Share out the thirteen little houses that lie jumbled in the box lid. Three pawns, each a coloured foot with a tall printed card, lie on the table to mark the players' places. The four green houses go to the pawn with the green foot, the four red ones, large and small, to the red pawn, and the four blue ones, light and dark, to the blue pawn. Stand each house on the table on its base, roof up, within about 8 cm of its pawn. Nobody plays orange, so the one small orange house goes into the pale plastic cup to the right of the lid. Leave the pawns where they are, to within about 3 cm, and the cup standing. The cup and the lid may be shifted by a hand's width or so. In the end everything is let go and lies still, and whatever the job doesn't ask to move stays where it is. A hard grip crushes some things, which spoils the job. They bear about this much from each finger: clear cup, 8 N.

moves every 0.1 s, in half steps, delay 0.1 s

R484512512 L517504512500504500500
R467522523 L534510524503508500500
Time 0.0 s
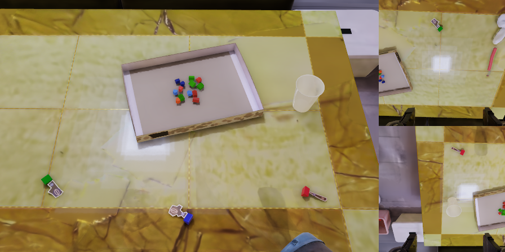C559 R590612346496588546400497497087 L409611346498588548400500497088

R431546548497496500500 L572518551506524501500
R401568571494492499500 L604528574510542500500
R371588591492486499500 L635536593516564498500
R349604606489482499500 L656542607519582495500
R334614615488480497500 L669546615522594493500
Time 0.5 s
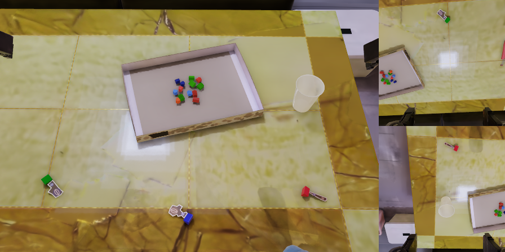C559 R580620354495589545400497494087 L420614354506586551401500512088

R323618618485478497500 L674546618523604490500
R320622620484476495500 L678546620523606487500
R317624620484474495500 L677546622523606487500
R319622622484472495500 L671546618520594487500
R319624622484472495500 L666542615517582487500
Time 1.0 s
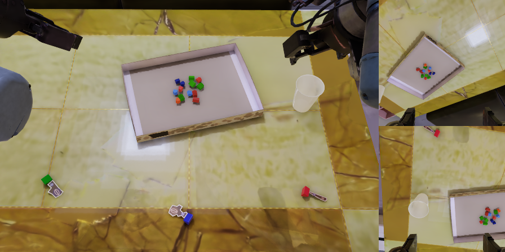C559 R554637372492593536402498483087 L446621372537579548420501560088

R319624622482472493500 L638536598513558490500
R319624622484472492500 L615530581507536492500
R321626622484472492500 L577520554505520496500
R321628622485474491500 L548512533502510499500
R321628622487476493500 L527506519
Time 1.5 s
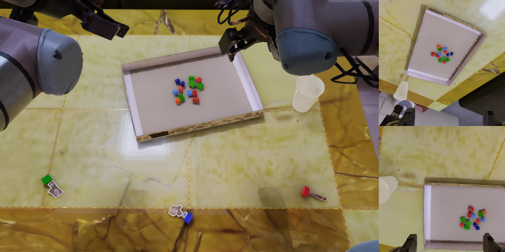C559 R528656390490596526405499469087 L466626385554575539441500580088

R323630621488478494500 L515504509
R331628615491482495500 L508502504
R340624610492486496500 L504500502
R368608591495492496500
R394592572499494498500
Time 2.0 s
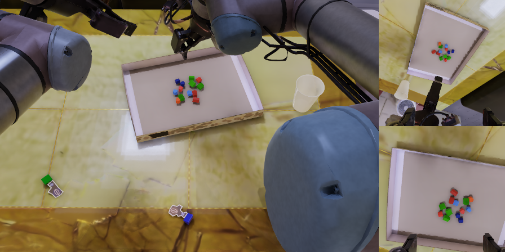C559 R503674408491598519409500459087 L468627387554575539442500581088

R430564546
R456540528
R477522515
R489510509
R494506505
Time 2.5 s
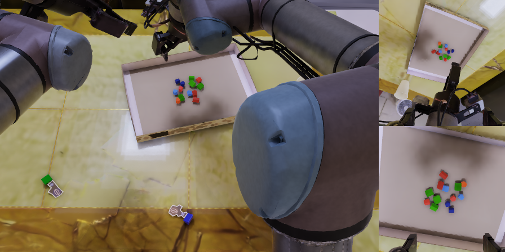C559 R492683415491598519410500457087 L468627387554575539442500581088

R497502502
hold
hold
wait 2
R501506492496512498500
R501512484492522496500
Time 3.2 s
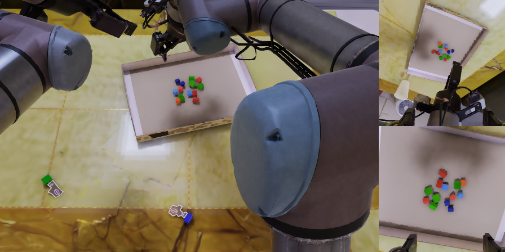C559 R491684415491598519410500457087 L468627387554575539442500581088

R501520472484550495482
R500526464475572494482
R500530457466598496460
R499532453460614498460
R499534450457626503460
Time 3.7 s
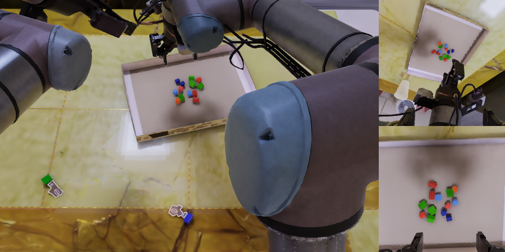C559 R491687412497599511401499484071 L468627387554575539442500581088

R499536450456634506460
R497538450457636513465
R497538450458638517472
R497540450461628522485
R497542450467616523490
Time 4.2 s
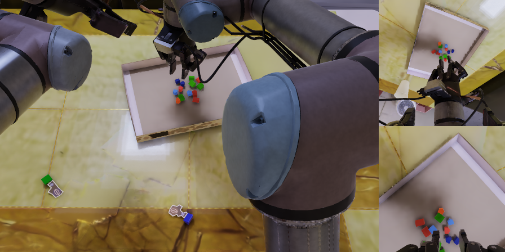C559 R491692404493599492413498550025 L468627387554575539442500581088

R497546454475588519500
R498544461484562515500
R498532471492538509500
R500522480496520505500
R500510490497510502500
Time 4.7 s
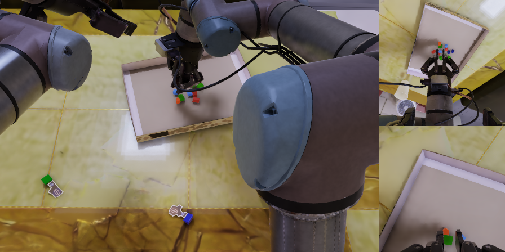C559 R490699398480597485443500582019 L468627387554575539442500581088

R501504494
hold
hold
hold
hold
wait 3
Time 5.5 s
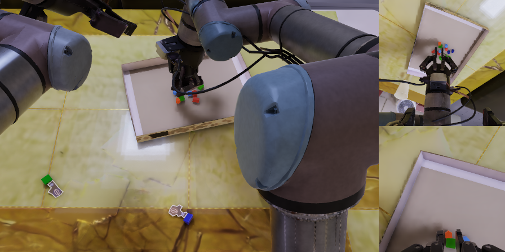C559 R491701397478596485446501584019 L468627387554575539442500581088

hold
R492520496503496500500
R485542491503492500500
R485552491503492500500
R488558491500494500500
R492552493
R495542496
R496532498
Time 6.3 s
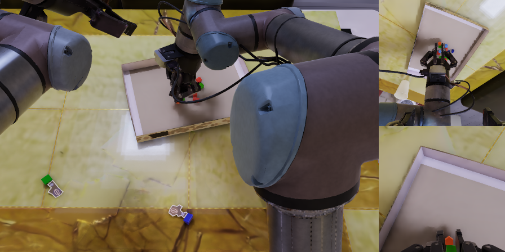C559 R489706396478597485443500582019 L468627387554575539442500581088

R499524498
R499516498
R499512498
R499510498500500500480
R499508498500500500480
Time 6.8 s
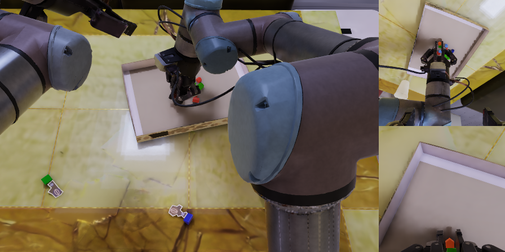C559 R489709396478596485443500582019 L468627387554575539442500581088

R499506498500500500480
R500504500
R500502500500500500490
R500502500500500500490
R500502500500500500490
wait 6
R500492500
R500482500
R503460500
R504438502
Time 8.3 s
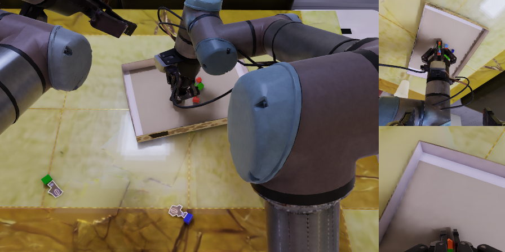C559 R489710396478596485443500582010 L468627387554575539442500581088

R513424510
R521418517
R519436515
R515452513
R509470508
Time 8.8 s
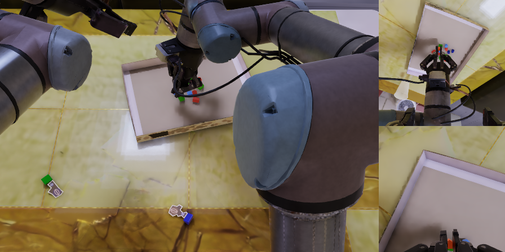C559 R490701397478596484443500582010 L468627387554575539442500581088

R505480506
R504486505
R502488503
R502490503
R501492502
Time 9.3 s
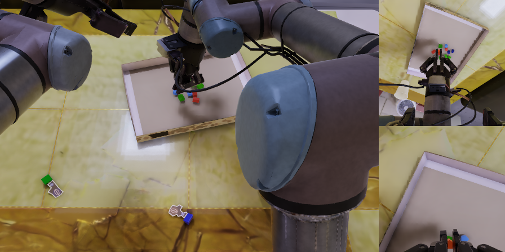C559 R491699397478596485443500582010 L468627387554575539442500581088

R501496502
hold
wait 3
R506482498
R512460499
R553430497500500497490 L509522505498502501500
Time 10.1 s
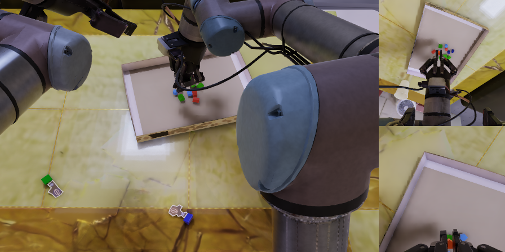C559 R491697397478596485443500582010 L468627387554575539442500581088

R590406496502500496490 L517542509496502505500
R640402496505500491490 L536590518488506517485
R679406494507500487490 L552630525481508527485
R708424492512500483490 L564670531471514545460
R725436491513500480490 L575694536464516555460
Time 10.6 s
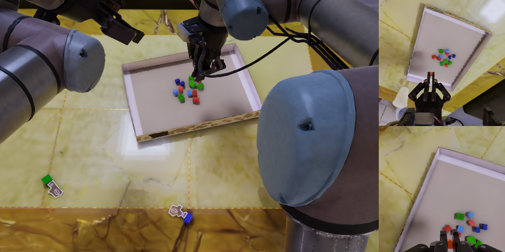C559 R506685397481597487443500582010 L472636389551579534443500582082

R735452488514500479490 L579710538460520566460
R741464489515500476490 L582718538458522570460
R744478489515500476490 L582724538459522572460
R744488489516500478490 L582726538462520569473
R728500489511500481490 L575716536469518559482
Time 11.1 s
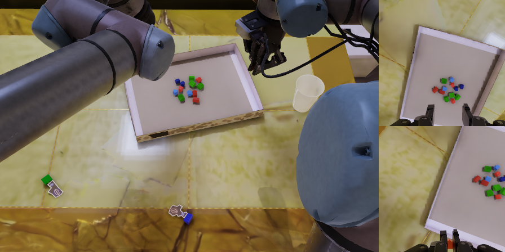C559 R542677397492600495443500582010 L483667395524596513451500587037

R713510488509500485490 L571706534478514547488
R670524491505500491490 L555672526486510531500
R632532492504500495490 L543642520492506519500
R584528494 L527596512495502509500
R550522497 L518560507
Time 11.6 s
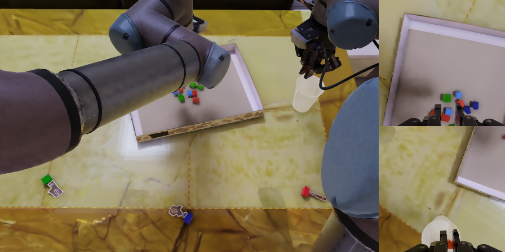C559 R571679395499600499443500582010 L493695400502600501457500590021

R526514498 L511532504
R513508497 L507516502
R506506498 L504506502
R502506499 L503502500
R500504497
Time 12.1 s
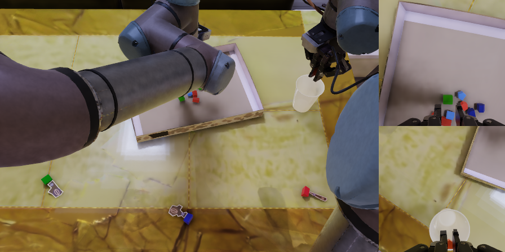C559 R575681395500600500443500582010 L494701400500600500457501590021

R499504498
hold
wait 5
R498520504 L500526503
R496542508 L501550504501502502500
R496566508 L501560504
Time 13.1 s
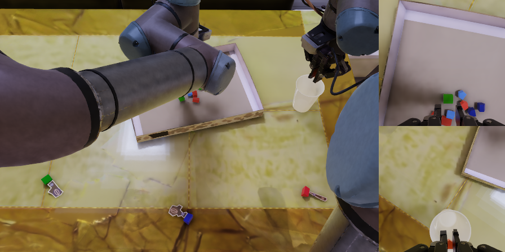C559 R575682395500600500443500582010 L495701401501600500457501590021

R496582505 L500564503
R498582504 L500552500
R498578501 L500542500
R500568500 L499530498
R500558500 L499522498
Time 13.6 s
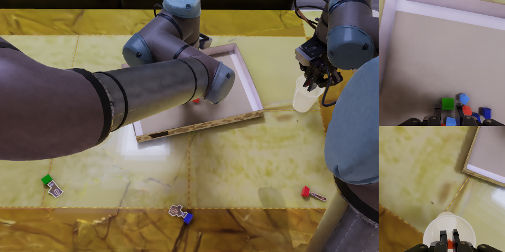C559 R575693396500600500443500582010 L495709401500600500458500591021

R500540500500500500514 L499516498
R500526500500500500505 L499510498
R500514500500500500505 L499508498500500500479
R500506500500500500505 L499506498500500500479
L499504498500500500479
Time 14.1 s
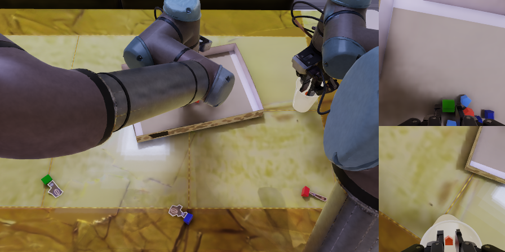C559 R575699396500600500443500582017 L495711401500600500458500591021

hold
R502480499 L499492498500500500485
R502460499 L499484498500500500485
R502430499 L499462498498500501485
R501400502 L500442500
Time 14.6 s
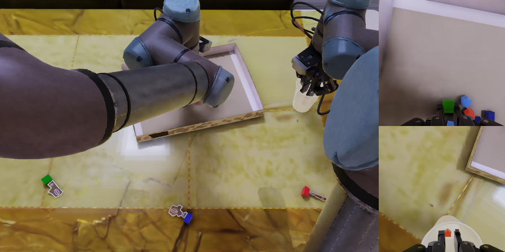C559 R575698396500600499443501582015 L495711401500600500458500591015

R501388502 L501426502
R501384502 L502418503
R501410502 L501436502
R501436502 L501454502
R501460502 L501470502
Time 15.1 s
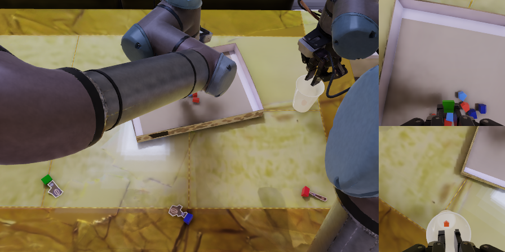C559 R575684396500600499443500582015 L495702401500600499458500591015

R500476500 L501482502
R500486500 L501486502
R500494500 L501490502
L501494502
R500506500
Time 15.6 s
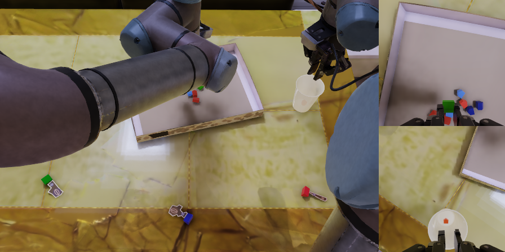C559 R575679396500600499443500582015 L495700401500600500458500591015

R500508500
R500508500
R500508500
R500506500
R500506500
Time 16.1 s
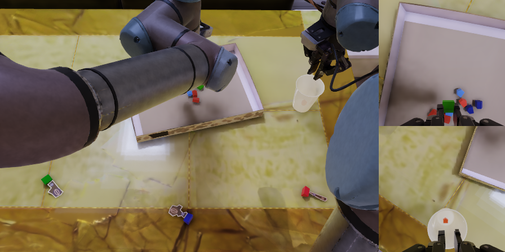C559 R575679396500600500443500582015 L495699401500600500458500591015

hold
hold
hold
hold
hold
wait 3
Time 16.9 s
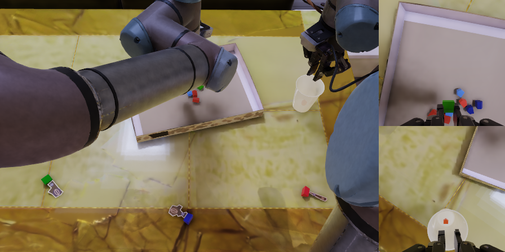C559 R575680396500600499443500582015 L495699401500600500458500591015

hold
L490484493
L480470487
R478500501503502498500 L444458463
R460504503 L411448443
R415510507509508485500 L373454416
R376518509513514477500 L345462397
R337526511520522464500 L328474385
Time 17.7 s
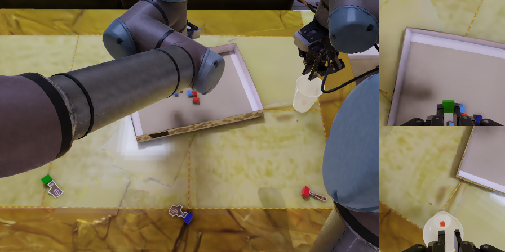C559 R570680397502600501444500583015 L485694394500600499458500591015

R310534515526530455500 L317484376
R294538514530534447500 L313496371
R284540514532538440500 L310504371
R281540517531540436500 L310514371
R278542516530540434500 L310520371
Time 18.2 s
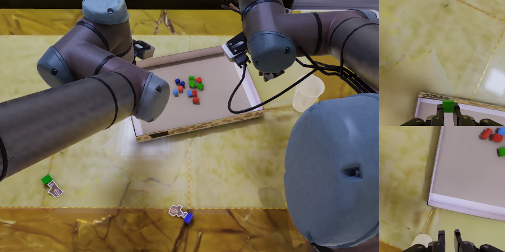C559 R543685399527596511457502590015 L458692376500600499458500591015

R277546515526538435500 L313530371
R274550515522536437500 L313538371
R290554512518528448500 L331548382
R306556510513522457500 L347556393
R346558507509514473500 L384558418
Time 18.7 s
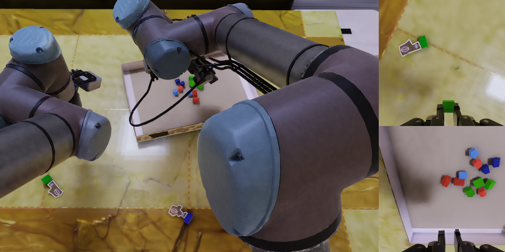C559 R511691402558581513477501597015 L431697357500600499458500591015

R382558505505508484500 L414560440
R423546501503504490500 L446544463
R454532500 L469530479
R476520498 L483518488
R489512499 L491508495
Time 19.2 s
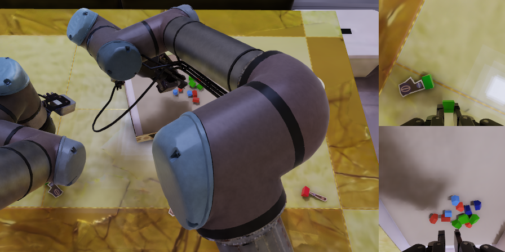C559 R494698403566574512481500598015 L418705348500600500458500591015

R494508499 L496504498
R499506498
hold
hold
hold
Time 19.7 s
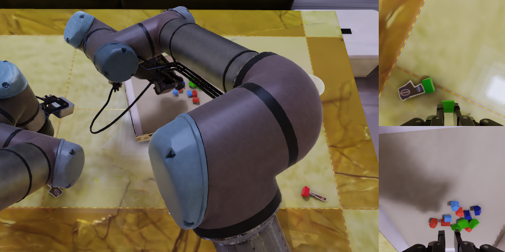C559 R493700403566574512481500598015 L418706348500600500458500591015

hold
R518510504
R533518507
R540532510
R543544510
R532544508
R523544507
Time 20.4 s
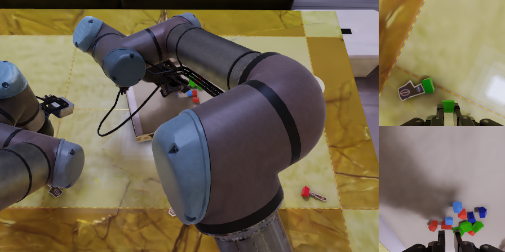C559 R497704403566574512481501598015 L417706348500600500458500591015

R515538503
R510534503
R506524501
R503518500
R501510502
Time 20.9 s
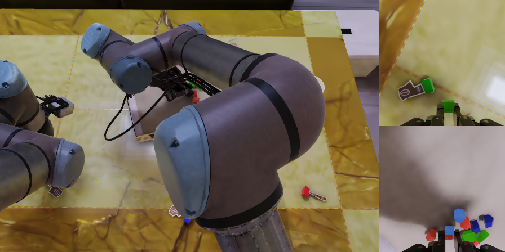C559 R499709404566574512481500598015 L418706348500600500458500591015

R501506502
R501504502498498501485
R501502502498498501485
R500502500498498501485
hold
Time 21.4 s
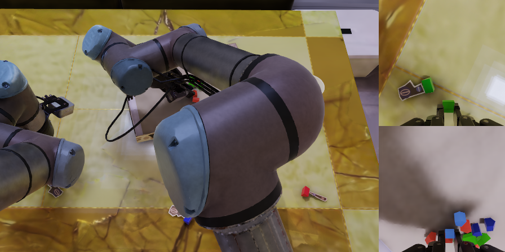C559 R500710404566574513481500598013 L418706348500600500458500591015

R500500500500500500488
R500500500501502502488
R500500500501502502488
hold
hold
hold
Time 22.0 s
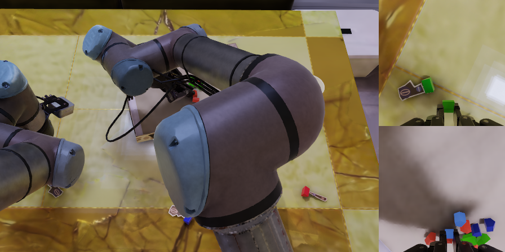C559 R500710404566574513481500598011 L418706348500600500458500591015

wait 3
R499486498
R499474498
R488448497
R476424495
R455420494
R439426489
R447444490
R461462492
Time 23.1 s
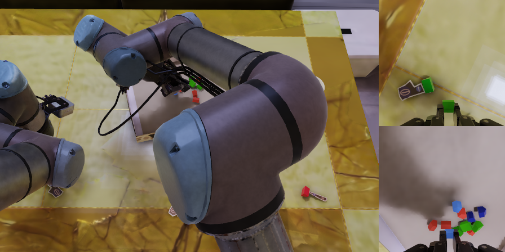C559 R496702403566574512481501598011 L418706348500600500458500591015

R476476495
R486486498
R492492499
R494494499
R497496500
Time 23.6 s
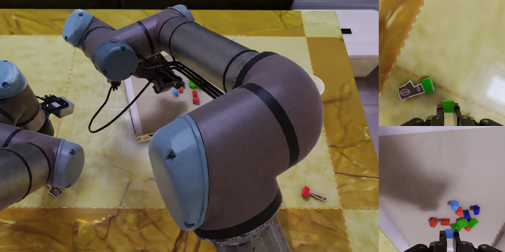C559 R492698402566574512481500598011 L418706348500600500458500591015

hold
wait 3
R501484489500498500490 L500508500
R503466480500496503490 L500518500
R504458446493474518490 L500526500
R506454420488454534490 L500532500
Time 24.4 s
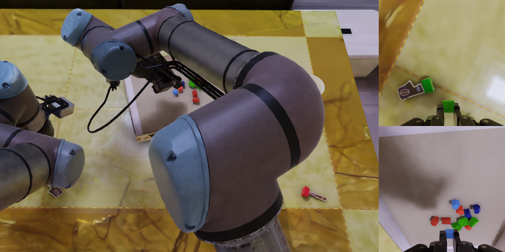C559 R492697401565575513480500598011 L418707348500600500458500591015

R507466394479428551490 L500530500
R507476378472410565490 L500526500
R508488373462398569490 L500518500502500499514
R509498370454392571490 L499512498500500500509
R507506368444388565490 L499508498500500500509
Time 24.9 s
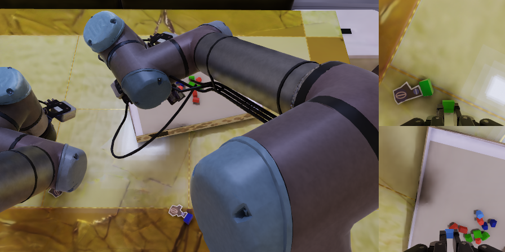C559 R493692386537591520447503585011 L418710348500600500458500591015

R507512368438386560490 L499504498500500500509
R508522363432388552490 L500494500500500500505
R509530357426388544490 L502482499
R512544357433406534490 L513458497
R513558359443422524490 L526434495
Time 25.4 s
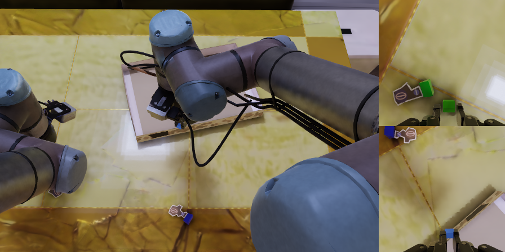C559 R494695366502600497408503540011 L418710348500600500458500591024

R510564389459448516490 L557424489500468500500
R508566416475468509490 L582418482500436500500
R507554447486482505490 L598432480500400500500
R506538468494492502490 L606444477500374500500
R503524485 L600462479500376500500
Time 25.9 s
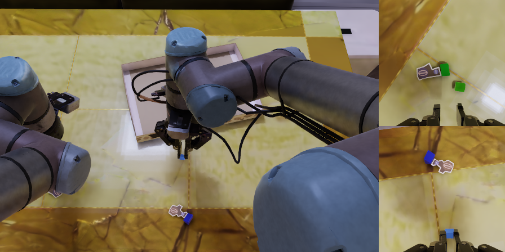C559 R495704351497597477401500513011 L426700346500600500439500579024

R503514490 L593474479500384500500
R501508494 L569484485500416500500
R500506497 L547490489500446500500
R500504497 L526494495500470500500
L514496499500486500500
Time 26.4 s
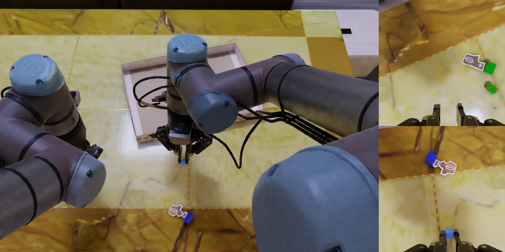C559 R495706349497597476401500512011 L438697343500600500408500538024

L507496500500494500500
L506498501
L503498500
hold
hold
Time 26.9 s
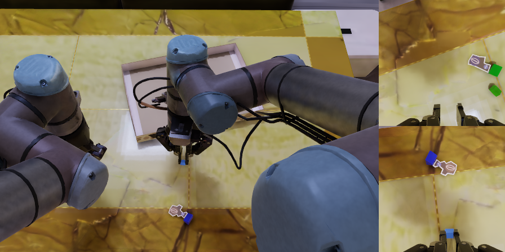C559 R496706349497597476401500512011 L440696343500600500406500534024

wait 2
R501508502
R500518503
R500526503
R501532502
R500530500
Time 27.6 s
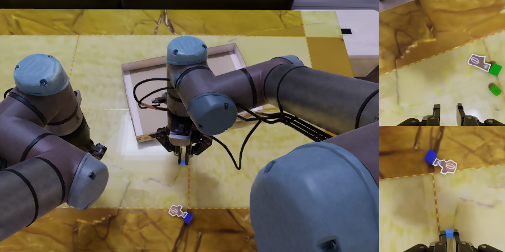C559 R495707349497597476401500512011 L440696343500600500406500535024

R500526500
R500518500498500501514
R500512500498500501508
R502508499498500501508
R502504499500500500508
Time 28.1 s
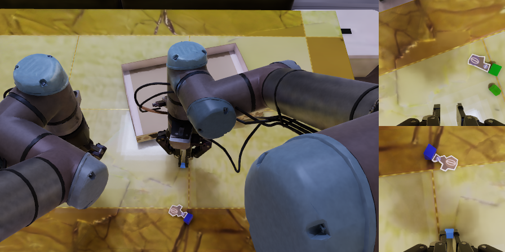C559 R495711349497597476401500512015 L439696343500600500406500535024

R500490497 L501476502
R500474493 L504452505
R500468490525500496500 L524408525
R497462487551500494500 L544372544
R497468487581500491500 L578360579502484499500
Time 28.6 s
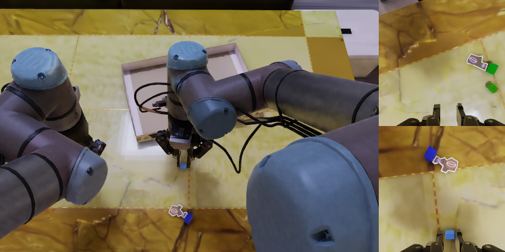C559 R496709349497598478401500512019 L440691344500600500406500534024

R497472487606500487500 L607360607502468499500
R497476487620500486500 L633384630500444500500
R499478486630500486500 L650410647500422500500
R498478484629500487500 L659442655500406500500
R499478483623500489500 L663466660500392500500
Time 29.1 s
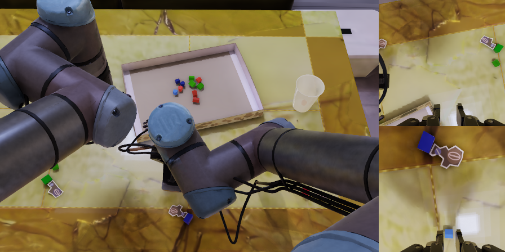C559 R495707347505595530401502511019 L456673360500600500401500514024

R501480479601502490500 L664492661500386500500
R501482479584502494500 L664512661500382500500
R504486482558502496500 L664538661500386500500
R503490488536502498500 L664558661500390500500
R503494490519500498500 L658588656500408500500
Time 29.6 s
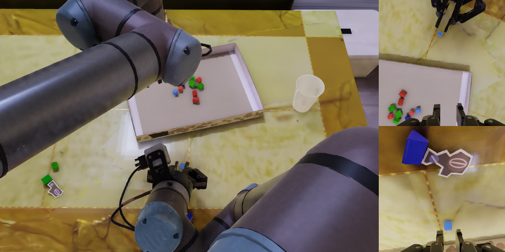C559 R495705345509569572401501512019 L480671385500600500410500457024

R502496496510500500500 L654614651500424500500
L631638629500448500500
L610656607500468500500
L577646574500482500500
L551630547500492500500
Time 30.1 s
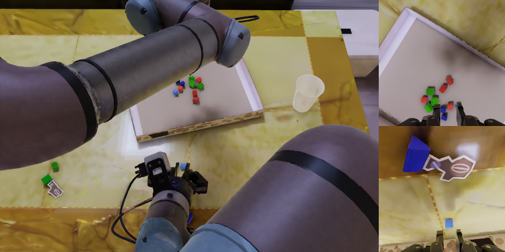C559 R495705345509564576401500512019 L501688406500600500431500428024

L529592525
L517560512
L509532505
L507516502
L504508502
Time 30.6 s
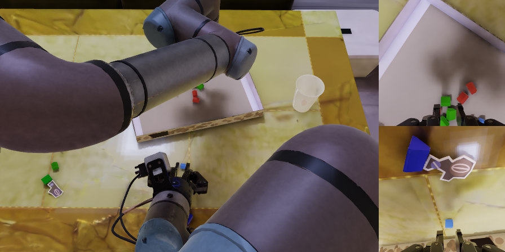C559 R495705345509564576401500512019 L506701410500600500433500426024

L503500500
L500496500
L499494498
L499494498
L499494498
L499494498
L500494500
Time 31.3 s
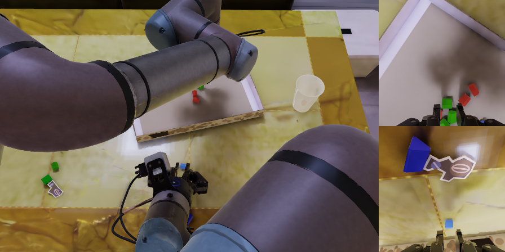C559 R495705345509564576401500512019 L506703410499600500433500426024

hold
hold
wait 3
R500510513499506498500 L501526502
R501518527499510498500 L501550502
R502528529499510498500 L501560502
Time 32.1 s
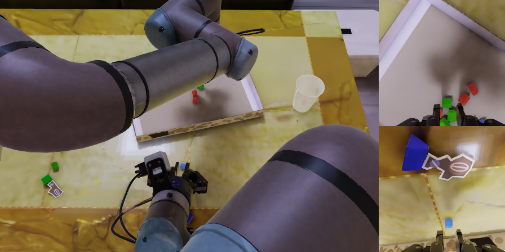C559 R495704345510564576401500513019 L506702410500600501433500426024

R504536528499508498500 L499566498
R505534519 L499554498
R504532512 L499542498
R503524508 L499532498
R502518503 L499524498
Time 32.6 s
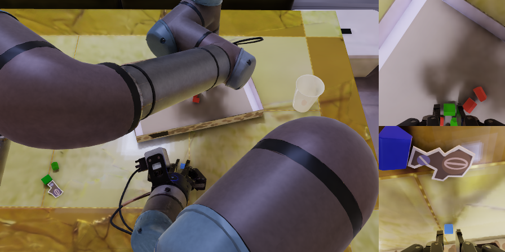C559 R495709349513564576401500516019 L506709411500600501433500426024

R501514502 L498516497
R500510500 L498512497
R500506500500500500480 L498510497497498500476
R500504500500500500480 L499508498497498500476
R502504499500500500480 L499508498498498501476
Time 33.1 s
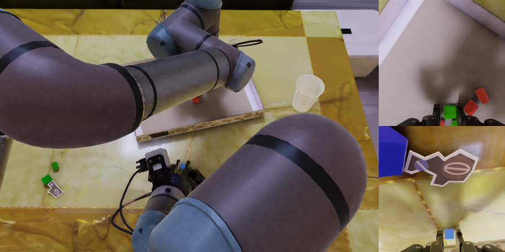C559 R495710349513564576401500517019 L506711411500600501433500426024

L497506500
R500490497500500500488 L496494501500500500485
R501478494499500498488 L496484501500500500485
R499466478499500498488 L496464501500500500485
R495456464 L497444500
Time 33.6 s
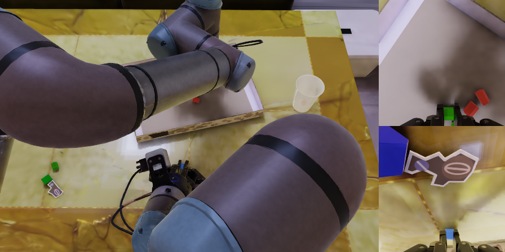C559 R495710349513564576401500517011 L506712410500600500433500425015

R494464466 L500426503
R496474472 L501420502
R498484484 L501436502
R498490491 L501454502
R499494496 L501470502
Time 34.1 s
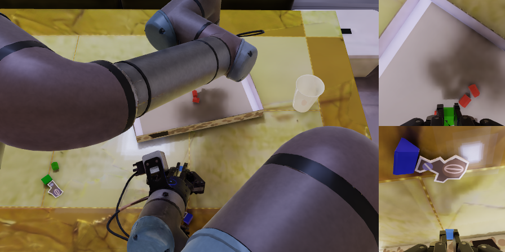C559 R495705345513564575401501517011 L506703410500600499433499425015

R500496497 L501482502
L501490502
L500496500
hold
hold
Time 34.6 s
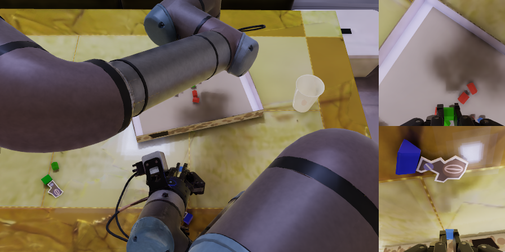C559 R495705344513564575401501517011 L506700410500600500433500425015

L500504500
L500506500
L500506500
L500504500
L499504498
L499504498
hold
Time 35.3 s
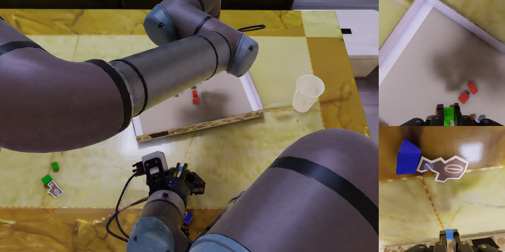C559 R495704344513564575401501517011 L506700411500600500433500425015

hold
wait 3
L488482491
L477466483
R515488496498500501490 L438454452
R532476493 L403446426
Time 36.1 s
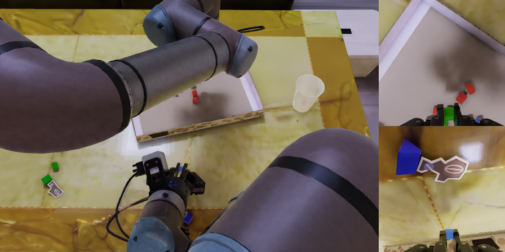C559 R495705344513564575401501517011 L505699409500600500433500425015

R575468483476504505490 L364454395
R612464472456506508490 L338462375
R635470459425510514490 L323476361
R647478448400514521490 L314486353
R631486437382516527490 L309496349
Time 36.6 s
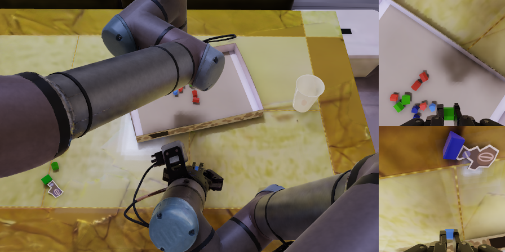C559 R506701343513576563402501519011 L485693394500600500433499425015

R613490431369518533490 L306504346
R577492426361520539490 L306512346
R548490425354522544490 L305520345
R507490424350524547490 L306530346
R472490424348524551490 L309538347
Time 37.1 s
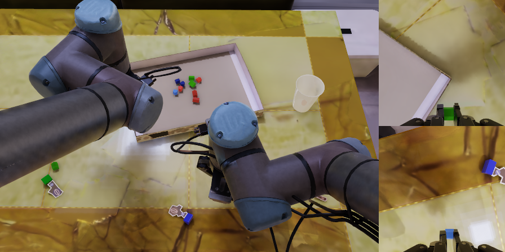C559 R521702334504600506403502526011 L456694371500600500433500425015

R431498427365524548490 L323548358
R399506434386520542490 L336556369
R399516451422516530490 L374560398
R410528465453510518490 L406562423
R437526478475506509490 L441546452
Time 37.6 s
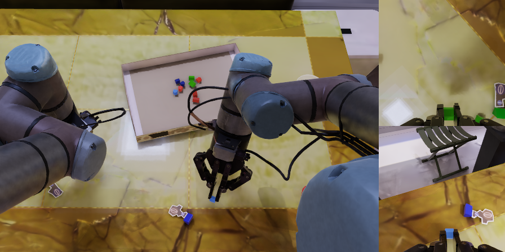C559 R512703324480582446406500535011 L431701351500600500433500425015

R462520486488502504490 L465530471
R478512491 L482516486
R489506496 L491508492
R493502498 L496504498
hold
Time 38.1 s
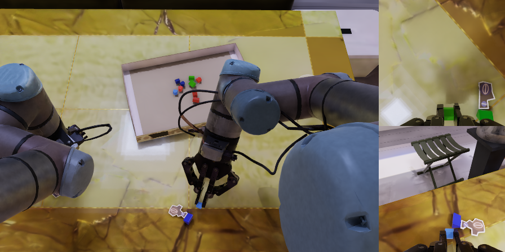C559 R506705322477576440407500537011 L425706346500600500433500425015

hold
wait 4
R503510500 L500508500
R503520500 L500518500
R503528500 L500526500
R503532498 L500532500
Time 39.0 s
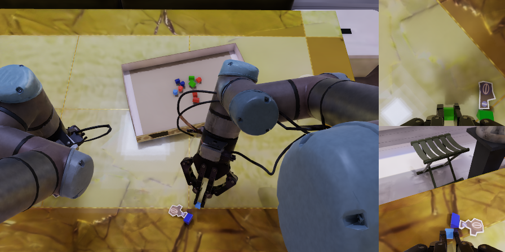C559 R505706322477577440407500536011 L425707346500600500433500425015

R503530498 L500530500
R503526498 L500526500
R502518499500500500514 L499518498500500500514
R502512499500500500508 L500512497500500500509
R502508499500500500508 L500506497500500500509
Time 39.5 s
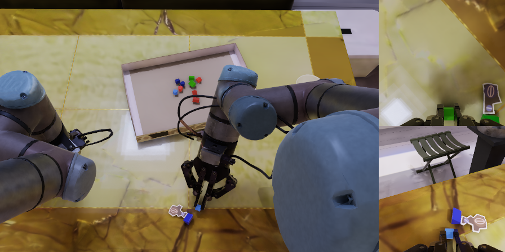C559 R505710322476577440407500537011 L425711347500600500433500425015

R502506499500500500508 L500504497500500500509
R502496499 L500492500500500500505
R502486499 L501480502
R494466502 L507456515
R488448507 L512432529
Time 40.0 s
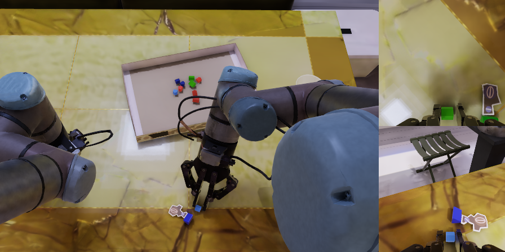C559 R505711322476577440407500537019 L425711346500600500433500425024

R462428526500486500500 L531418570
R440416541500470500500 L548410605
R421424555500440500500 L555426621
R409436562500416500500 L558444625
R411454561500412500500 L543466596
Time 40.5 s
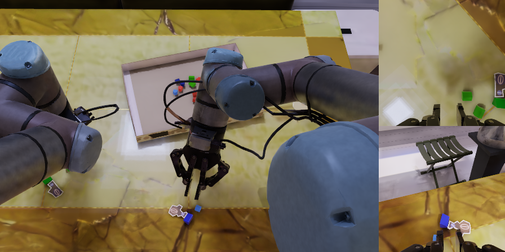C559 R500701326483577438403500526019 L429700357500600500433500425024

R415468557500416500500 L529480564
R438480540500438500500 L517490535
R459488526500460500500 L509494518
R477494513500478500500 L506498508
R489496506500490500500 L504498505
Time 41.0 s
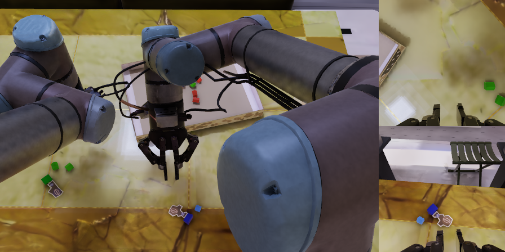C559 R489696334507577436401500489019 L433697367500600500433500425024

R494498502
hold
hold
hold
hold
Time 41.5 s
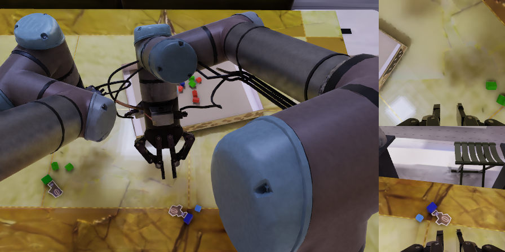C559 R488696334509577436401500485019 L434697367500600500433500425024

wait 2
R504486515
R508472530503500500500
R517464575521500501500
R526464619539500505500
R535472660564500508500
R539480692583502512500
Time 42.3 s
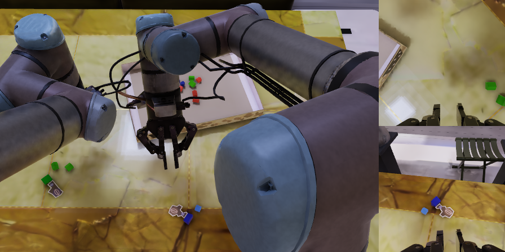C559 R489693341509581442401500485019 L434697367500600500433500425024

R543492707599502514500
R546502714608502516500
R548512720609502514500
R548518723608502516500
R545526710591502513500
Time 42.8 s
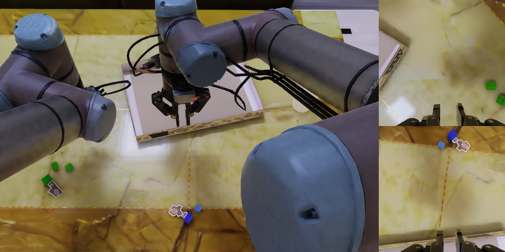C559 R495694372502599487401500486019 L434697367500600500433500425024

R543532694576502510500
R536540652550502507500
R528548615531502504500
R519538574517502502500
R513528543507500500500
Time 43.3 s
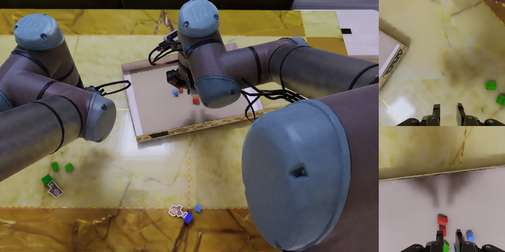C559 R501699398497597523401500487019 L434697367500600500433500425024

R507514525
R504506512
R502502506
R501500504
hold
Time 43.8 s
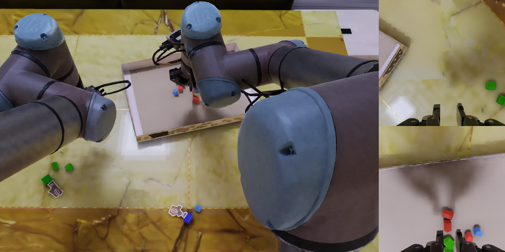C559 R502701402497597525401500487019 L434697367500600500433500425024

hold
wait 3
R499512506
R500522513
R499534516
R499544516
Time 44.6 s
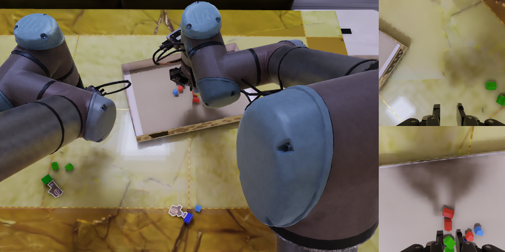C559 R502702403497597525401501487019 L434697367500600500433500425024

R499546511
R499546508
R499538506
R500532503
R498524501
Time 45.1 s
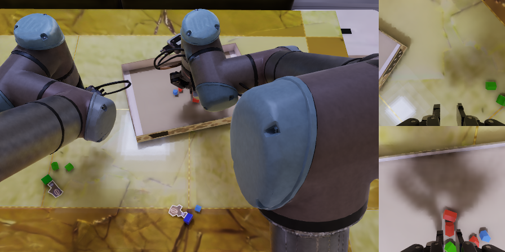C559 R502708405497597525401501487019 L434697367500600500433500425024

R499518498
R500512497
R500508497
R500506497501500502480
R500504497501500502480
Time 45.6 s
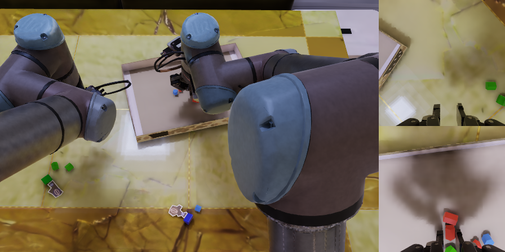C559 R502711406497597525401501487019 L434697367500600500433500425024

R500504497501500502480
hold
R499492498500500500489
R499482498498500501489
R499458496497500500489
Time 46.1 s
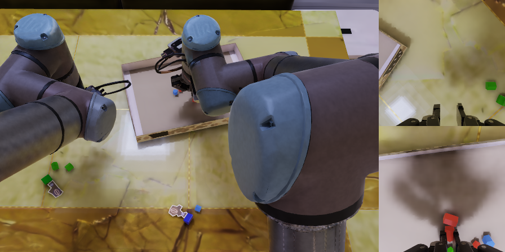C559 R502711405497596526401500487010 L434697367500600500433500425024

R500436493
R501424489
R503420480
R501438482
R502456486
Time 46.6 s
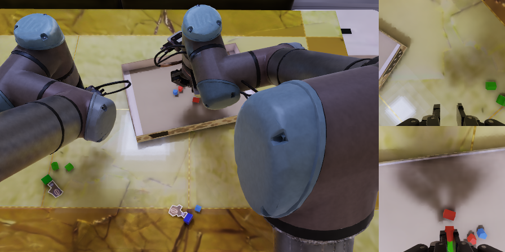C559 R502704404497597525401500487010 L434697367500600500433500425024

R500472490
R501484494
R500488497
R499492498
R499494498
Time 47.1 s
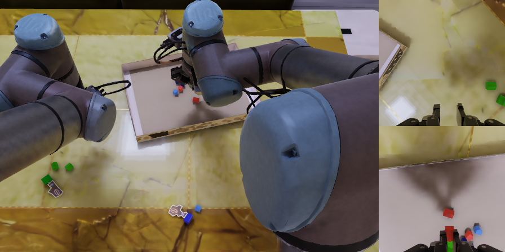C559 R502700402497597525401500487010 L434697367500600500433500425024

R500496500
hold
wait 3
R512484493 L511486511499502498500
R525468483 L524470525
R566456452 L561464559487510487500
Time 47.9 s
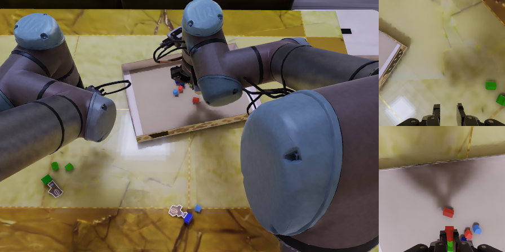C559 R502699402497597525401500487010 L434696367500600500433500425024

R604452422 L593462592477516477500
R642462393 L628472624462526464500
R669472372 L646480645449534453500
R687486359 L659494658440540448500
R695496353 L665502663432544444500
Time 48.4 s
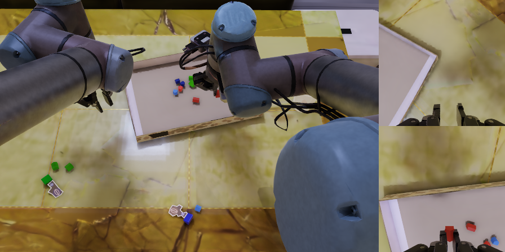C559 R519692390497597525401500487010 L449692381512598485426499433024

R698508348 L668514666429544446500
R700518347 L669522668427542450500
R700530347 L657534659437536460500
R697540346 L649542648447528467500
R683552357 L620550617463520478500
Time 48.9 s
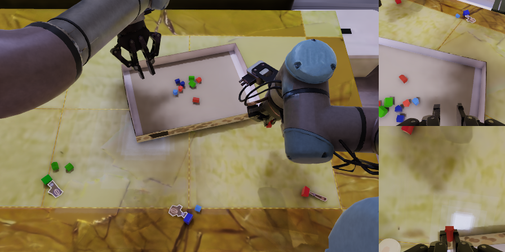C559 R549693368497597525401500487010 L473693407528581448413499451024

R669562368 L595556588477512487500
R629566396 L561544554487506493500
R596568421 L538532529495504496500
R558552451 L521518514
R534536472 L512510506
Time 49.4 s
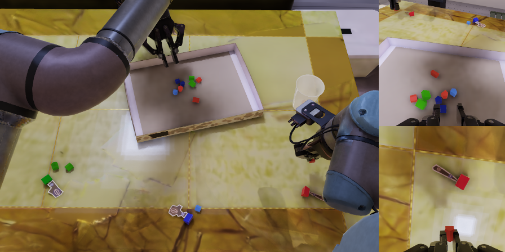C559 R573702350497597525401500487010 L486700420530571436410500457024

R516522485 L507506502
R507512492 L503502500
R502508496
R500504497
hold
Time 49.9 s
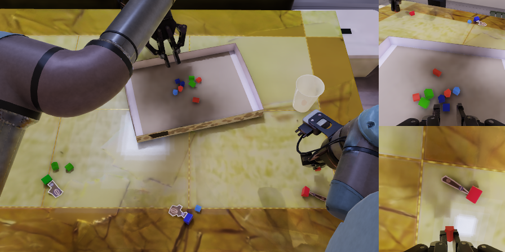C559 R576705348497597525401500487010 L487701420530571436410500457024

hold
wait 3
R500510500 L508506484
R500520500503500500490 L517514469
R500528500 L521528461
R500532500 L522540460500498500500
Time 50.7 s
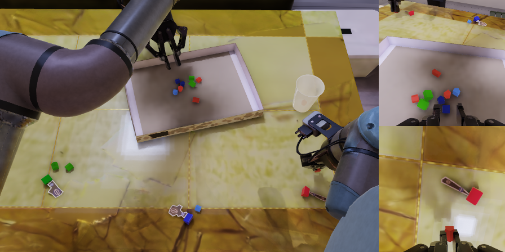C559 R576706348496597525401500487010 L488702419530571436409500457024

R500528500 L517546469
R500524500 L511546479
R500516500500500500514 L507538487
R500510500500500500509 L504530492
R500506500500500500509 L502520496
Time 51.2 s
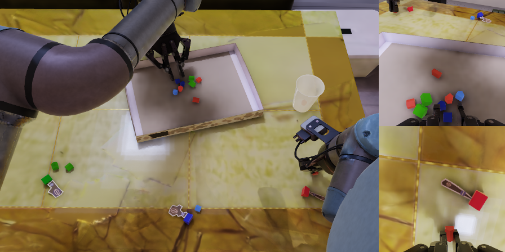C559 R576710348496596526401500487010 L490709414530571436410500457024

R500504500500500500509 L502514499
R500492500 L503508500
R500480500 L503504500
R494448499 L503502500500500500476
R487420500 L500502500500500500476
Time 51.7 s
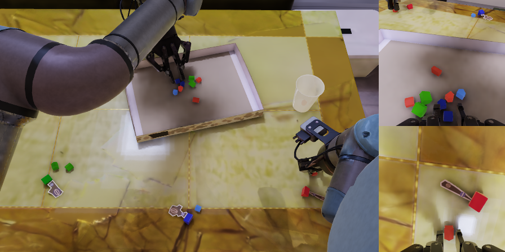C559 R576710347496597526401500487019 L490711414530571436410500457024

R466408496 L500502500500500500476
R444406490
R450428491 L500488500500500500488
R461452492 L500476503500500500489
R479472496 L494450512500500500489
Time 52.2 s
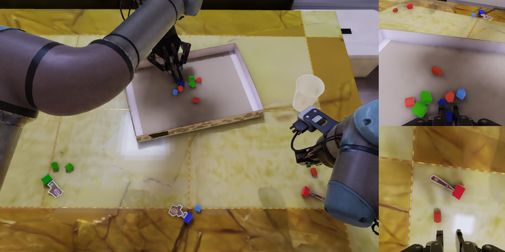C559 R570699347496597526401499487019 L490711414530571436410500457011

R490484497 L490426523500500500489
R497492500 L480422543
R498494501 L471430558
L474454548
L480470536
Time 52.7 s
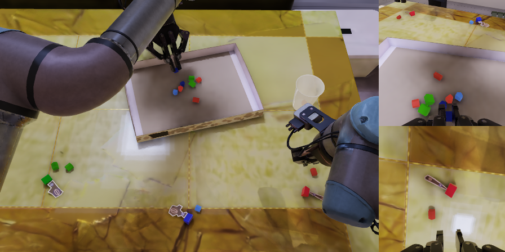C559 R568696346496597526401500487019 L489702418530571436410500457011

L486484521
L490492510
L494496505
L495498504
hold
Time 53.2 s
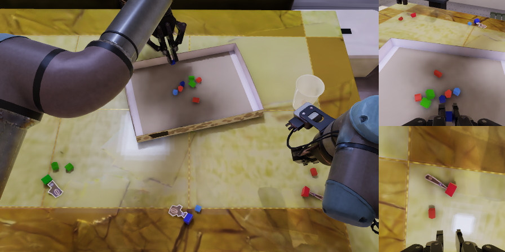C559 R568696346496596526401500487019 L487699421530571436410500457011

hold
hold
hold
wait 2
L503484485
L506470472500502500490
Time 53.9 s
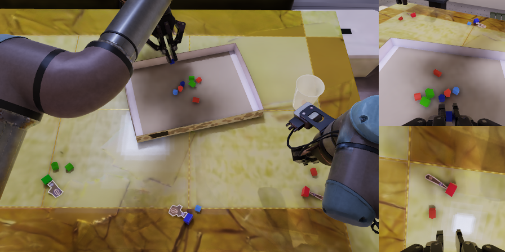C559 R568696346496596526401500487019 L487699422530571436410500457011

L511458439514526505490
L517452411527550509490
L519460387546578510490
L519468374559600511490
L519478370566612504490
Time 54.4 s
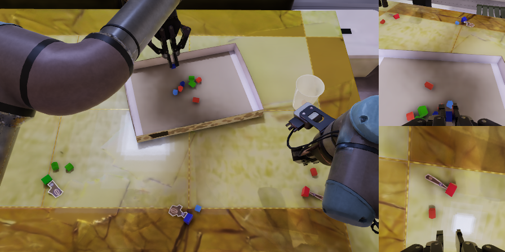C559 R568696346496596526401500487019 L488694412517577439404500473011

L518484373572620498490
R496478505497500500500 L519490377571624488490
R492456509 L519494380573626480490
R464428542489508499500 L520498384570628469490
R439408575480518497500 L521500386566628462490
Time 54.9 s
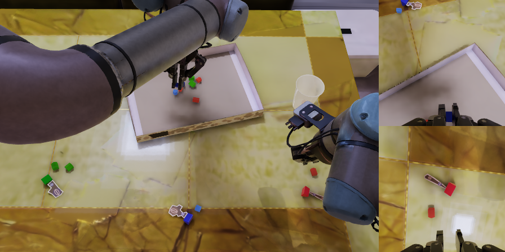C559 R568695346496597525401499487019 L491692395491593465404501528011

R405412613470536498500 L522502387560628454490
R380422640464550500500 L522502387554628446490
R361444660466566501500 L524504386545628440490
R348462673468576502500 L525504385537628434490
R342484679477584503500 L527506381526628429490
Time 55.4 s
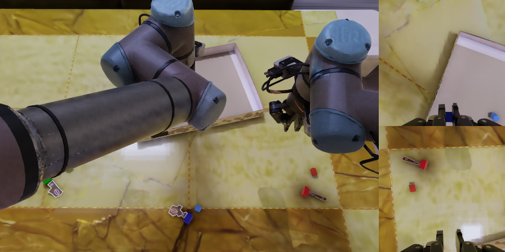C559 R554682363499599511400499507019 L495693377507600501449502586011

R339500681484590502500 L529506377520628427490
R338518683488590501500 L527508371509628423490
R338530683493588500500 L526510366499626423490
R339550681494582502500 L527516358490624425490
R342566679494576502500 L528522350480622427490
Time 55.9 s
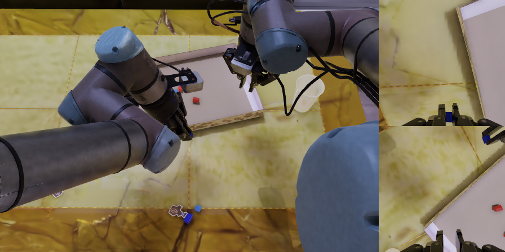C559 R531682391501600502413500550019 L499695358543590491515503599011

R357586662497558502500 L527534348479602440490
R372602646497540502500 L528544350479580453490
R404604609498524501500 L523550379486552468490
R433600574498512501500 L517556404491530482490
R458574544500506500500 L511544436495516491490
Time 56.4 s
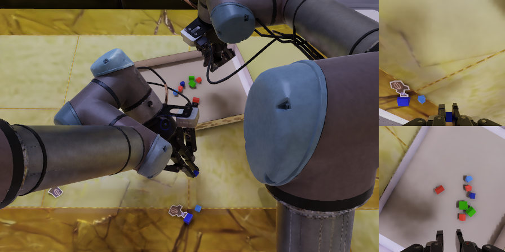C559 R511694414500600500431500572019 L503701337554573458561501580011

R477550525 L506530462496508495490
R488528514 L504518479
R493514508 L503508490
R498506504 L502504493
R498504504 L502502496
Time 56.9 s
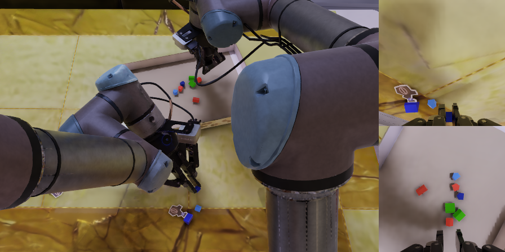C559 R507702418500600500432500573019 L504706331554571454565500576011

R500502503
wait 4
R499520498500504500500 L500508503
R499542498500508500500 L500518503
R499552496500506500500 L500526503
R499556496 L498530501
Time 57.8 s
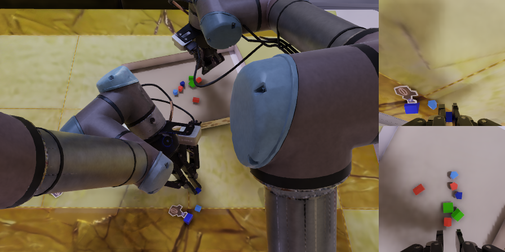C559 R507704418500600500433500574019 L504707331554570454565500576011

R499548496 L498528501
R500538497 L498524501
R500528497 L498518501501500502514
R500520497 L498512501501500502509
R500512497 L498508501501500502509
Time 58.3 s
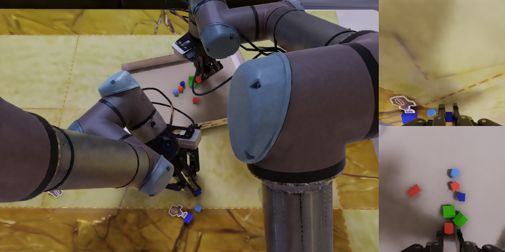C559 R507710418500600500434500575019 L504710331554570454565500576011

R500508497 L500504500500500500509
R500504497498500501480 L500494500
R500504497498500501480 L500482500
R500502497498500501480 L499458506
L500432510
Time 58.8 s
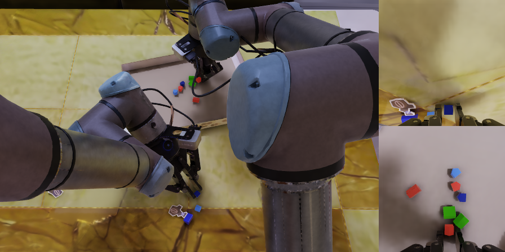C559 R507711418500600500434500575014 L504711331553571454565501576020

R502492499500500500490 L500420523502466499500
R502484499500500500490 L500416536502432499500
R502462499500500500490 L499428541500398500500
R502442499 L498442544500374500500
R500424503 L499458541499376498500
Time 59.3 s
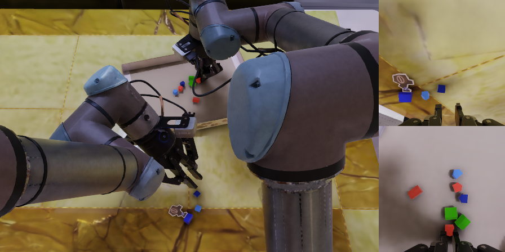C559 R507711417500600499434501575010 L504701334562572467546500589020

R499416506 L498468537500384497500
R499432506 L499474528499414496500
R498450504 L497480520501442494500
R500468503 L499486511501468494500
R500478503 L499490506500484497500
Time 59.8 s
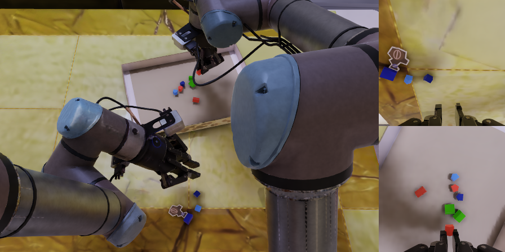C559 R507702417500600499434501575010 L504697339570571502497500600020

R500484503 L500494503502492499500
R498488504
R499490506
R500494503
R500496503
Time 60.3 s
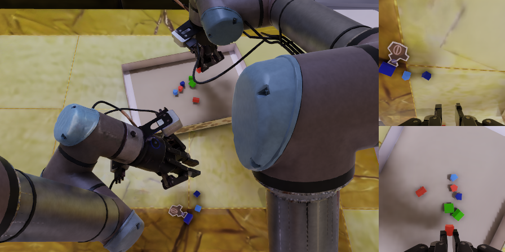C559 R507700417500600500434500575010 L504696340570571506491500600020

hold
hold
hold
hold
hold
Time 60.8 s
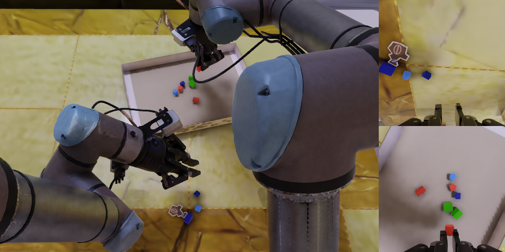C559 R507699418500600500434500575010 L504696339570571506491499600020

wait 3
R510488490 L498486514
R518474481 L499472528500496500500
R551464448 L496464571499474498500
R580454421 L496460609500452497500
R613460391 L494470643501422494500
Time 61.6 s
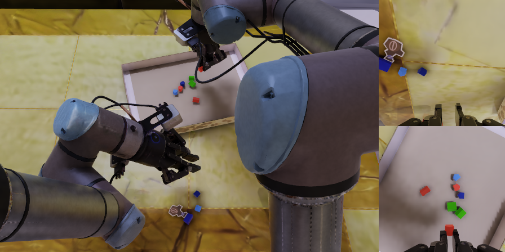C559 R509697415500600500434500575010 L504694343570571508489500599020

R636466368 L492476667502400493500
R652476353 L491488679502382493500
R659486343 L490494681504372492500
R664494339 L489502683505368491500
R664502336 L488506681508366491500
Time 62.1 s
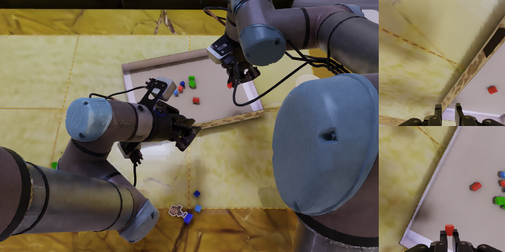C559 R529692396500600500434500575010 L502691368558570543441500581020

R666508335 L487514684510368493500
R665514333 L488520685511370494500
R663520335 L490530677509390495500
R663526335 L491536669508408497500
R661534336 L494542636506438498500
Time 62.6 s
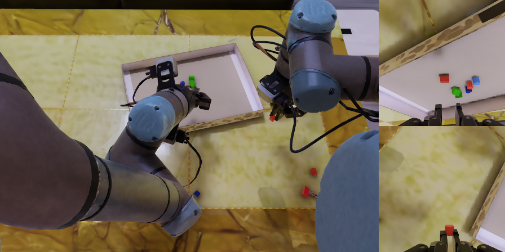C559 R554694372500600500434500575010 L500694396520566572404500527020

R661540339 L495548605504462499500
R646548352 L495538569503480500500
R633554365 L496528541502490499500
R601558395 L497516522
R575560420 L499508511
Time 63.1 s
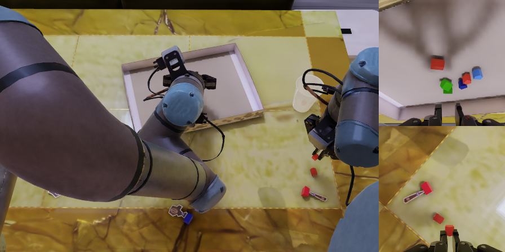C559 R578700349499600500434500575010 L500699411505565576400500506020

R547546449 L499504506
R525530471
R513518485
R507510492
R502506496
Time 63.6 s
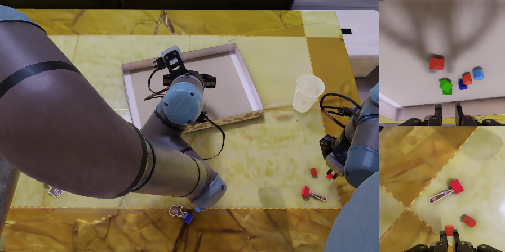C559 R585706342500600500434500575010 L500700412504564576400501505020

R500504497
hold
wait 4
R500508500 L501508517
R500518500 L502514536
R500526500499502498490 L503530546
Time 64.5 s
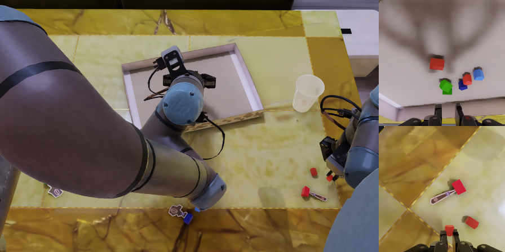C559 R585707341499600500434500575010 L500700412504564576400501505020

R500530500 L502544549
R500528500 L502548539
R500524500 L502550529
R500516500500500500514 L501542517
R500510500500500500509 L499534511
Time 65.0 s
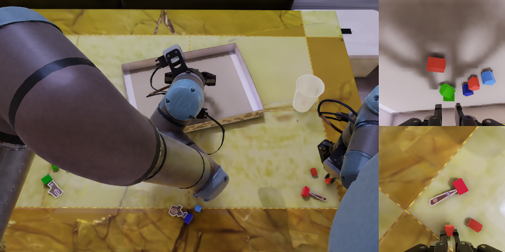C559 R585710341500600499435500576010 L500706418504564576400501505020

R500506500500500500509 L499524506
R500504500500500500509 L499518506
R498492501 L500510503
R498480501 L500506503
R485456504 L500504503500500503480
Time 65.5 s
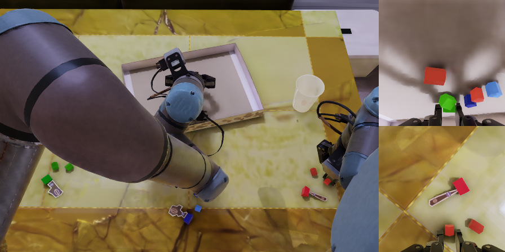C559 R585711341500600499435501576019 L500710419504564576400501505020

R473432508 L500502503500500503480
R445422514502468499500 L500502503501500502480
R419418519502436499500
R403430521502400499500 L499488498500500500485
R396442522500374500500 L500474497500500500485
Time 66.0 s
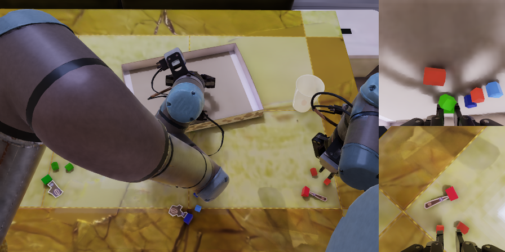C559 R580703343500600499427501568019 L500710419504564577400500505016

R400460521500376500500 L499448483500500500485
R406472519500384500500 L500424470
R433482514500418500500 L498424448
R455490510500446500500 L498432431
R474494505500470500500 L498452441
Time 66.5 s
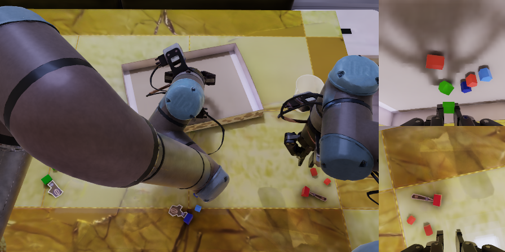C559 R566697345500600500401500516019 L500703416504564576400500505016

R487496503500486500500 L499470456
R494496502500494500500 L499482473
R498496501 L501490484
L501494494
hold
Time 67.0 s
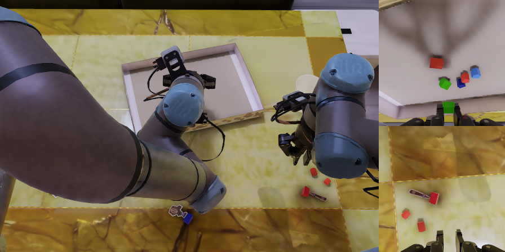C559 R563697346500600500400500507019 L499698410504564577400500505016

hold
L501502504
L501502504
L501502504
L500504503
L500504503
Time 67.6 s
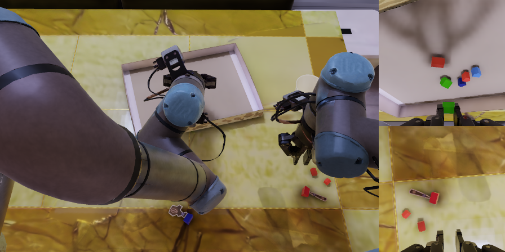C559 R563696346500600500400500507019 L500698410504564577400500505016

hold
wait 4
L488484491
L478468484497498500490
L443458458484482499490
L410454433472466499490
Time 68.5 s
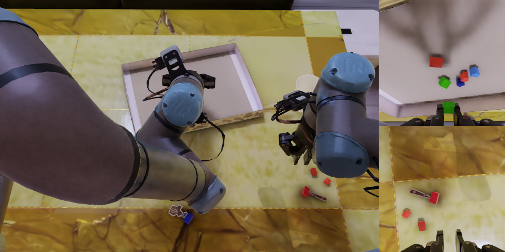C559 R563696346500600500400500507019 L499697409504565576400500505016

R485486509503500500500 L379462409456444496490
R470472520 L357472393444426493490
R429464552519502498500 L347484383435414484490
R392460580533506497500 L342494377429404479490
R356468608552510495500 L344500375428398469490
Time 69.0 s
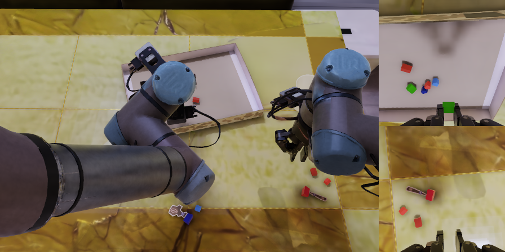C559 R560694348501600502400501507019 L482692397487581558403501476016

R329478626568512493500 L347506376428396462490
R312490637580514492505 L348512374433396453490
R303498641587516491505 L349516376437396448490
R296510641588516490505 L348524374446400443490
R295518640588516490505 L347532373452402441490
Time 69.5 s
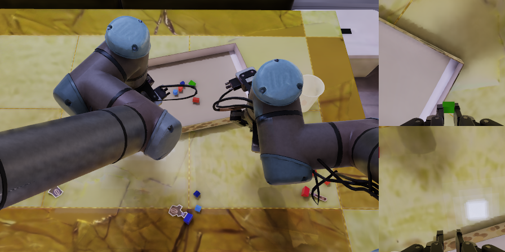C559 R536692367507593536401502514021 L458694379486598516429501430016

R304526633575512490500 L355546380465422451490
R316536621562510493500 L364554388475438461490
R353544595542508496500 L395560412485460474490
R386552572526504498500 L420562435492476483490
R427542546514502499500 L450548458497488492490
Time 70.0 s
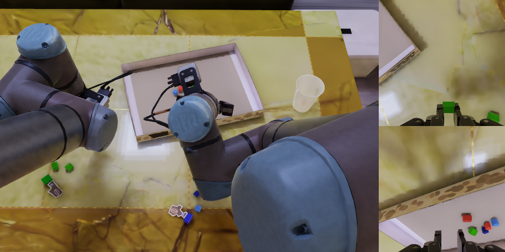C559 R509696387514574566402501520023 L437701362507600497461500408016

R455530527507502500500 L472532476499494496490
R475518514 L485520487
R488508507 L492510493
R494504505 L496504495
R497502502
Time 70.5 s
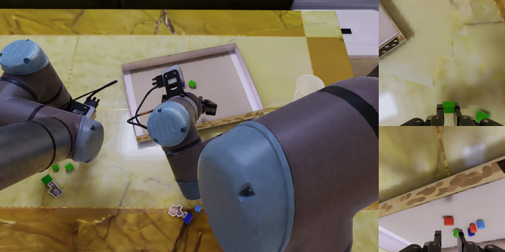C559 R502700391515571569402500521023 L433706358510599497464500407016

hold
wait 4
R505506516
R508514534
R510530543
R511544544
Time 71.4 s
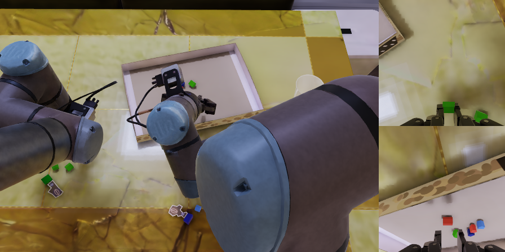C559 R502701393516571569402500522023 L432706358510599496464500407016

R508548534
R507548525
R504540515
R502534509
R501524504
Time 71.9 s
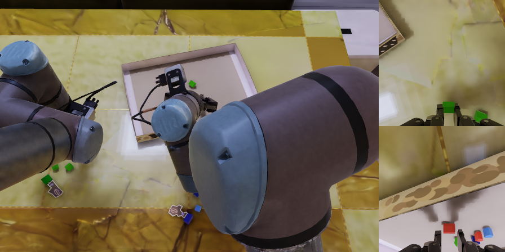C559 R503707398516571569402500522023 L432706358510599496464500407016

R500518503
R501510502
R501506502
R501504502500500500476
R501502502500500500476
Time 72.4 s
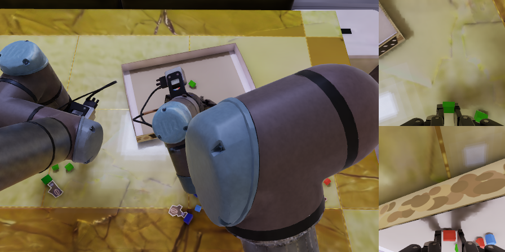C559 R503710398516571569402500522023 L432706358510599496464500407016

R500502500500500500476
hold
R500500500500500500483
R500500500500500500483
R500500500500500500483
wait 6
R500488500
R499474498
R497450487
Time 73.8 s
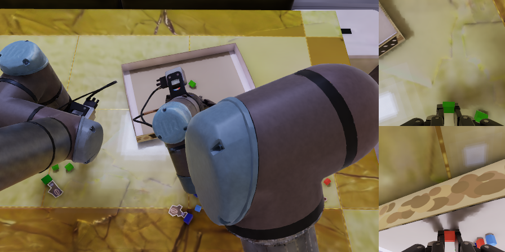C559 R503710398516571569402500522016 L432706358510599496464500407016

R495424476
R490424455
R487430437
R489450446
R492468460
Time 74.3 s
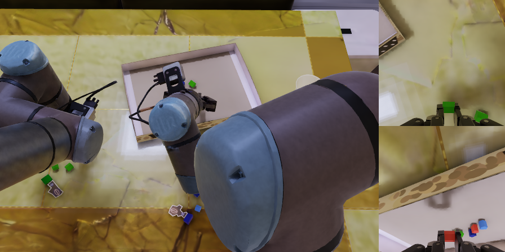C559 R502701394516571569402500522016 L432706358510599496464500407016

R496482475
R497490487
R500494493
R499494496
R500496497
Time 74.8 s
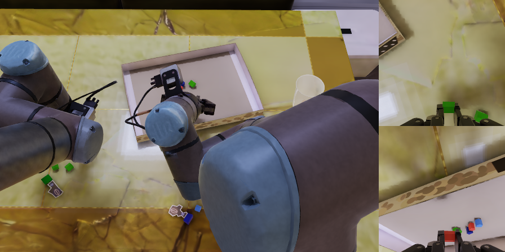C559 R501699390516571569402500522016 L432706358510599496464500407016

hold
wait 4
R510486493498498501490 L501512502
R519470485 L501522502
R548462458476490505490 L501528502
R576458432456482508490 L501532502
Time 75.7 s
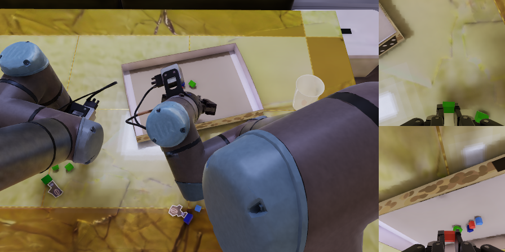C559 R502697389515571569402500521016 L432707358510599496464500407016

R601466408427472510490 L501528502
R619476389407464511490 L501524502
R625488377390458508490 L501518502500502500514
R627494373382454507490 L500512500500502500509
R625498371376454502490 L500508500500502500509
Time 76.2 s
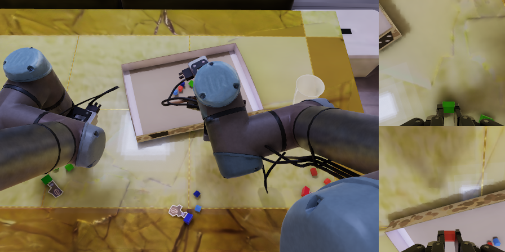C559 R517693377505592539400503506016 L433711358510599496464500407016

R624498372374452496490 L500504500500500500509
R627502373373454489490 L504488499501500502505
R631506372372452485490 L508472497
R637518370376454477490 L512464496511500527500
R643524368381454473490 L516460495520500553500
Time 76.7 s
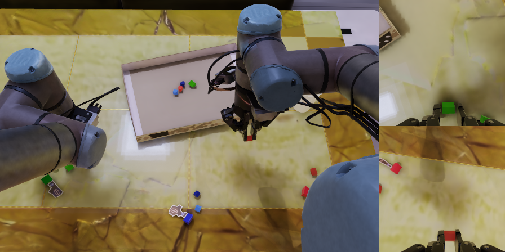C559 R536694358507597476402502480016 L433711358509600496464500407024

R637536377404462473490 L518466494531500582500
R630548387425470477490 L521472494540500605500
R603556414451480485490 L521476494545500612500
R577560436471488492490 L523478497548502615500
R548548458484494495490 L523480500543504596500
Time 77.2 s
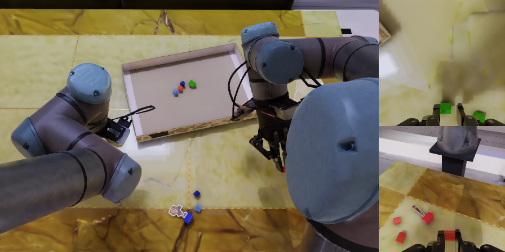C559 R556700340526574438408501462016 L435707356468594509465497406024

R526534475493498498490 L521484501535504579500
R515522486 L517488502525504552500
R507512492 L514492502516504531500
R503508498 L508494501508502517500
R502504499 L506496501505502509500
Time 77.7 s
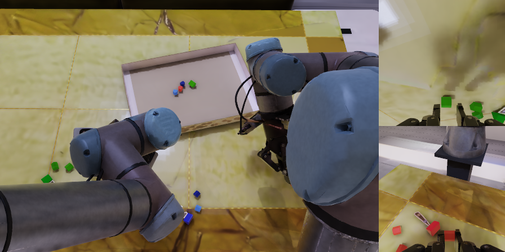C559 R560705336528571435408500460016 L437705356436573524464499407024

L504498502
hold
hold
hold
hold
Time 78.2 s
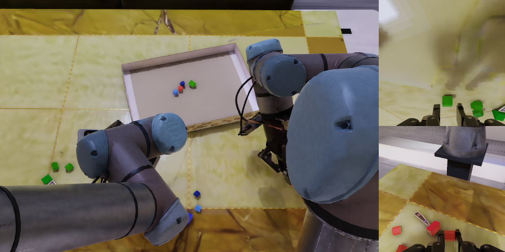C559 R560705336528571435408500460016 L438705356434570525464500407024

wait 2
R500510500 L486508505500504497500
R500520500 L473516511500506497500
R500528500 L470524510502506499500
R500532500 L472532509
R499530498 L479530506
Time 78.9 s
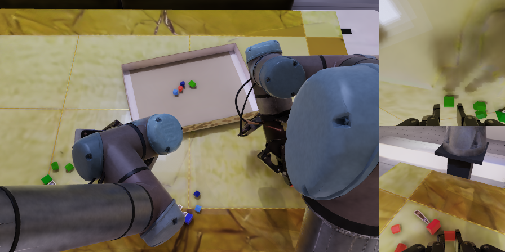C559 R560707336528571435408500460016 L436707357435571527462500407024

R499526498 L485528504
R499518498498500501514 L491522502
R499512498498500501508 L493516500
R500508500498500501508 L494510499
R500504500500500500508 L496506498
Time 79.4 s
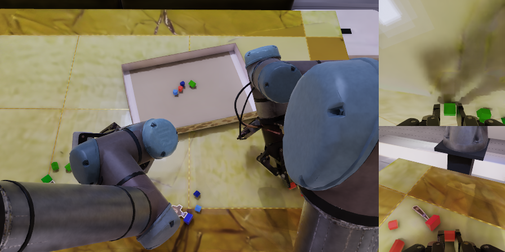C559 R560710336528571435408500460019 L435710358435571528461501408024

R500496500 L497504500498500501476
R500486500 L497502500498500501476
R492468499 L497502500498500501476
R486450498
R459432499507494502500 L502488499500500500485
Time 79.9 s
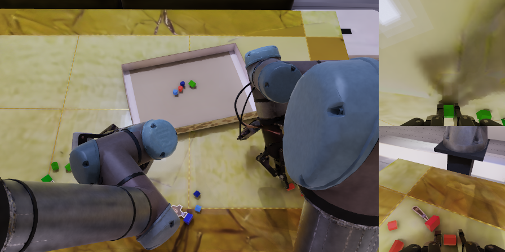C559 R560709336528570435408500460024 L434711358435571528461500408015

R433420498512488506500 L503476498500500500485
R404424500529472515500 L517464492500500500485
R383434499545458526500 L533454487
R383452499548454529500 L531462488
R389468497545456529500 L525472491
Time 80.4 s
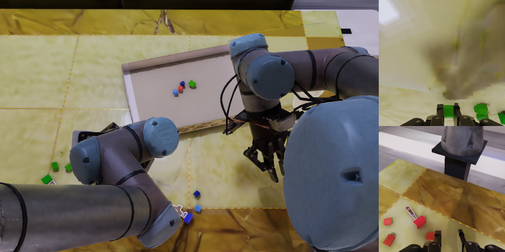C559 R550699336530578445413499452024 L435708357434570527461499408015

R420480498531468521500 L518484494
R448488497521478514500 L510490497
R470492498512488509500 L507496500
R484494499506494505500
R492496499
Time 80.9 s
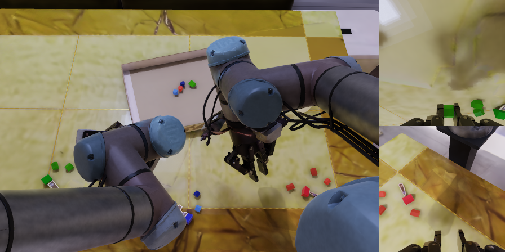C559 R539697336529588463421499438024 L438705356435570527461500408015

R497496500
L497504502
L496502501
L496502501
L494502499
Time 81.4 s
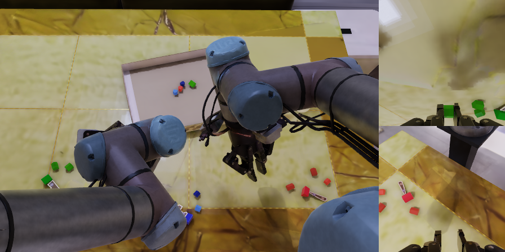C559 R538696336528589464422499437024 L439705356435571528461500408015

hold
hold
hold
hold
hold
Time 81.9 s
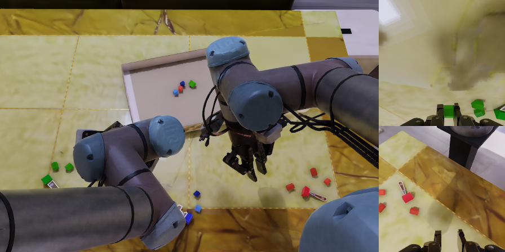C559 R538696336528589464422499437024 L438705356435570527461500408015

hold
R488488514503502500500 L496480498500502497490
R477472525504504502500 L489462496498502494490
R445466563521516514500 L471450489487512470490
R415466593539530528500 L452444484475522448490
R393474623562546538500 L440454478459534423490
R377478642584558547500 L433462476447544405490
R372486651598566546495 L435472474437550395490
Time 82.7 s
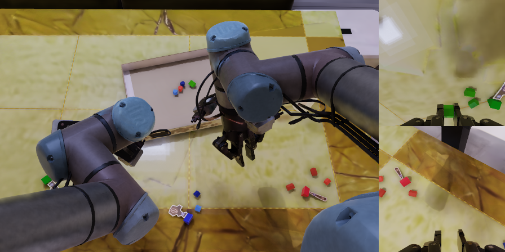C559 R529693346517595475415501447024 L432699354450584523455498411015

R372492651608572546495 L435478474430552390490
R372496651615574538495 L436482476425554389490
R373498650620574531490 L437486478418552389490
R372506651620572521500 L431494475411552394490
R369512654621572513500 L425500474405550399490
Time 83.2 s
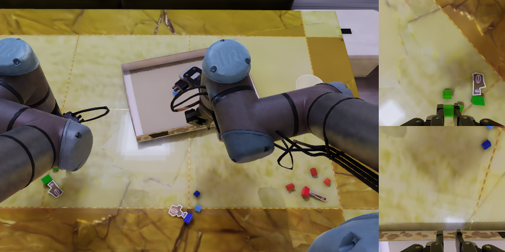C559 R512692367498597522403503478019 L423697349498600495434494425015

R369522651608564506500 L419516474410542413490
R370530643592556502504 L416530473418536427490
R392538613564540501505 L430544478441524449490
R415546586541524501505 L445554484462516466490
R443538554521514501505 L464544490480508480490
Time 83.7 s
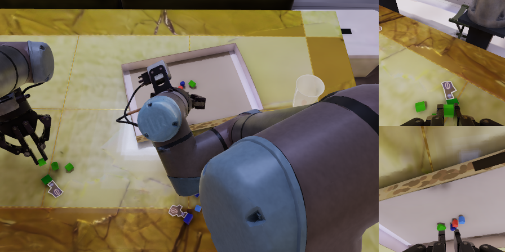C559 R493696392511570570401502514016 L411701345533577445416498446015

R466526531511506501500 L480532493490504490490
R481516517 L490520497496502495490
R490508507 L494510499
R495504504 L498504501
R496500501
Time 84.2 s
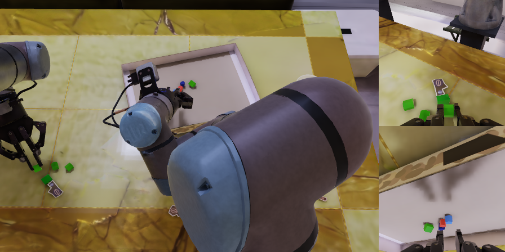C559 R487700397514565575402500518019 L408705343536571439414500448015

hold
hold
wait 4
R505508519 L500510500
R508514537 L498520501
R510530545 L498528501
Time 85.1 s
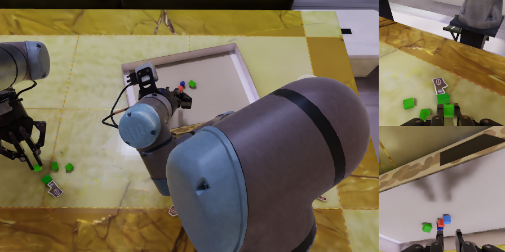C559 R487700398514565575402500518019 L408706344536571439414500448015

R509546548 L499534498
R508550537 L499530498
R506550528 L500526497
R503542518 L500518497500500500514
R503534510 L500512497500500500509
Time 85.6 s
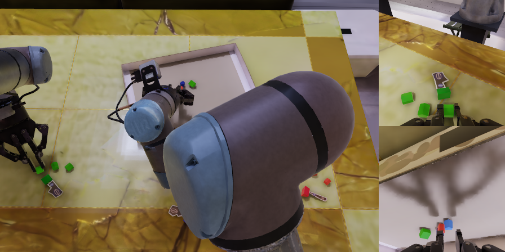C559 R488706404514565575402500518019 L407710344536571440414500448015

R502526506 L500508497500500500509
R501518504 L500506497498500501509
R501512502 L500494497498500501505
R501508502 L502482499
R500506500500500500481 L507458510
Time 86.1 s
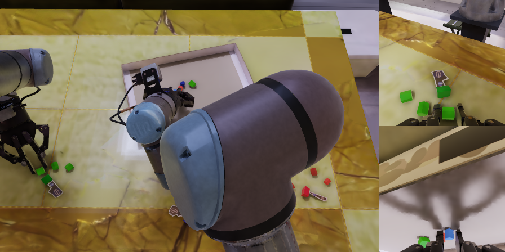C559 R488709405514565575402500518019 L407711344536571440414500448024

R500504500500500500481 L513434523
R500502500500500500481 L526422551502532499500
L538416572502562499500
R500488500500500500490 L543428586502598499500
R499474498500500500490 L546442593500626500500
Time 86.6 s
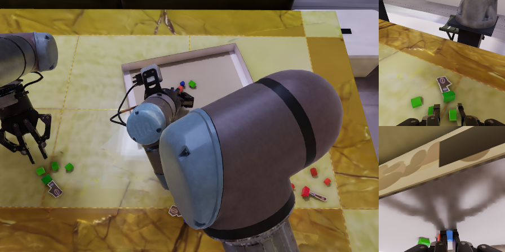C559 R488710405514565575402500518010 L410702349530571436409500458024

R497448487500500500490 L544460590499624498500
R495424474 L541472587497616500500
R492424450 L532482564497584500500
R489430433 L523490543498554501500
R491450442 L514494525500530500500
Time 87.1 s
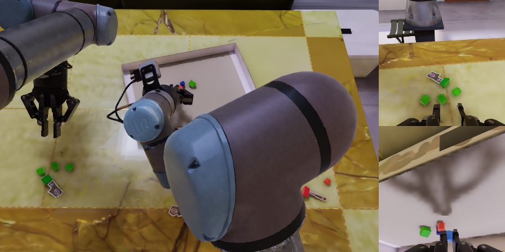C559 R488703402514565575402500518010 L416697361490571430401500514024

R493468458 L507496512500514500500
R495480474 L504498505500508500500
R499488486
R500492493
R501494494
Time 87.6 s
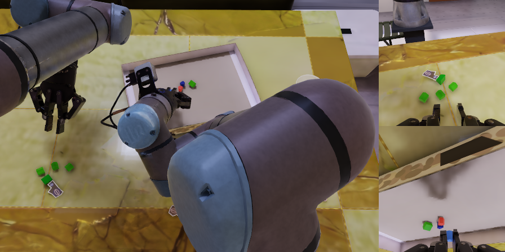C559 R487699396514565575402500518010 L417696363483571431403500524024

R500496497
hold
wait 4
R512486493
R525472486
R560464459485514504490
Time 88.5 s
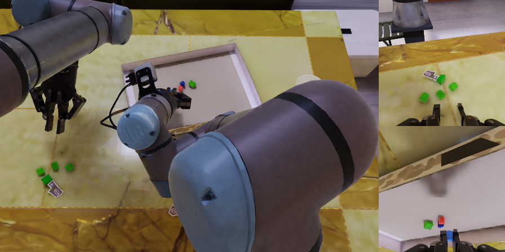C559 R487698395514565575402500518010 L417696363482570431403500524024

R591460435470526508490
R615466407449544516490 L513486507
R631474385430558524490 L528472516
R624484372418570535490 L567464542503506498500
R615492364410578544490 L604462564506514498500
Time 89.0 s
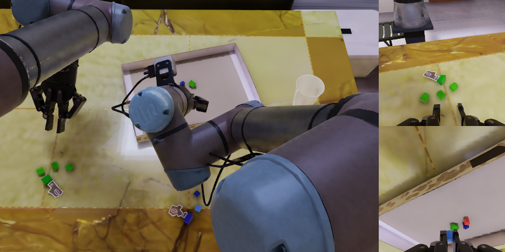C559 R498693388519575563405499530010 L417696363483570431403500524024

R591498359409584555490 L643468587510522497500
R571500362409588565490 L671478601514530495500
R544502363414590576490 L689488612517538492500
R523504366421592584490 L700496616518542491500
R496508367429592592490 L705504620520546490500
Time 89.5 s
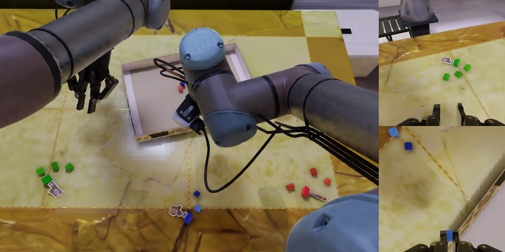C559 R513693368512598514425499566010 L435691375478574437406500533024

R476512367437592596490 L707508621520548490500
R448520366448588600490 L709514622519548488500
R425526363458586600490 L709520622519548488500
R407538372471568583490 L709526622516546488500
R397546380482554565490 L708532620516544488500
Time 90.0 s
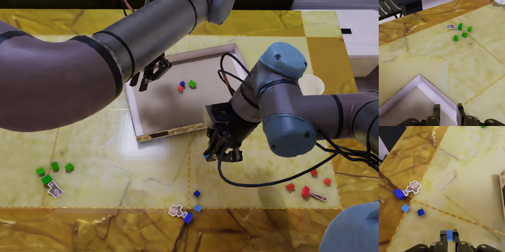C559 R509697345458590487469499595010 L469692395468582453417500556024

R413552406489534541490 L694538611513534490500
R430554428494520525490 L679542602510526493500
R453544453497510512490 L642546580506518495500
R472530471499504506490 L609548560503510498500
R485518484 L571538536502506499500
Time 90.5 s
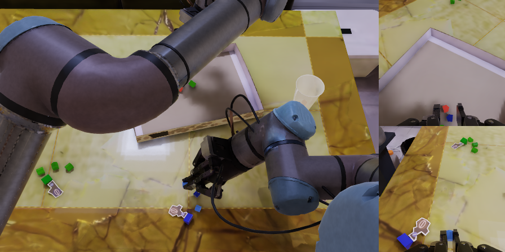C559 R497704332437577491487500599010 L496697412465586464428500569024

R492510493 L543526520
R495506496 L525516509
R499502498 L514510505
L508506501
L506504501
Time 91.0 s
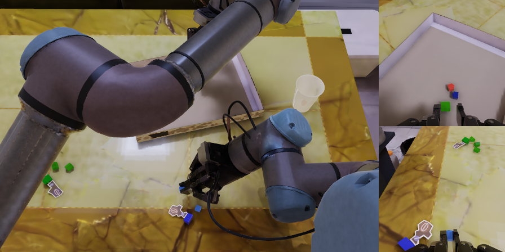C559 R496705330437577492487500599010 L503700415465587465429500571024

L504504499
hold
hold
hold
hold
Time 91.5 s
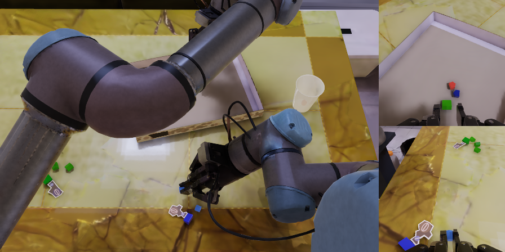C559 R496705330437577492487500599010 L504701415465587465429500571024

hold
R498510501 L487508490
R498520501 L480516480
R498528501 L476530478
R499534498 L476538478
R499530498 L479544483
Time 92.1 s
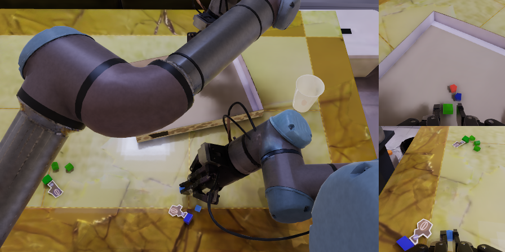C559 R496707331436577492487500599010 L502703413464586464429500571024

R499526498 L484544489
R499518498498500501514 L490536493
R499514498498500501509 L493528498
R499508498498500501509 L496518501
R499506498500500500509 L497512502
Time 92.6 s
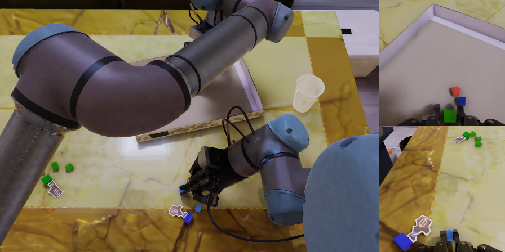C559 R496710331436577492487500599014 L500710411464586464429500571024

R500494500 L497506502
R503482500 L497504502
R512456509 L496502501500500500476
R522434519 L496502501500500500476
R556420550 L496502501500500500476
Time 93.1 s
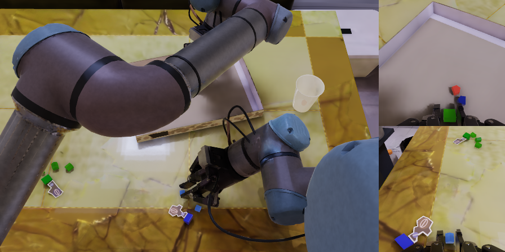C559 R496709331436577491487500599019 L500711411465587465429500571024

R585412578
R598428589 L498488501500500500485
R603444592 L501476502500500500485
R580464568 L505452506500500500485
R554480544 L511430511
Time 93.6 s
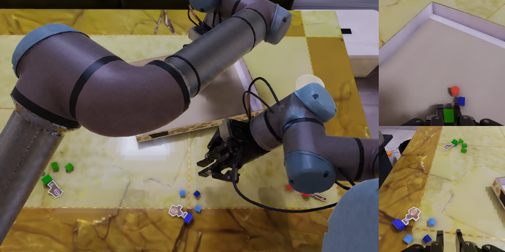C559 R506698340436577491487500599019 L500711411465586465429500571016

R529488525 L524424522
R515494513 L534424532
R508496507 L531446527
R504498505 L525466519
L517480509
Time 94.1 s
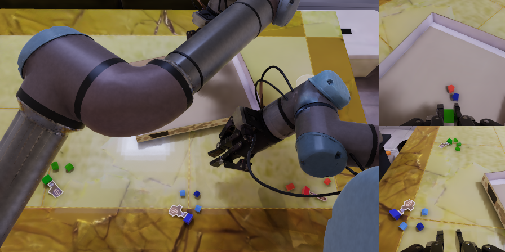C559 R513696345436577492487500599019 L502701415465587465429500571016

L510490503
L506494501
L504496499
L504498499
hold
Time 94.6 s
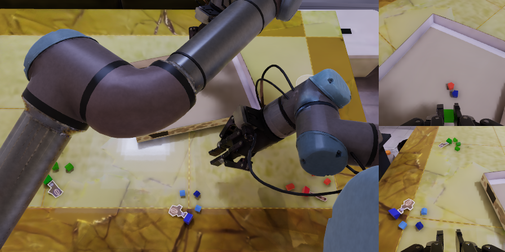C559 R513696346436577492487500599019 L504699416465587465429500571016

hold
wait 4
L488486491
L477470483
R511486511 L442458454507514490490
R524472525499504498500 L409448431517528479490
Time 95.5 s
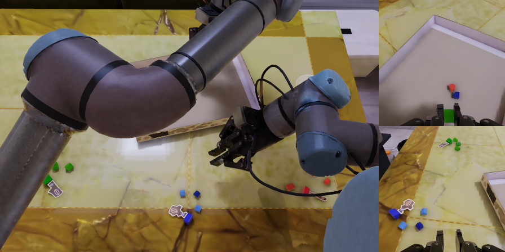C559 R513696346436577492487500599019 L503698415464586464430500571016

R552466568500520487500 L374458405526546465490
R578462609502538476500 L351468385535562453490
R582472649498562458500 L339482372536572442490
R576480678496582445500 L332492364537580434490
R545492693488598436500 L329500359534586426490
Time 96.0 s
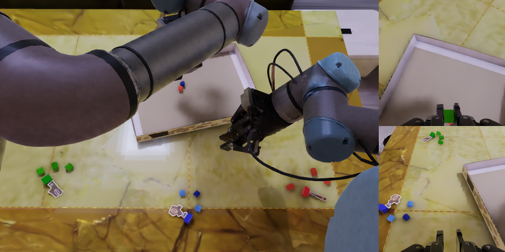C559 R520692356443582499501501600019 L487692402476595483448502586016

R512500700482608431500 L332506359529588420490
R467508700476610433500 L333512358522588417490
R429514696473608435500 L336516359515588418490
R387520688470598445500 L336524356509584420490
R356528676469590450500 L335532354503580425490
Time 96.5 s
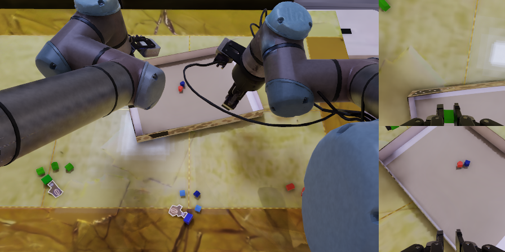C559 R521693385478597510552503585019 L461694381513599497492504600016

R341534657475568464500 L345542364501562439490
R335540637481550475500 L355550374499548453490
R359544606488532484500 L387556402500530470490
R386546578493518490500 L415558429501516482490
R424536548496510495500 L447544455501508492490
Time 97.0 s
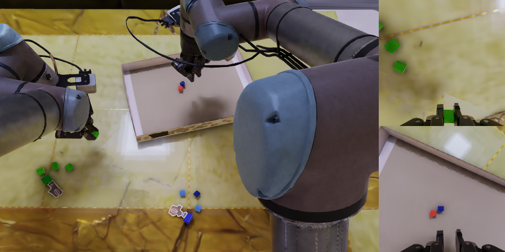C559 R499698408498600501578501563019 L439701362540591489524501597016

R455526530 L469532473
R477514515 L482518486
R489508509 L491510495
R495504504 L495504496
hold
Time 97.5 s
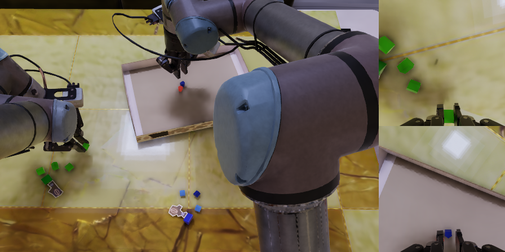C559 R492701413499600500580500560019 L434706358542590488526500596016

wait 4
R501522502 L501508502
R500546503 L501518502
R500554503 L501526502
R500558500 L500532500
R500548500 L500530500
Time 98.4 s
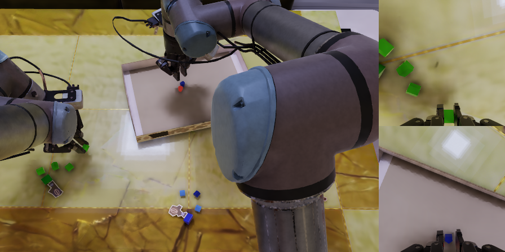C559 R492705413500600500580500560019 L433707358542590488526500596016

R502538499 L500526500
R502526499 L500518500499500498514
R502518499 L500512500499500498509
R502512499 L502508499499500498509
R500508500 L502504499500500500509
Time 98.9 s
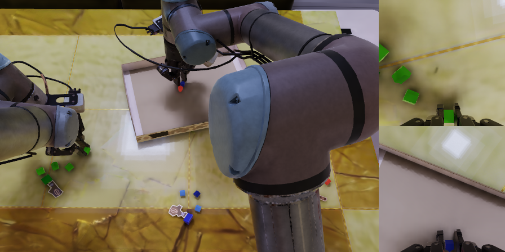C559 R492710413500600500580500560019 L433711358542590488526500596017

R500504500499498498481 L504488499501500502505
R500504500499498498481 L509472498
R500502500499498498481 L510468497509500531500
L515466496515500556500
R500490500500500500489 L515472496524500587500
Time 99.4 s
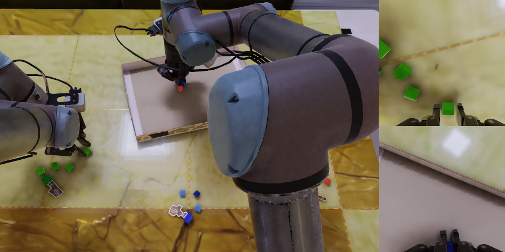C559 R492711413500600500580500561010 L434709357539592489526500596024

R500480500500500500489 L513478497531500612500
R500460500500500500489 L513480500537500628500
R500440500 L511482501541500635500
R498424501 L512480503541502632500
R498418501 L514480505542504627500
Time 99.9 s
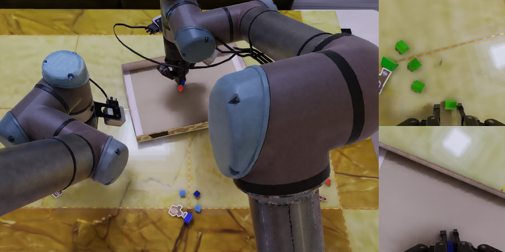C559 R492709413501600499579500561010 L436708356490599499526503597024

R500436500 L516482505536504606500
R500452500 L518484507530506585500
R500470500 L515488506521504557500
R501482502 L511490504514504535500
R500488503 L508494504506502518500
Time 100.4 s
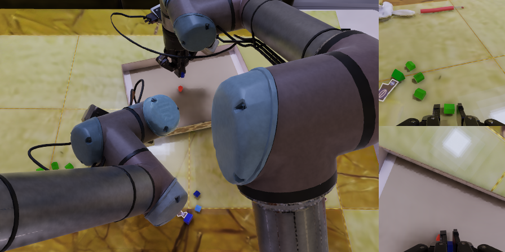C559 R492701413501600499579500561010 L437706356436575516525501597024

R500490503 L507496502505502509500
R500492503 L504498502
R500494500 L504498502
hold
hold
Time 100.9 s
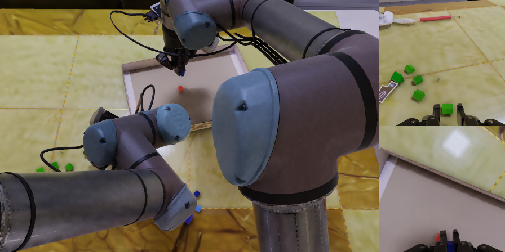C559 R492699413500600499579500561010 L438705356432571519526500597024

hold
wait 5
L484508502499490498500
L469516506499480498500
L469524506499482498500
L471532505500486500500
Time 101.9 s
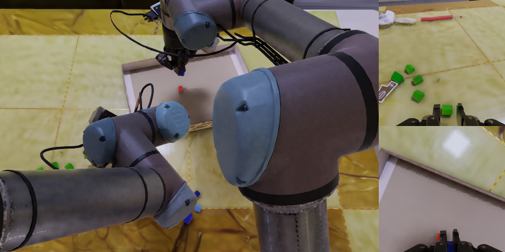C559 R492699413500600500579500561010 L437706357432571517523500597024

L480530503500490500500
L487528503
L491522502
L494518499
L496512498
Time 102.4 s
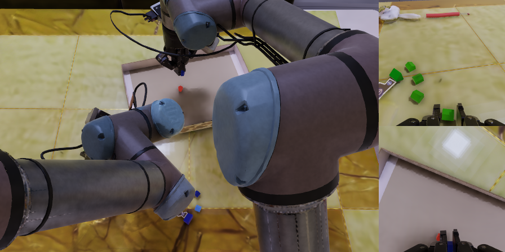C559 R492699413500600500579500561010 L434710357431571513518500598024

L497508500
L499504498498500501476
L499502498498500501476
L499502498498500501476
hold
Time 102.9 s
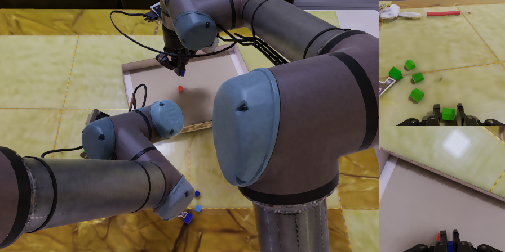C559 R492699413500600499579500561010 L434711357431571513518500598020

L500488500500500500485
L503476500500500500485
L518464497500500500485
L534454494
L534462494
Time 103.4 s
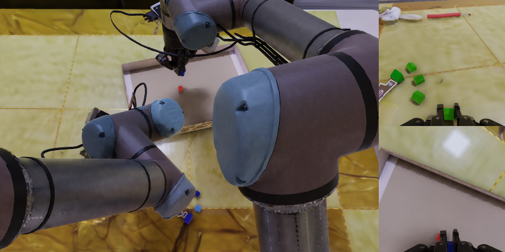C559 R492699413500600499579500561010 L434709357430571512518501598015

L528472496
L519484498
L510490500
L506496501
hold
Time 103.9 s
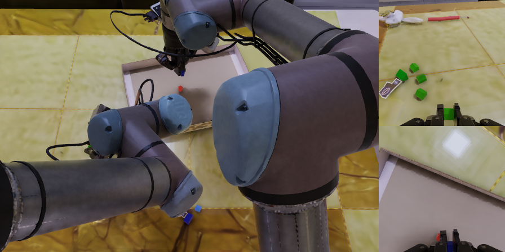C559 R492699413500600499579500561010 L438705356430571512518501598015

hold
hold
L497502500
L497502500
L496502501
L497502500
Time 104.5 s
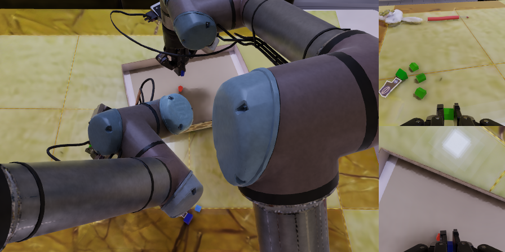C559 R492699413500600499579500561010 L438705357431571512518500598015

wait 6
R501484492 L496486495500506493490
R501468482500502500490 L493472490497512487490
R504456436500514500490 L488466481490532460490
R506446397501524502490 L484466472483552438490
R507456351501542502490 L482474466468570416490
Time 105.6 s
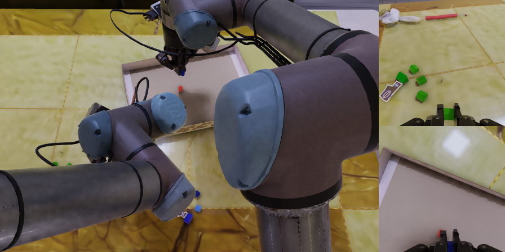C559 R492697411500600499581500559010 L437703355436576514523501597015

R510468319501556502490 L482480463457584402490
R511486297501568502490 L482486463445592399490
R511502285500576500490 L485488464434598397490
R510520280500576500490 L484490462422600401490
R512536279500574500490 L482490461410604403490
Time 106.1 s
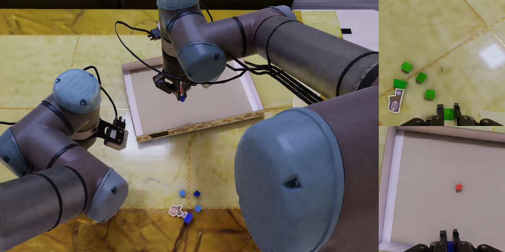C559 R493693384500600500594500534010 L434701349480598508559505581015

R512552299502560499490 L481492459398604410490
R512562319502546499490 L476494455387606415490
R509566364502530499490 L473500455384598428490
R507568401500518500490 L470504455385592439490
R504550439500508500490 L470516458410570455490
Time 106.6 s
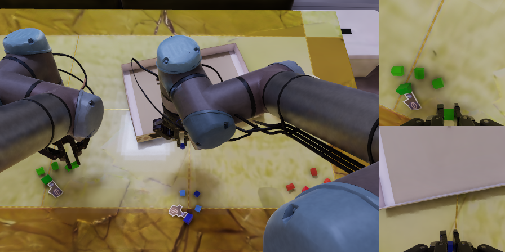C559 R495700356500600500600500505010 L431702343510591460592507539015

R503534465 L474530462437548470490
R501518482 L481526475464526482490
R500510490 L488522484480514490490
R501506494 L494512492489506496490
R499504496 L498506497496504498490
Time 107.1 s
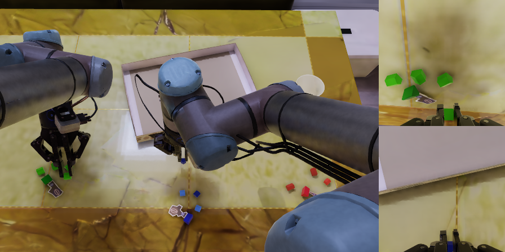C559 R495705351500600500600500502010 L427705338509572431599501514015

hold
hold
hold
hold
hold
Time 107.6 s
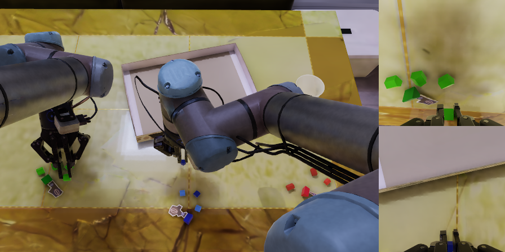C559 R495706350500600500600500503010 L427705338509571430599500512015

R501508502 L501510502
R501518502 L501520502
R500526503 L500528500
R500530500 L500532500
R500528500 L499530498
R500524500 L499526498
R500518500500502500514 L499518498500498500514
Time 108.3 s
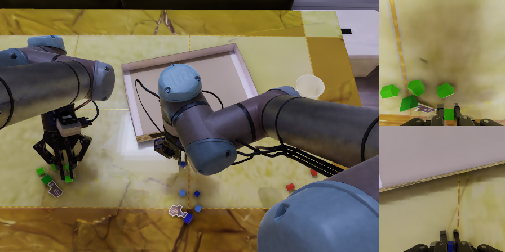C559 R495709350500600500600500503010 L427709338509571430599500512015

R500512500500502500508 L499512498500498500509
R500506500500502500508 L499508498500498500509
R500504500500500500508 L499504498500498500509
R500486497506500501500 L499494498498500501505
R501468492508500501500 L499482498
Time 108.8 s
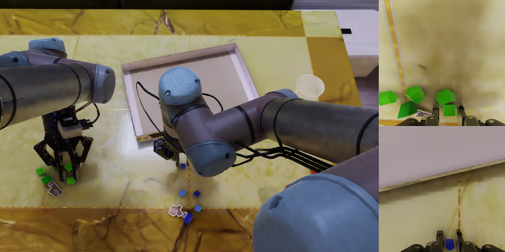C559 R495711350500600500600500502018 L427711338509571430599500513025

R502460486541500501500 L497458502
R501456482572500502500 L496434508
R501464479601500503500 L493420518500466500500
R502470476621500503500 L491416527502434499500
R503474475611500503500 L490428533502398499500
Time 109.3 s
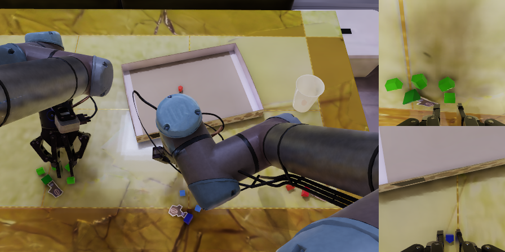C559 R495708348500597524600500502018 L426705339511570430599500516024

R505480474598500503500 L491442537502374499500
R505484476571502504500 L490460536500376500500
R507486482547502502500 L490472533500386500500
R504490489527502502500 L491482525499418498500
R504494495513500500500 L495488516499448498500
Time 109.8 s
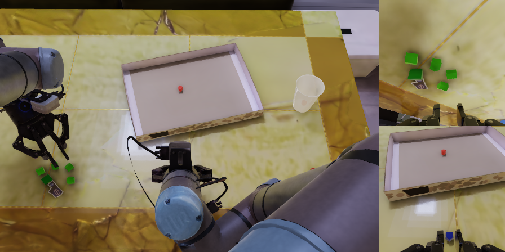C559 R495705345499577564600500502018 L425697344547571448574500567024

R502496499506500501500 L497492510499472498500
L498494504500486500500
L500496503
hold
hold
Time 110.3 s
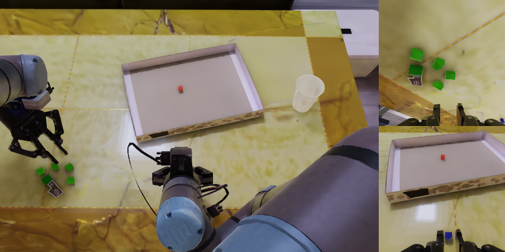C559 R495705345498574567600500502018 L425696345556571457561500579024

hold
hold
hold
hold
hold
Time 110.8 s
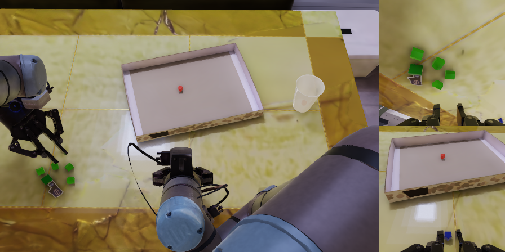C559 R496705345499574567600500502018 L425696345556571457560500580024

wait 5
R500508513500504500500 L502482503504500505500
R499516526500506500500 L502464506509500511500
R499526528500506500500 L506434511524500532540
R501536524 L508410517539500551540
R501534517 L509394518550500565540
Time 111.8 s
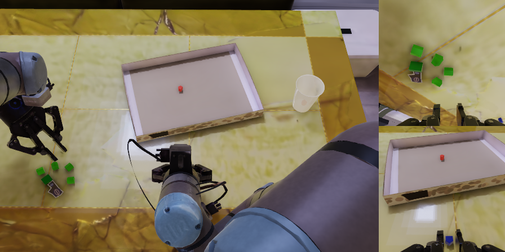C559 R495706347499574567600500501018 L425692346552575459561500579024

R501532512 L510386523559500573540
R502524506 L509394521550498562540
R502518503 L509406518541498547537
R501512502 L505432514528498529524
R500508500 L503456508515498516524
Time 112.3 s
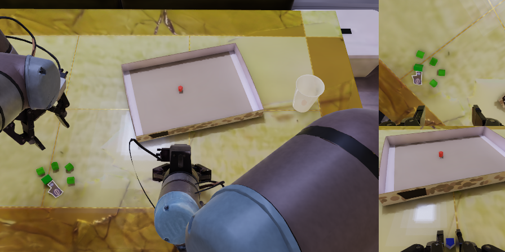C559 R495710349500574567600501500018 L426677349524595481562501579069

R502506499499500498481 L502476503509498508515
R502504499499500498481 L501488502
R502504499500500500481 L500494500
R502504499
R500492497500500500490
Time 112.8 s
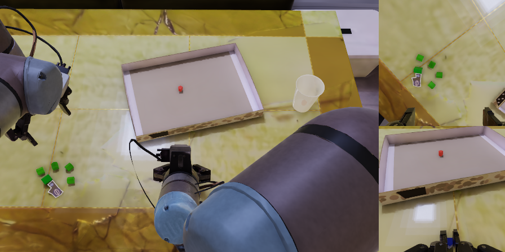C559 R495710349500574567600500499010 L427673350519597486561500579088

R502480496500500500490
R501468482499500498490
R500456467
R500462470
R499472476
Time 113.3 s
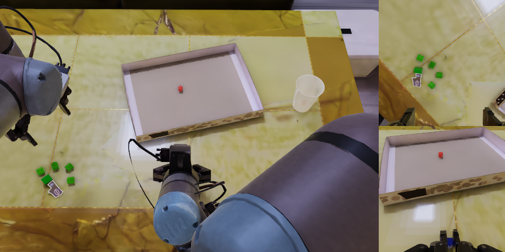C559 R495708347500575567600500499010 L427673350518597486561500579088

R501482484
R501488492
R501492494
R500494497
hold
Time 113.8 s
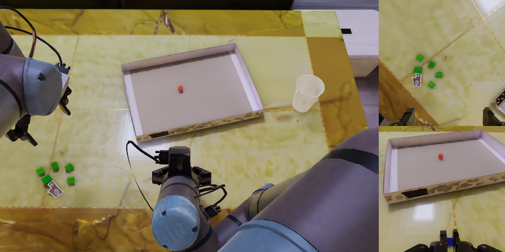C559 R495705345501575567600500499010 L427673350519597486561500579088

hold
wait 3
R512486496
R524468492498498501490
R552458475479474499490
R574452458459450496490
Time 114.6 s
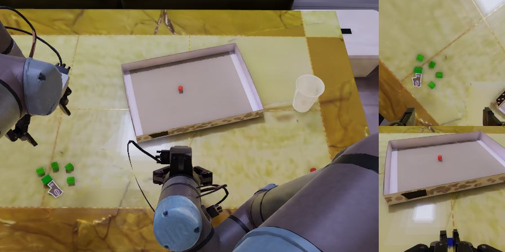C559 R496703344500575566600500500010 L427673350519597486561500579088

R581458445437424487490
R581466435423404481490
R568476430414394470490
R554482429412388461490
R535484430415386452490
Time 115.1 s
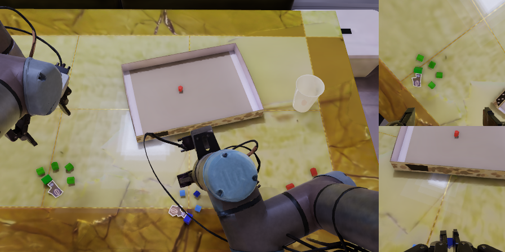C559 R508698337489592537593496538010 L427673350519597486561500579088

R523488432419382441490
R507490434428382429490
R495494438436380420490
R478498441447380412490
R462502444458380406490
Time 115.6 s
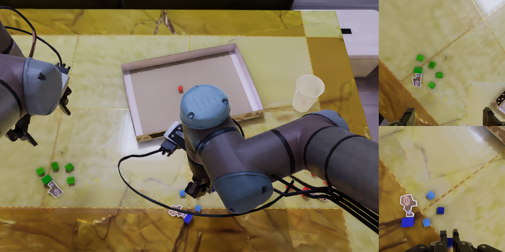C559 R511697328512599496553497585010 L427673350519597486561500579088

R437508445473382402490
R416514446486382400490
R385526445496394410490
R358538443505406421490
R363554449507432444490
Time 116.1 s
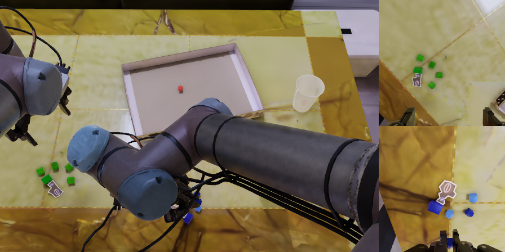C559 R501699319559580504494499600010 L427673350519597486561500579088

R377566455506456465490
R413564469504476479490
R446558479503488490490
R471544489501494494490
R485532494
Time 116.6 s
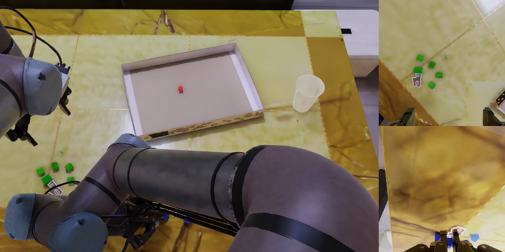C559 R485707313571567522471500596010 L427673350519597486561500579088

R493522498500498500514
R496514498500500500509
R497508500500500500509
R500506500500500500509
R500496500
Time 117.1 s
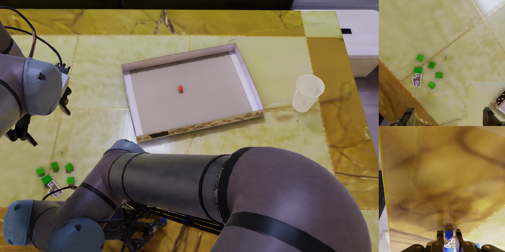C559 R484710313571567522470500595018 L427673350519597486561500579088

R500488500
R501472504
R501456512
R502434539500496500500
R506420564500490500500
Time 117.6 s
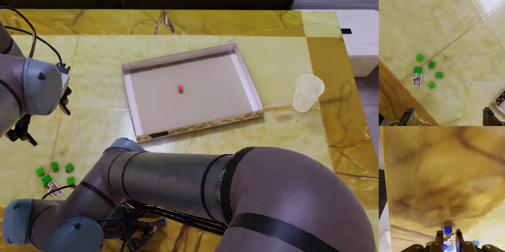C559 R484708313571567522470500595019 L427673350519597486561500579088

R509422597500472500500
R510430621500456500500
R511446623500454500500
R512462614500456500500
R509476584500468500500
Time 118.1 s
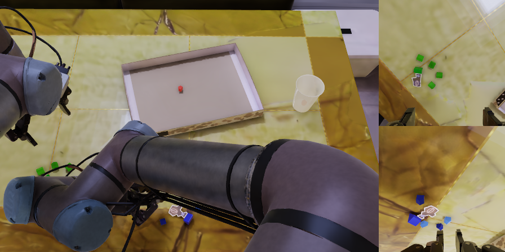C559 R485698327567567532456500590019 L427673350519597486561500579088

R506484554502480499500
R503490530502488499500
R504494515
R502496506
R502498503
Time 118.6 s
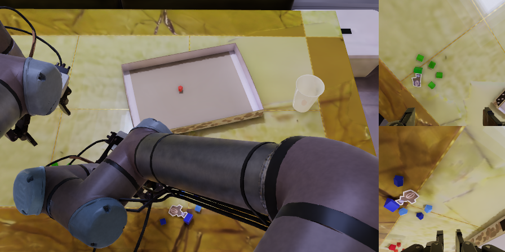C559 R486696335563567540446500584019 L427673350519597486561500579088

hold
hold
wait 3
L480508500
L460514500
R513488510 L414530500
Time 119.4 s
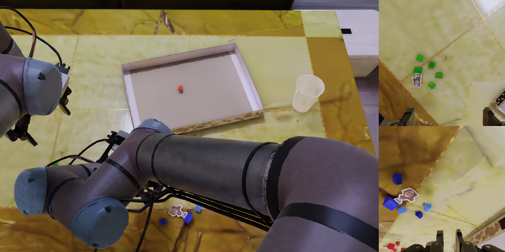C559 R486696336563567540446500584019 L426673350519597486561500579088

R525474523498502501500 L375544498
R562466561498516504500 L335556498
R595464594496528505500 L308566496
R615470634496548508500 L304568497
R627478662494566512500 L308566496
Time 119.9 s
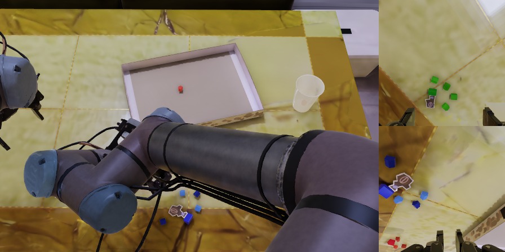C559 R492692342564568536451500587019 L407679350519597486561500579088

R610488686497584515500 L339554497
R591498700496598518500 L369544497
R548510710497606520500 L410530498
R513518717499610521500 L446518499
R466526715500604520500 L469510499
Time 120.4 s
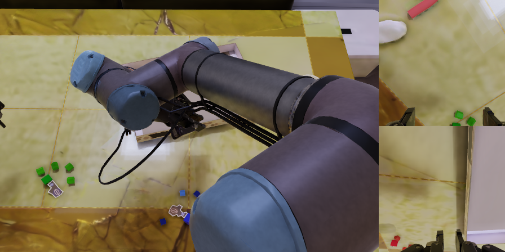C559 R506690369567574506492499600019 L385687349519597486561500579088

R430534710502598519500 L484506499
R402540691503578513500 L493502500
R386546670502560509500 L496502501
R397550629501538504500
R415552596500522503500
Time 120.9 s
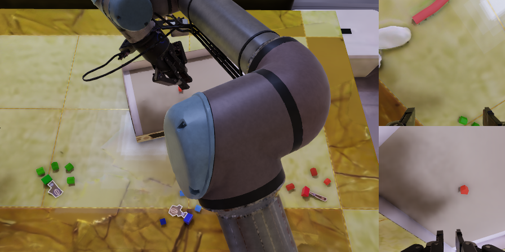C559 R496694400557579478537500593019 L382688349519597486561500579088

R443542557500512503500
R464532532
R479520516
R490514507
R495510504
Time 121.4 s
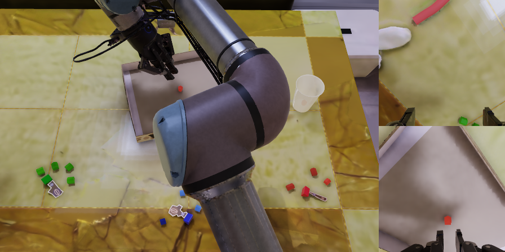C559 R487699410554580474544500590019 L382688349519597486561500579088

R497508500
R497506500
R499504498
hold
hold
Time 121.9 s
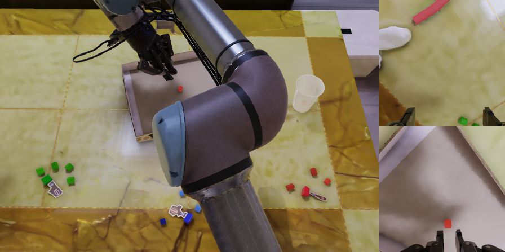C559 R487700410553580473544500590019 L382688349519597486561500579088

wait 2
R515508493
R529514488500498497500
R535526486
R536536488
R527540489
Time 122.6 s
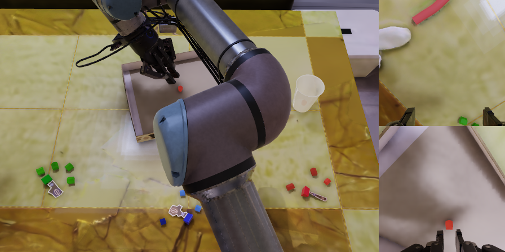C559 R489703408554580473544500590019 L382688349519597486561500579088

R520542493
R513534497
R509526498
R506516501
R504510502
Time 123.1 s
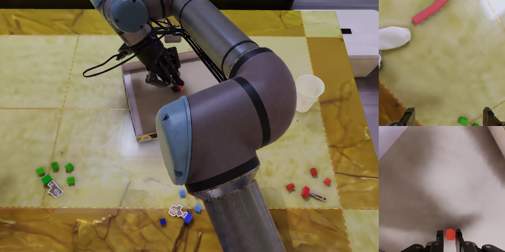C559 R491709407555579473544500590019 L382688349519597486561500579088

R502504503
hold
R502498503501500502481
R502498503501500502481
R501496502501500502481
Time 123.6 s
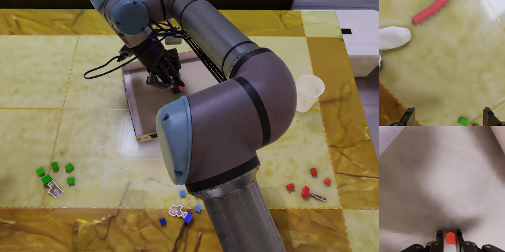C559 R492711407555579474543500590019 L382688349519597486561500579088

R501494502
R500494500500500500489
R500496500500500500489
R500496500500500500489
hold
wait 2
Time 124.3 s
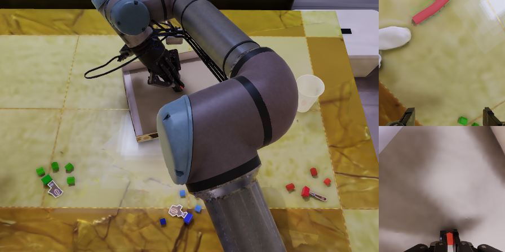C559 R492711407554580474543500590010 L382688349519597486561500579088

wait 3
R498490501
R498478501
R491454505
R483432508
R467430516
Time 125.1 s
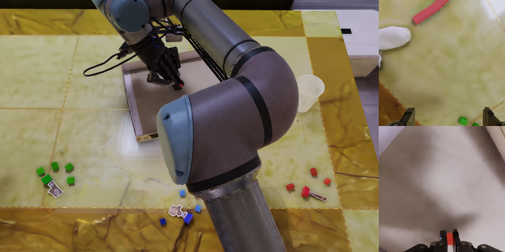C559 R492709407554580474543500590010 L382688349519597486561500579088

R451434522
R458458517
R469478512
R481492505
R491500502
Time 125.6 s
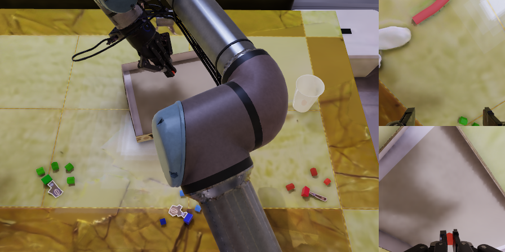C559 R486698410554580474543500590010 L382688349519597486561500579088

R494504499
R497506500
R499508498
R499506498
R500504500
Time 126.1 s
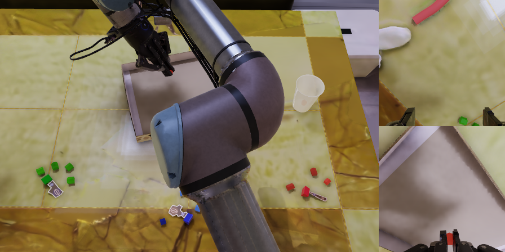C559 R485698411554580474543500590010 L382688349519597486561500579088

R500502500
hold
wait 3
R513484490
R524470482
R552460460504494512490
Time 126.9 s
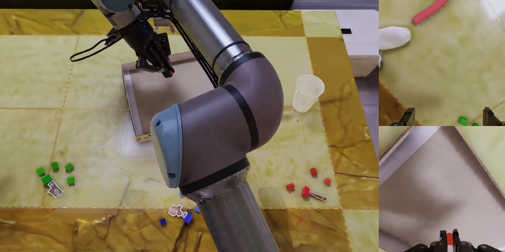C559 R486699410554580474543500590010 L382688349519597486561500579088

R554460459507492515490
R582462437512484526490
R607470413518474544490
R633474391522464559490
R649482376524454575490
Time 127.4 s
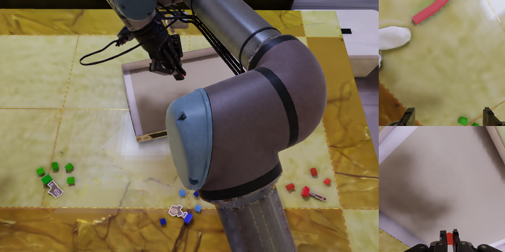C559 R495694403547586480538501593010 L382688349519597486561500579088

R659490365524448587490
R662496360521444597490
R661502359520440601490
R657506359514440603490
R652508360509440604490
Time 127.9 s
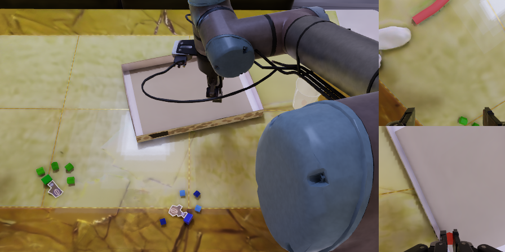C559 R519693384507600495512504599010 L382688349519597486561500579088

R652512360504442603490
R651514362498444602490
R655520361491448597490
R657526359488450593490
R656538362487460578490
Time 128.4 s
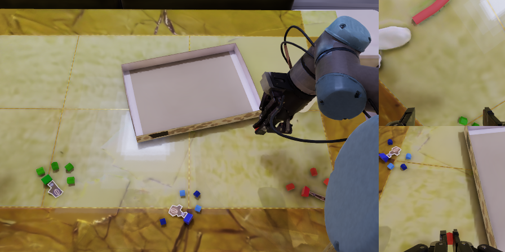C559 R540695365462592490482504598010 L382688349519597486561500579088

R656548365487468565490
R628562387491478545490
R602570409494486528490
R567564439497492515490
R539556462498496507490
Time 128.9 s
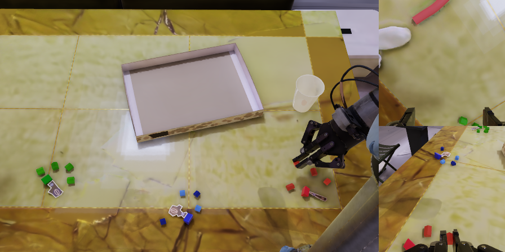C559 R564704345436572474463501593010 L382688349519597486561500579088

R521542479
R510532490
R505520494500500500514
R503514498500500500508
R502508499500500500508
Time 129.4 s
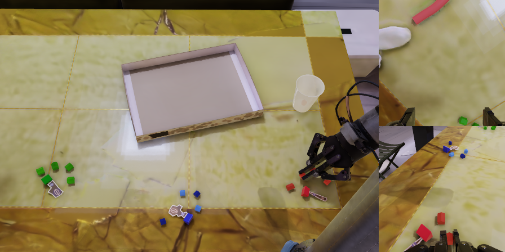C559 R568710342435571473462500593010 L382688349519597486561500579088

R502504499500500500508
R502492499
R503480500
R512456509
R523432520
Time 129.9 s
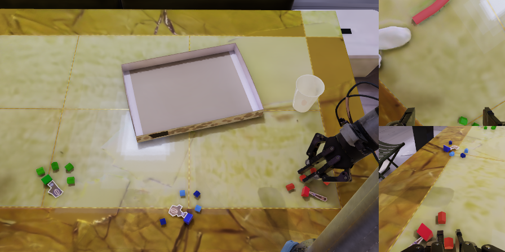C559 R568710341434571473462501593018 L382688349519597486561500579088

R555418551
R584410579
R598426591
R600444594
R576466570
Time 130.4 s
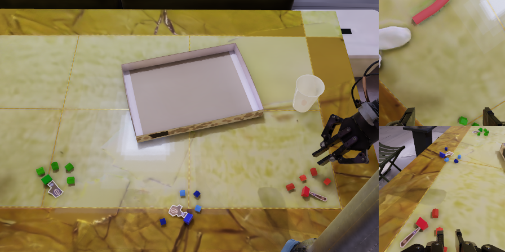C559 R576699350435571473462500593018 L382688349519597486561500579088

R551480547
R529490525
R515496513
R506498505
hold
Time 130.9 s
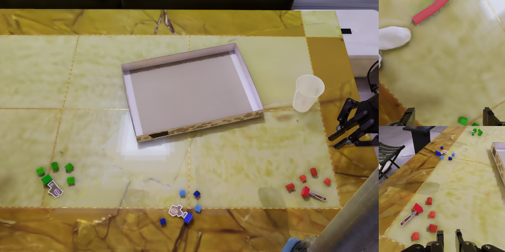C559 R584695357435571473462500593018 L382688349519597486561500579088

R496500498
R495502496
R495502496
R495502496
R495500496
hold
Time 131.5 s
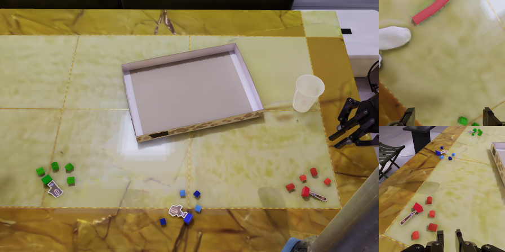C559 R584696357435571473462501593018 L382688349519597486561500579088

hold
hold
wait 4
R503486498502494496500
R506470495504490492500
R510450487513470477537
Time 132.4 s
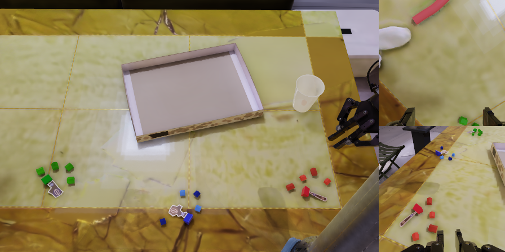C559 R584695357435571473462500593018 L382688349519597486561500579088

R514434482520454464537
R517422477532434450540
R521414474542420440540
R521414474548418441540
R521416474551420445538
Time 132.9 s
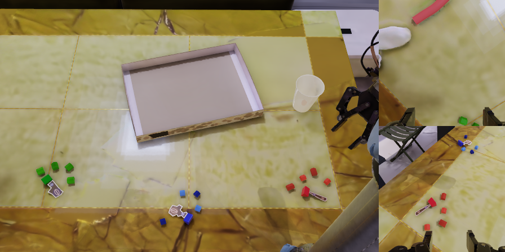C559 R586685354458585469440499580053 L382688349519597486561500579088

R519424478541436458529
R515432481532452470529
R511450484521470481515
R507468490513482490500
R502484493506490495500
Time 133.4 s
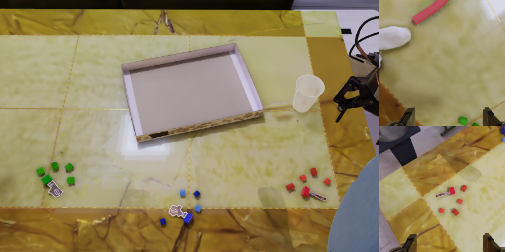C559 R589674351485597479418500557086 L382688349519597486561500579088

R502494496503494498500
hold
hold
hold
hold
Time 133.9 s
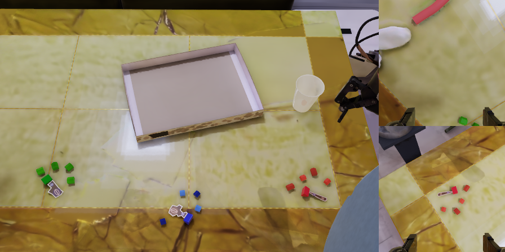C559 R589673351487597481416500554086 L382688349519597486561500579088

hold
hold
hold
hold
hold
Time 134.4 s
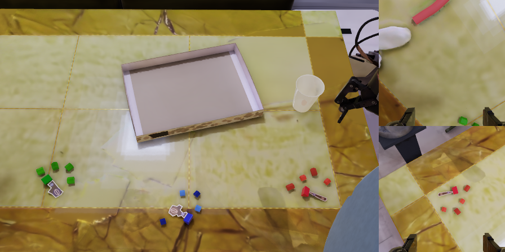C559 R589673350487597481416500554086 L382688349519597486561500579088

hold
hold
hold
hold
hold
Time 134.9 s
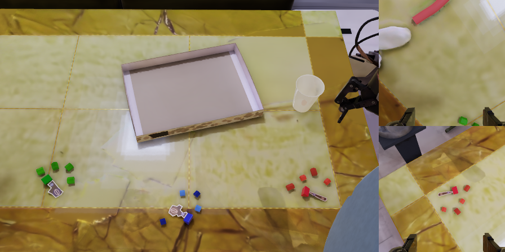C559 R589673350487597481416500554086 L382688349519597486561500579088

hold
hold
hold
hold
hold
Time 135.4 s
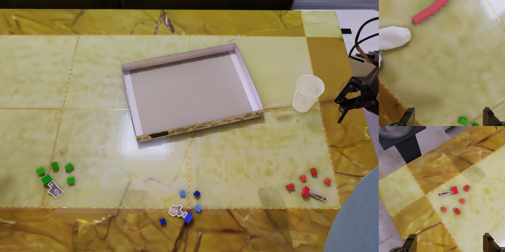C559 R589673350487597481416500554086 L382688349519597486561500579088

done
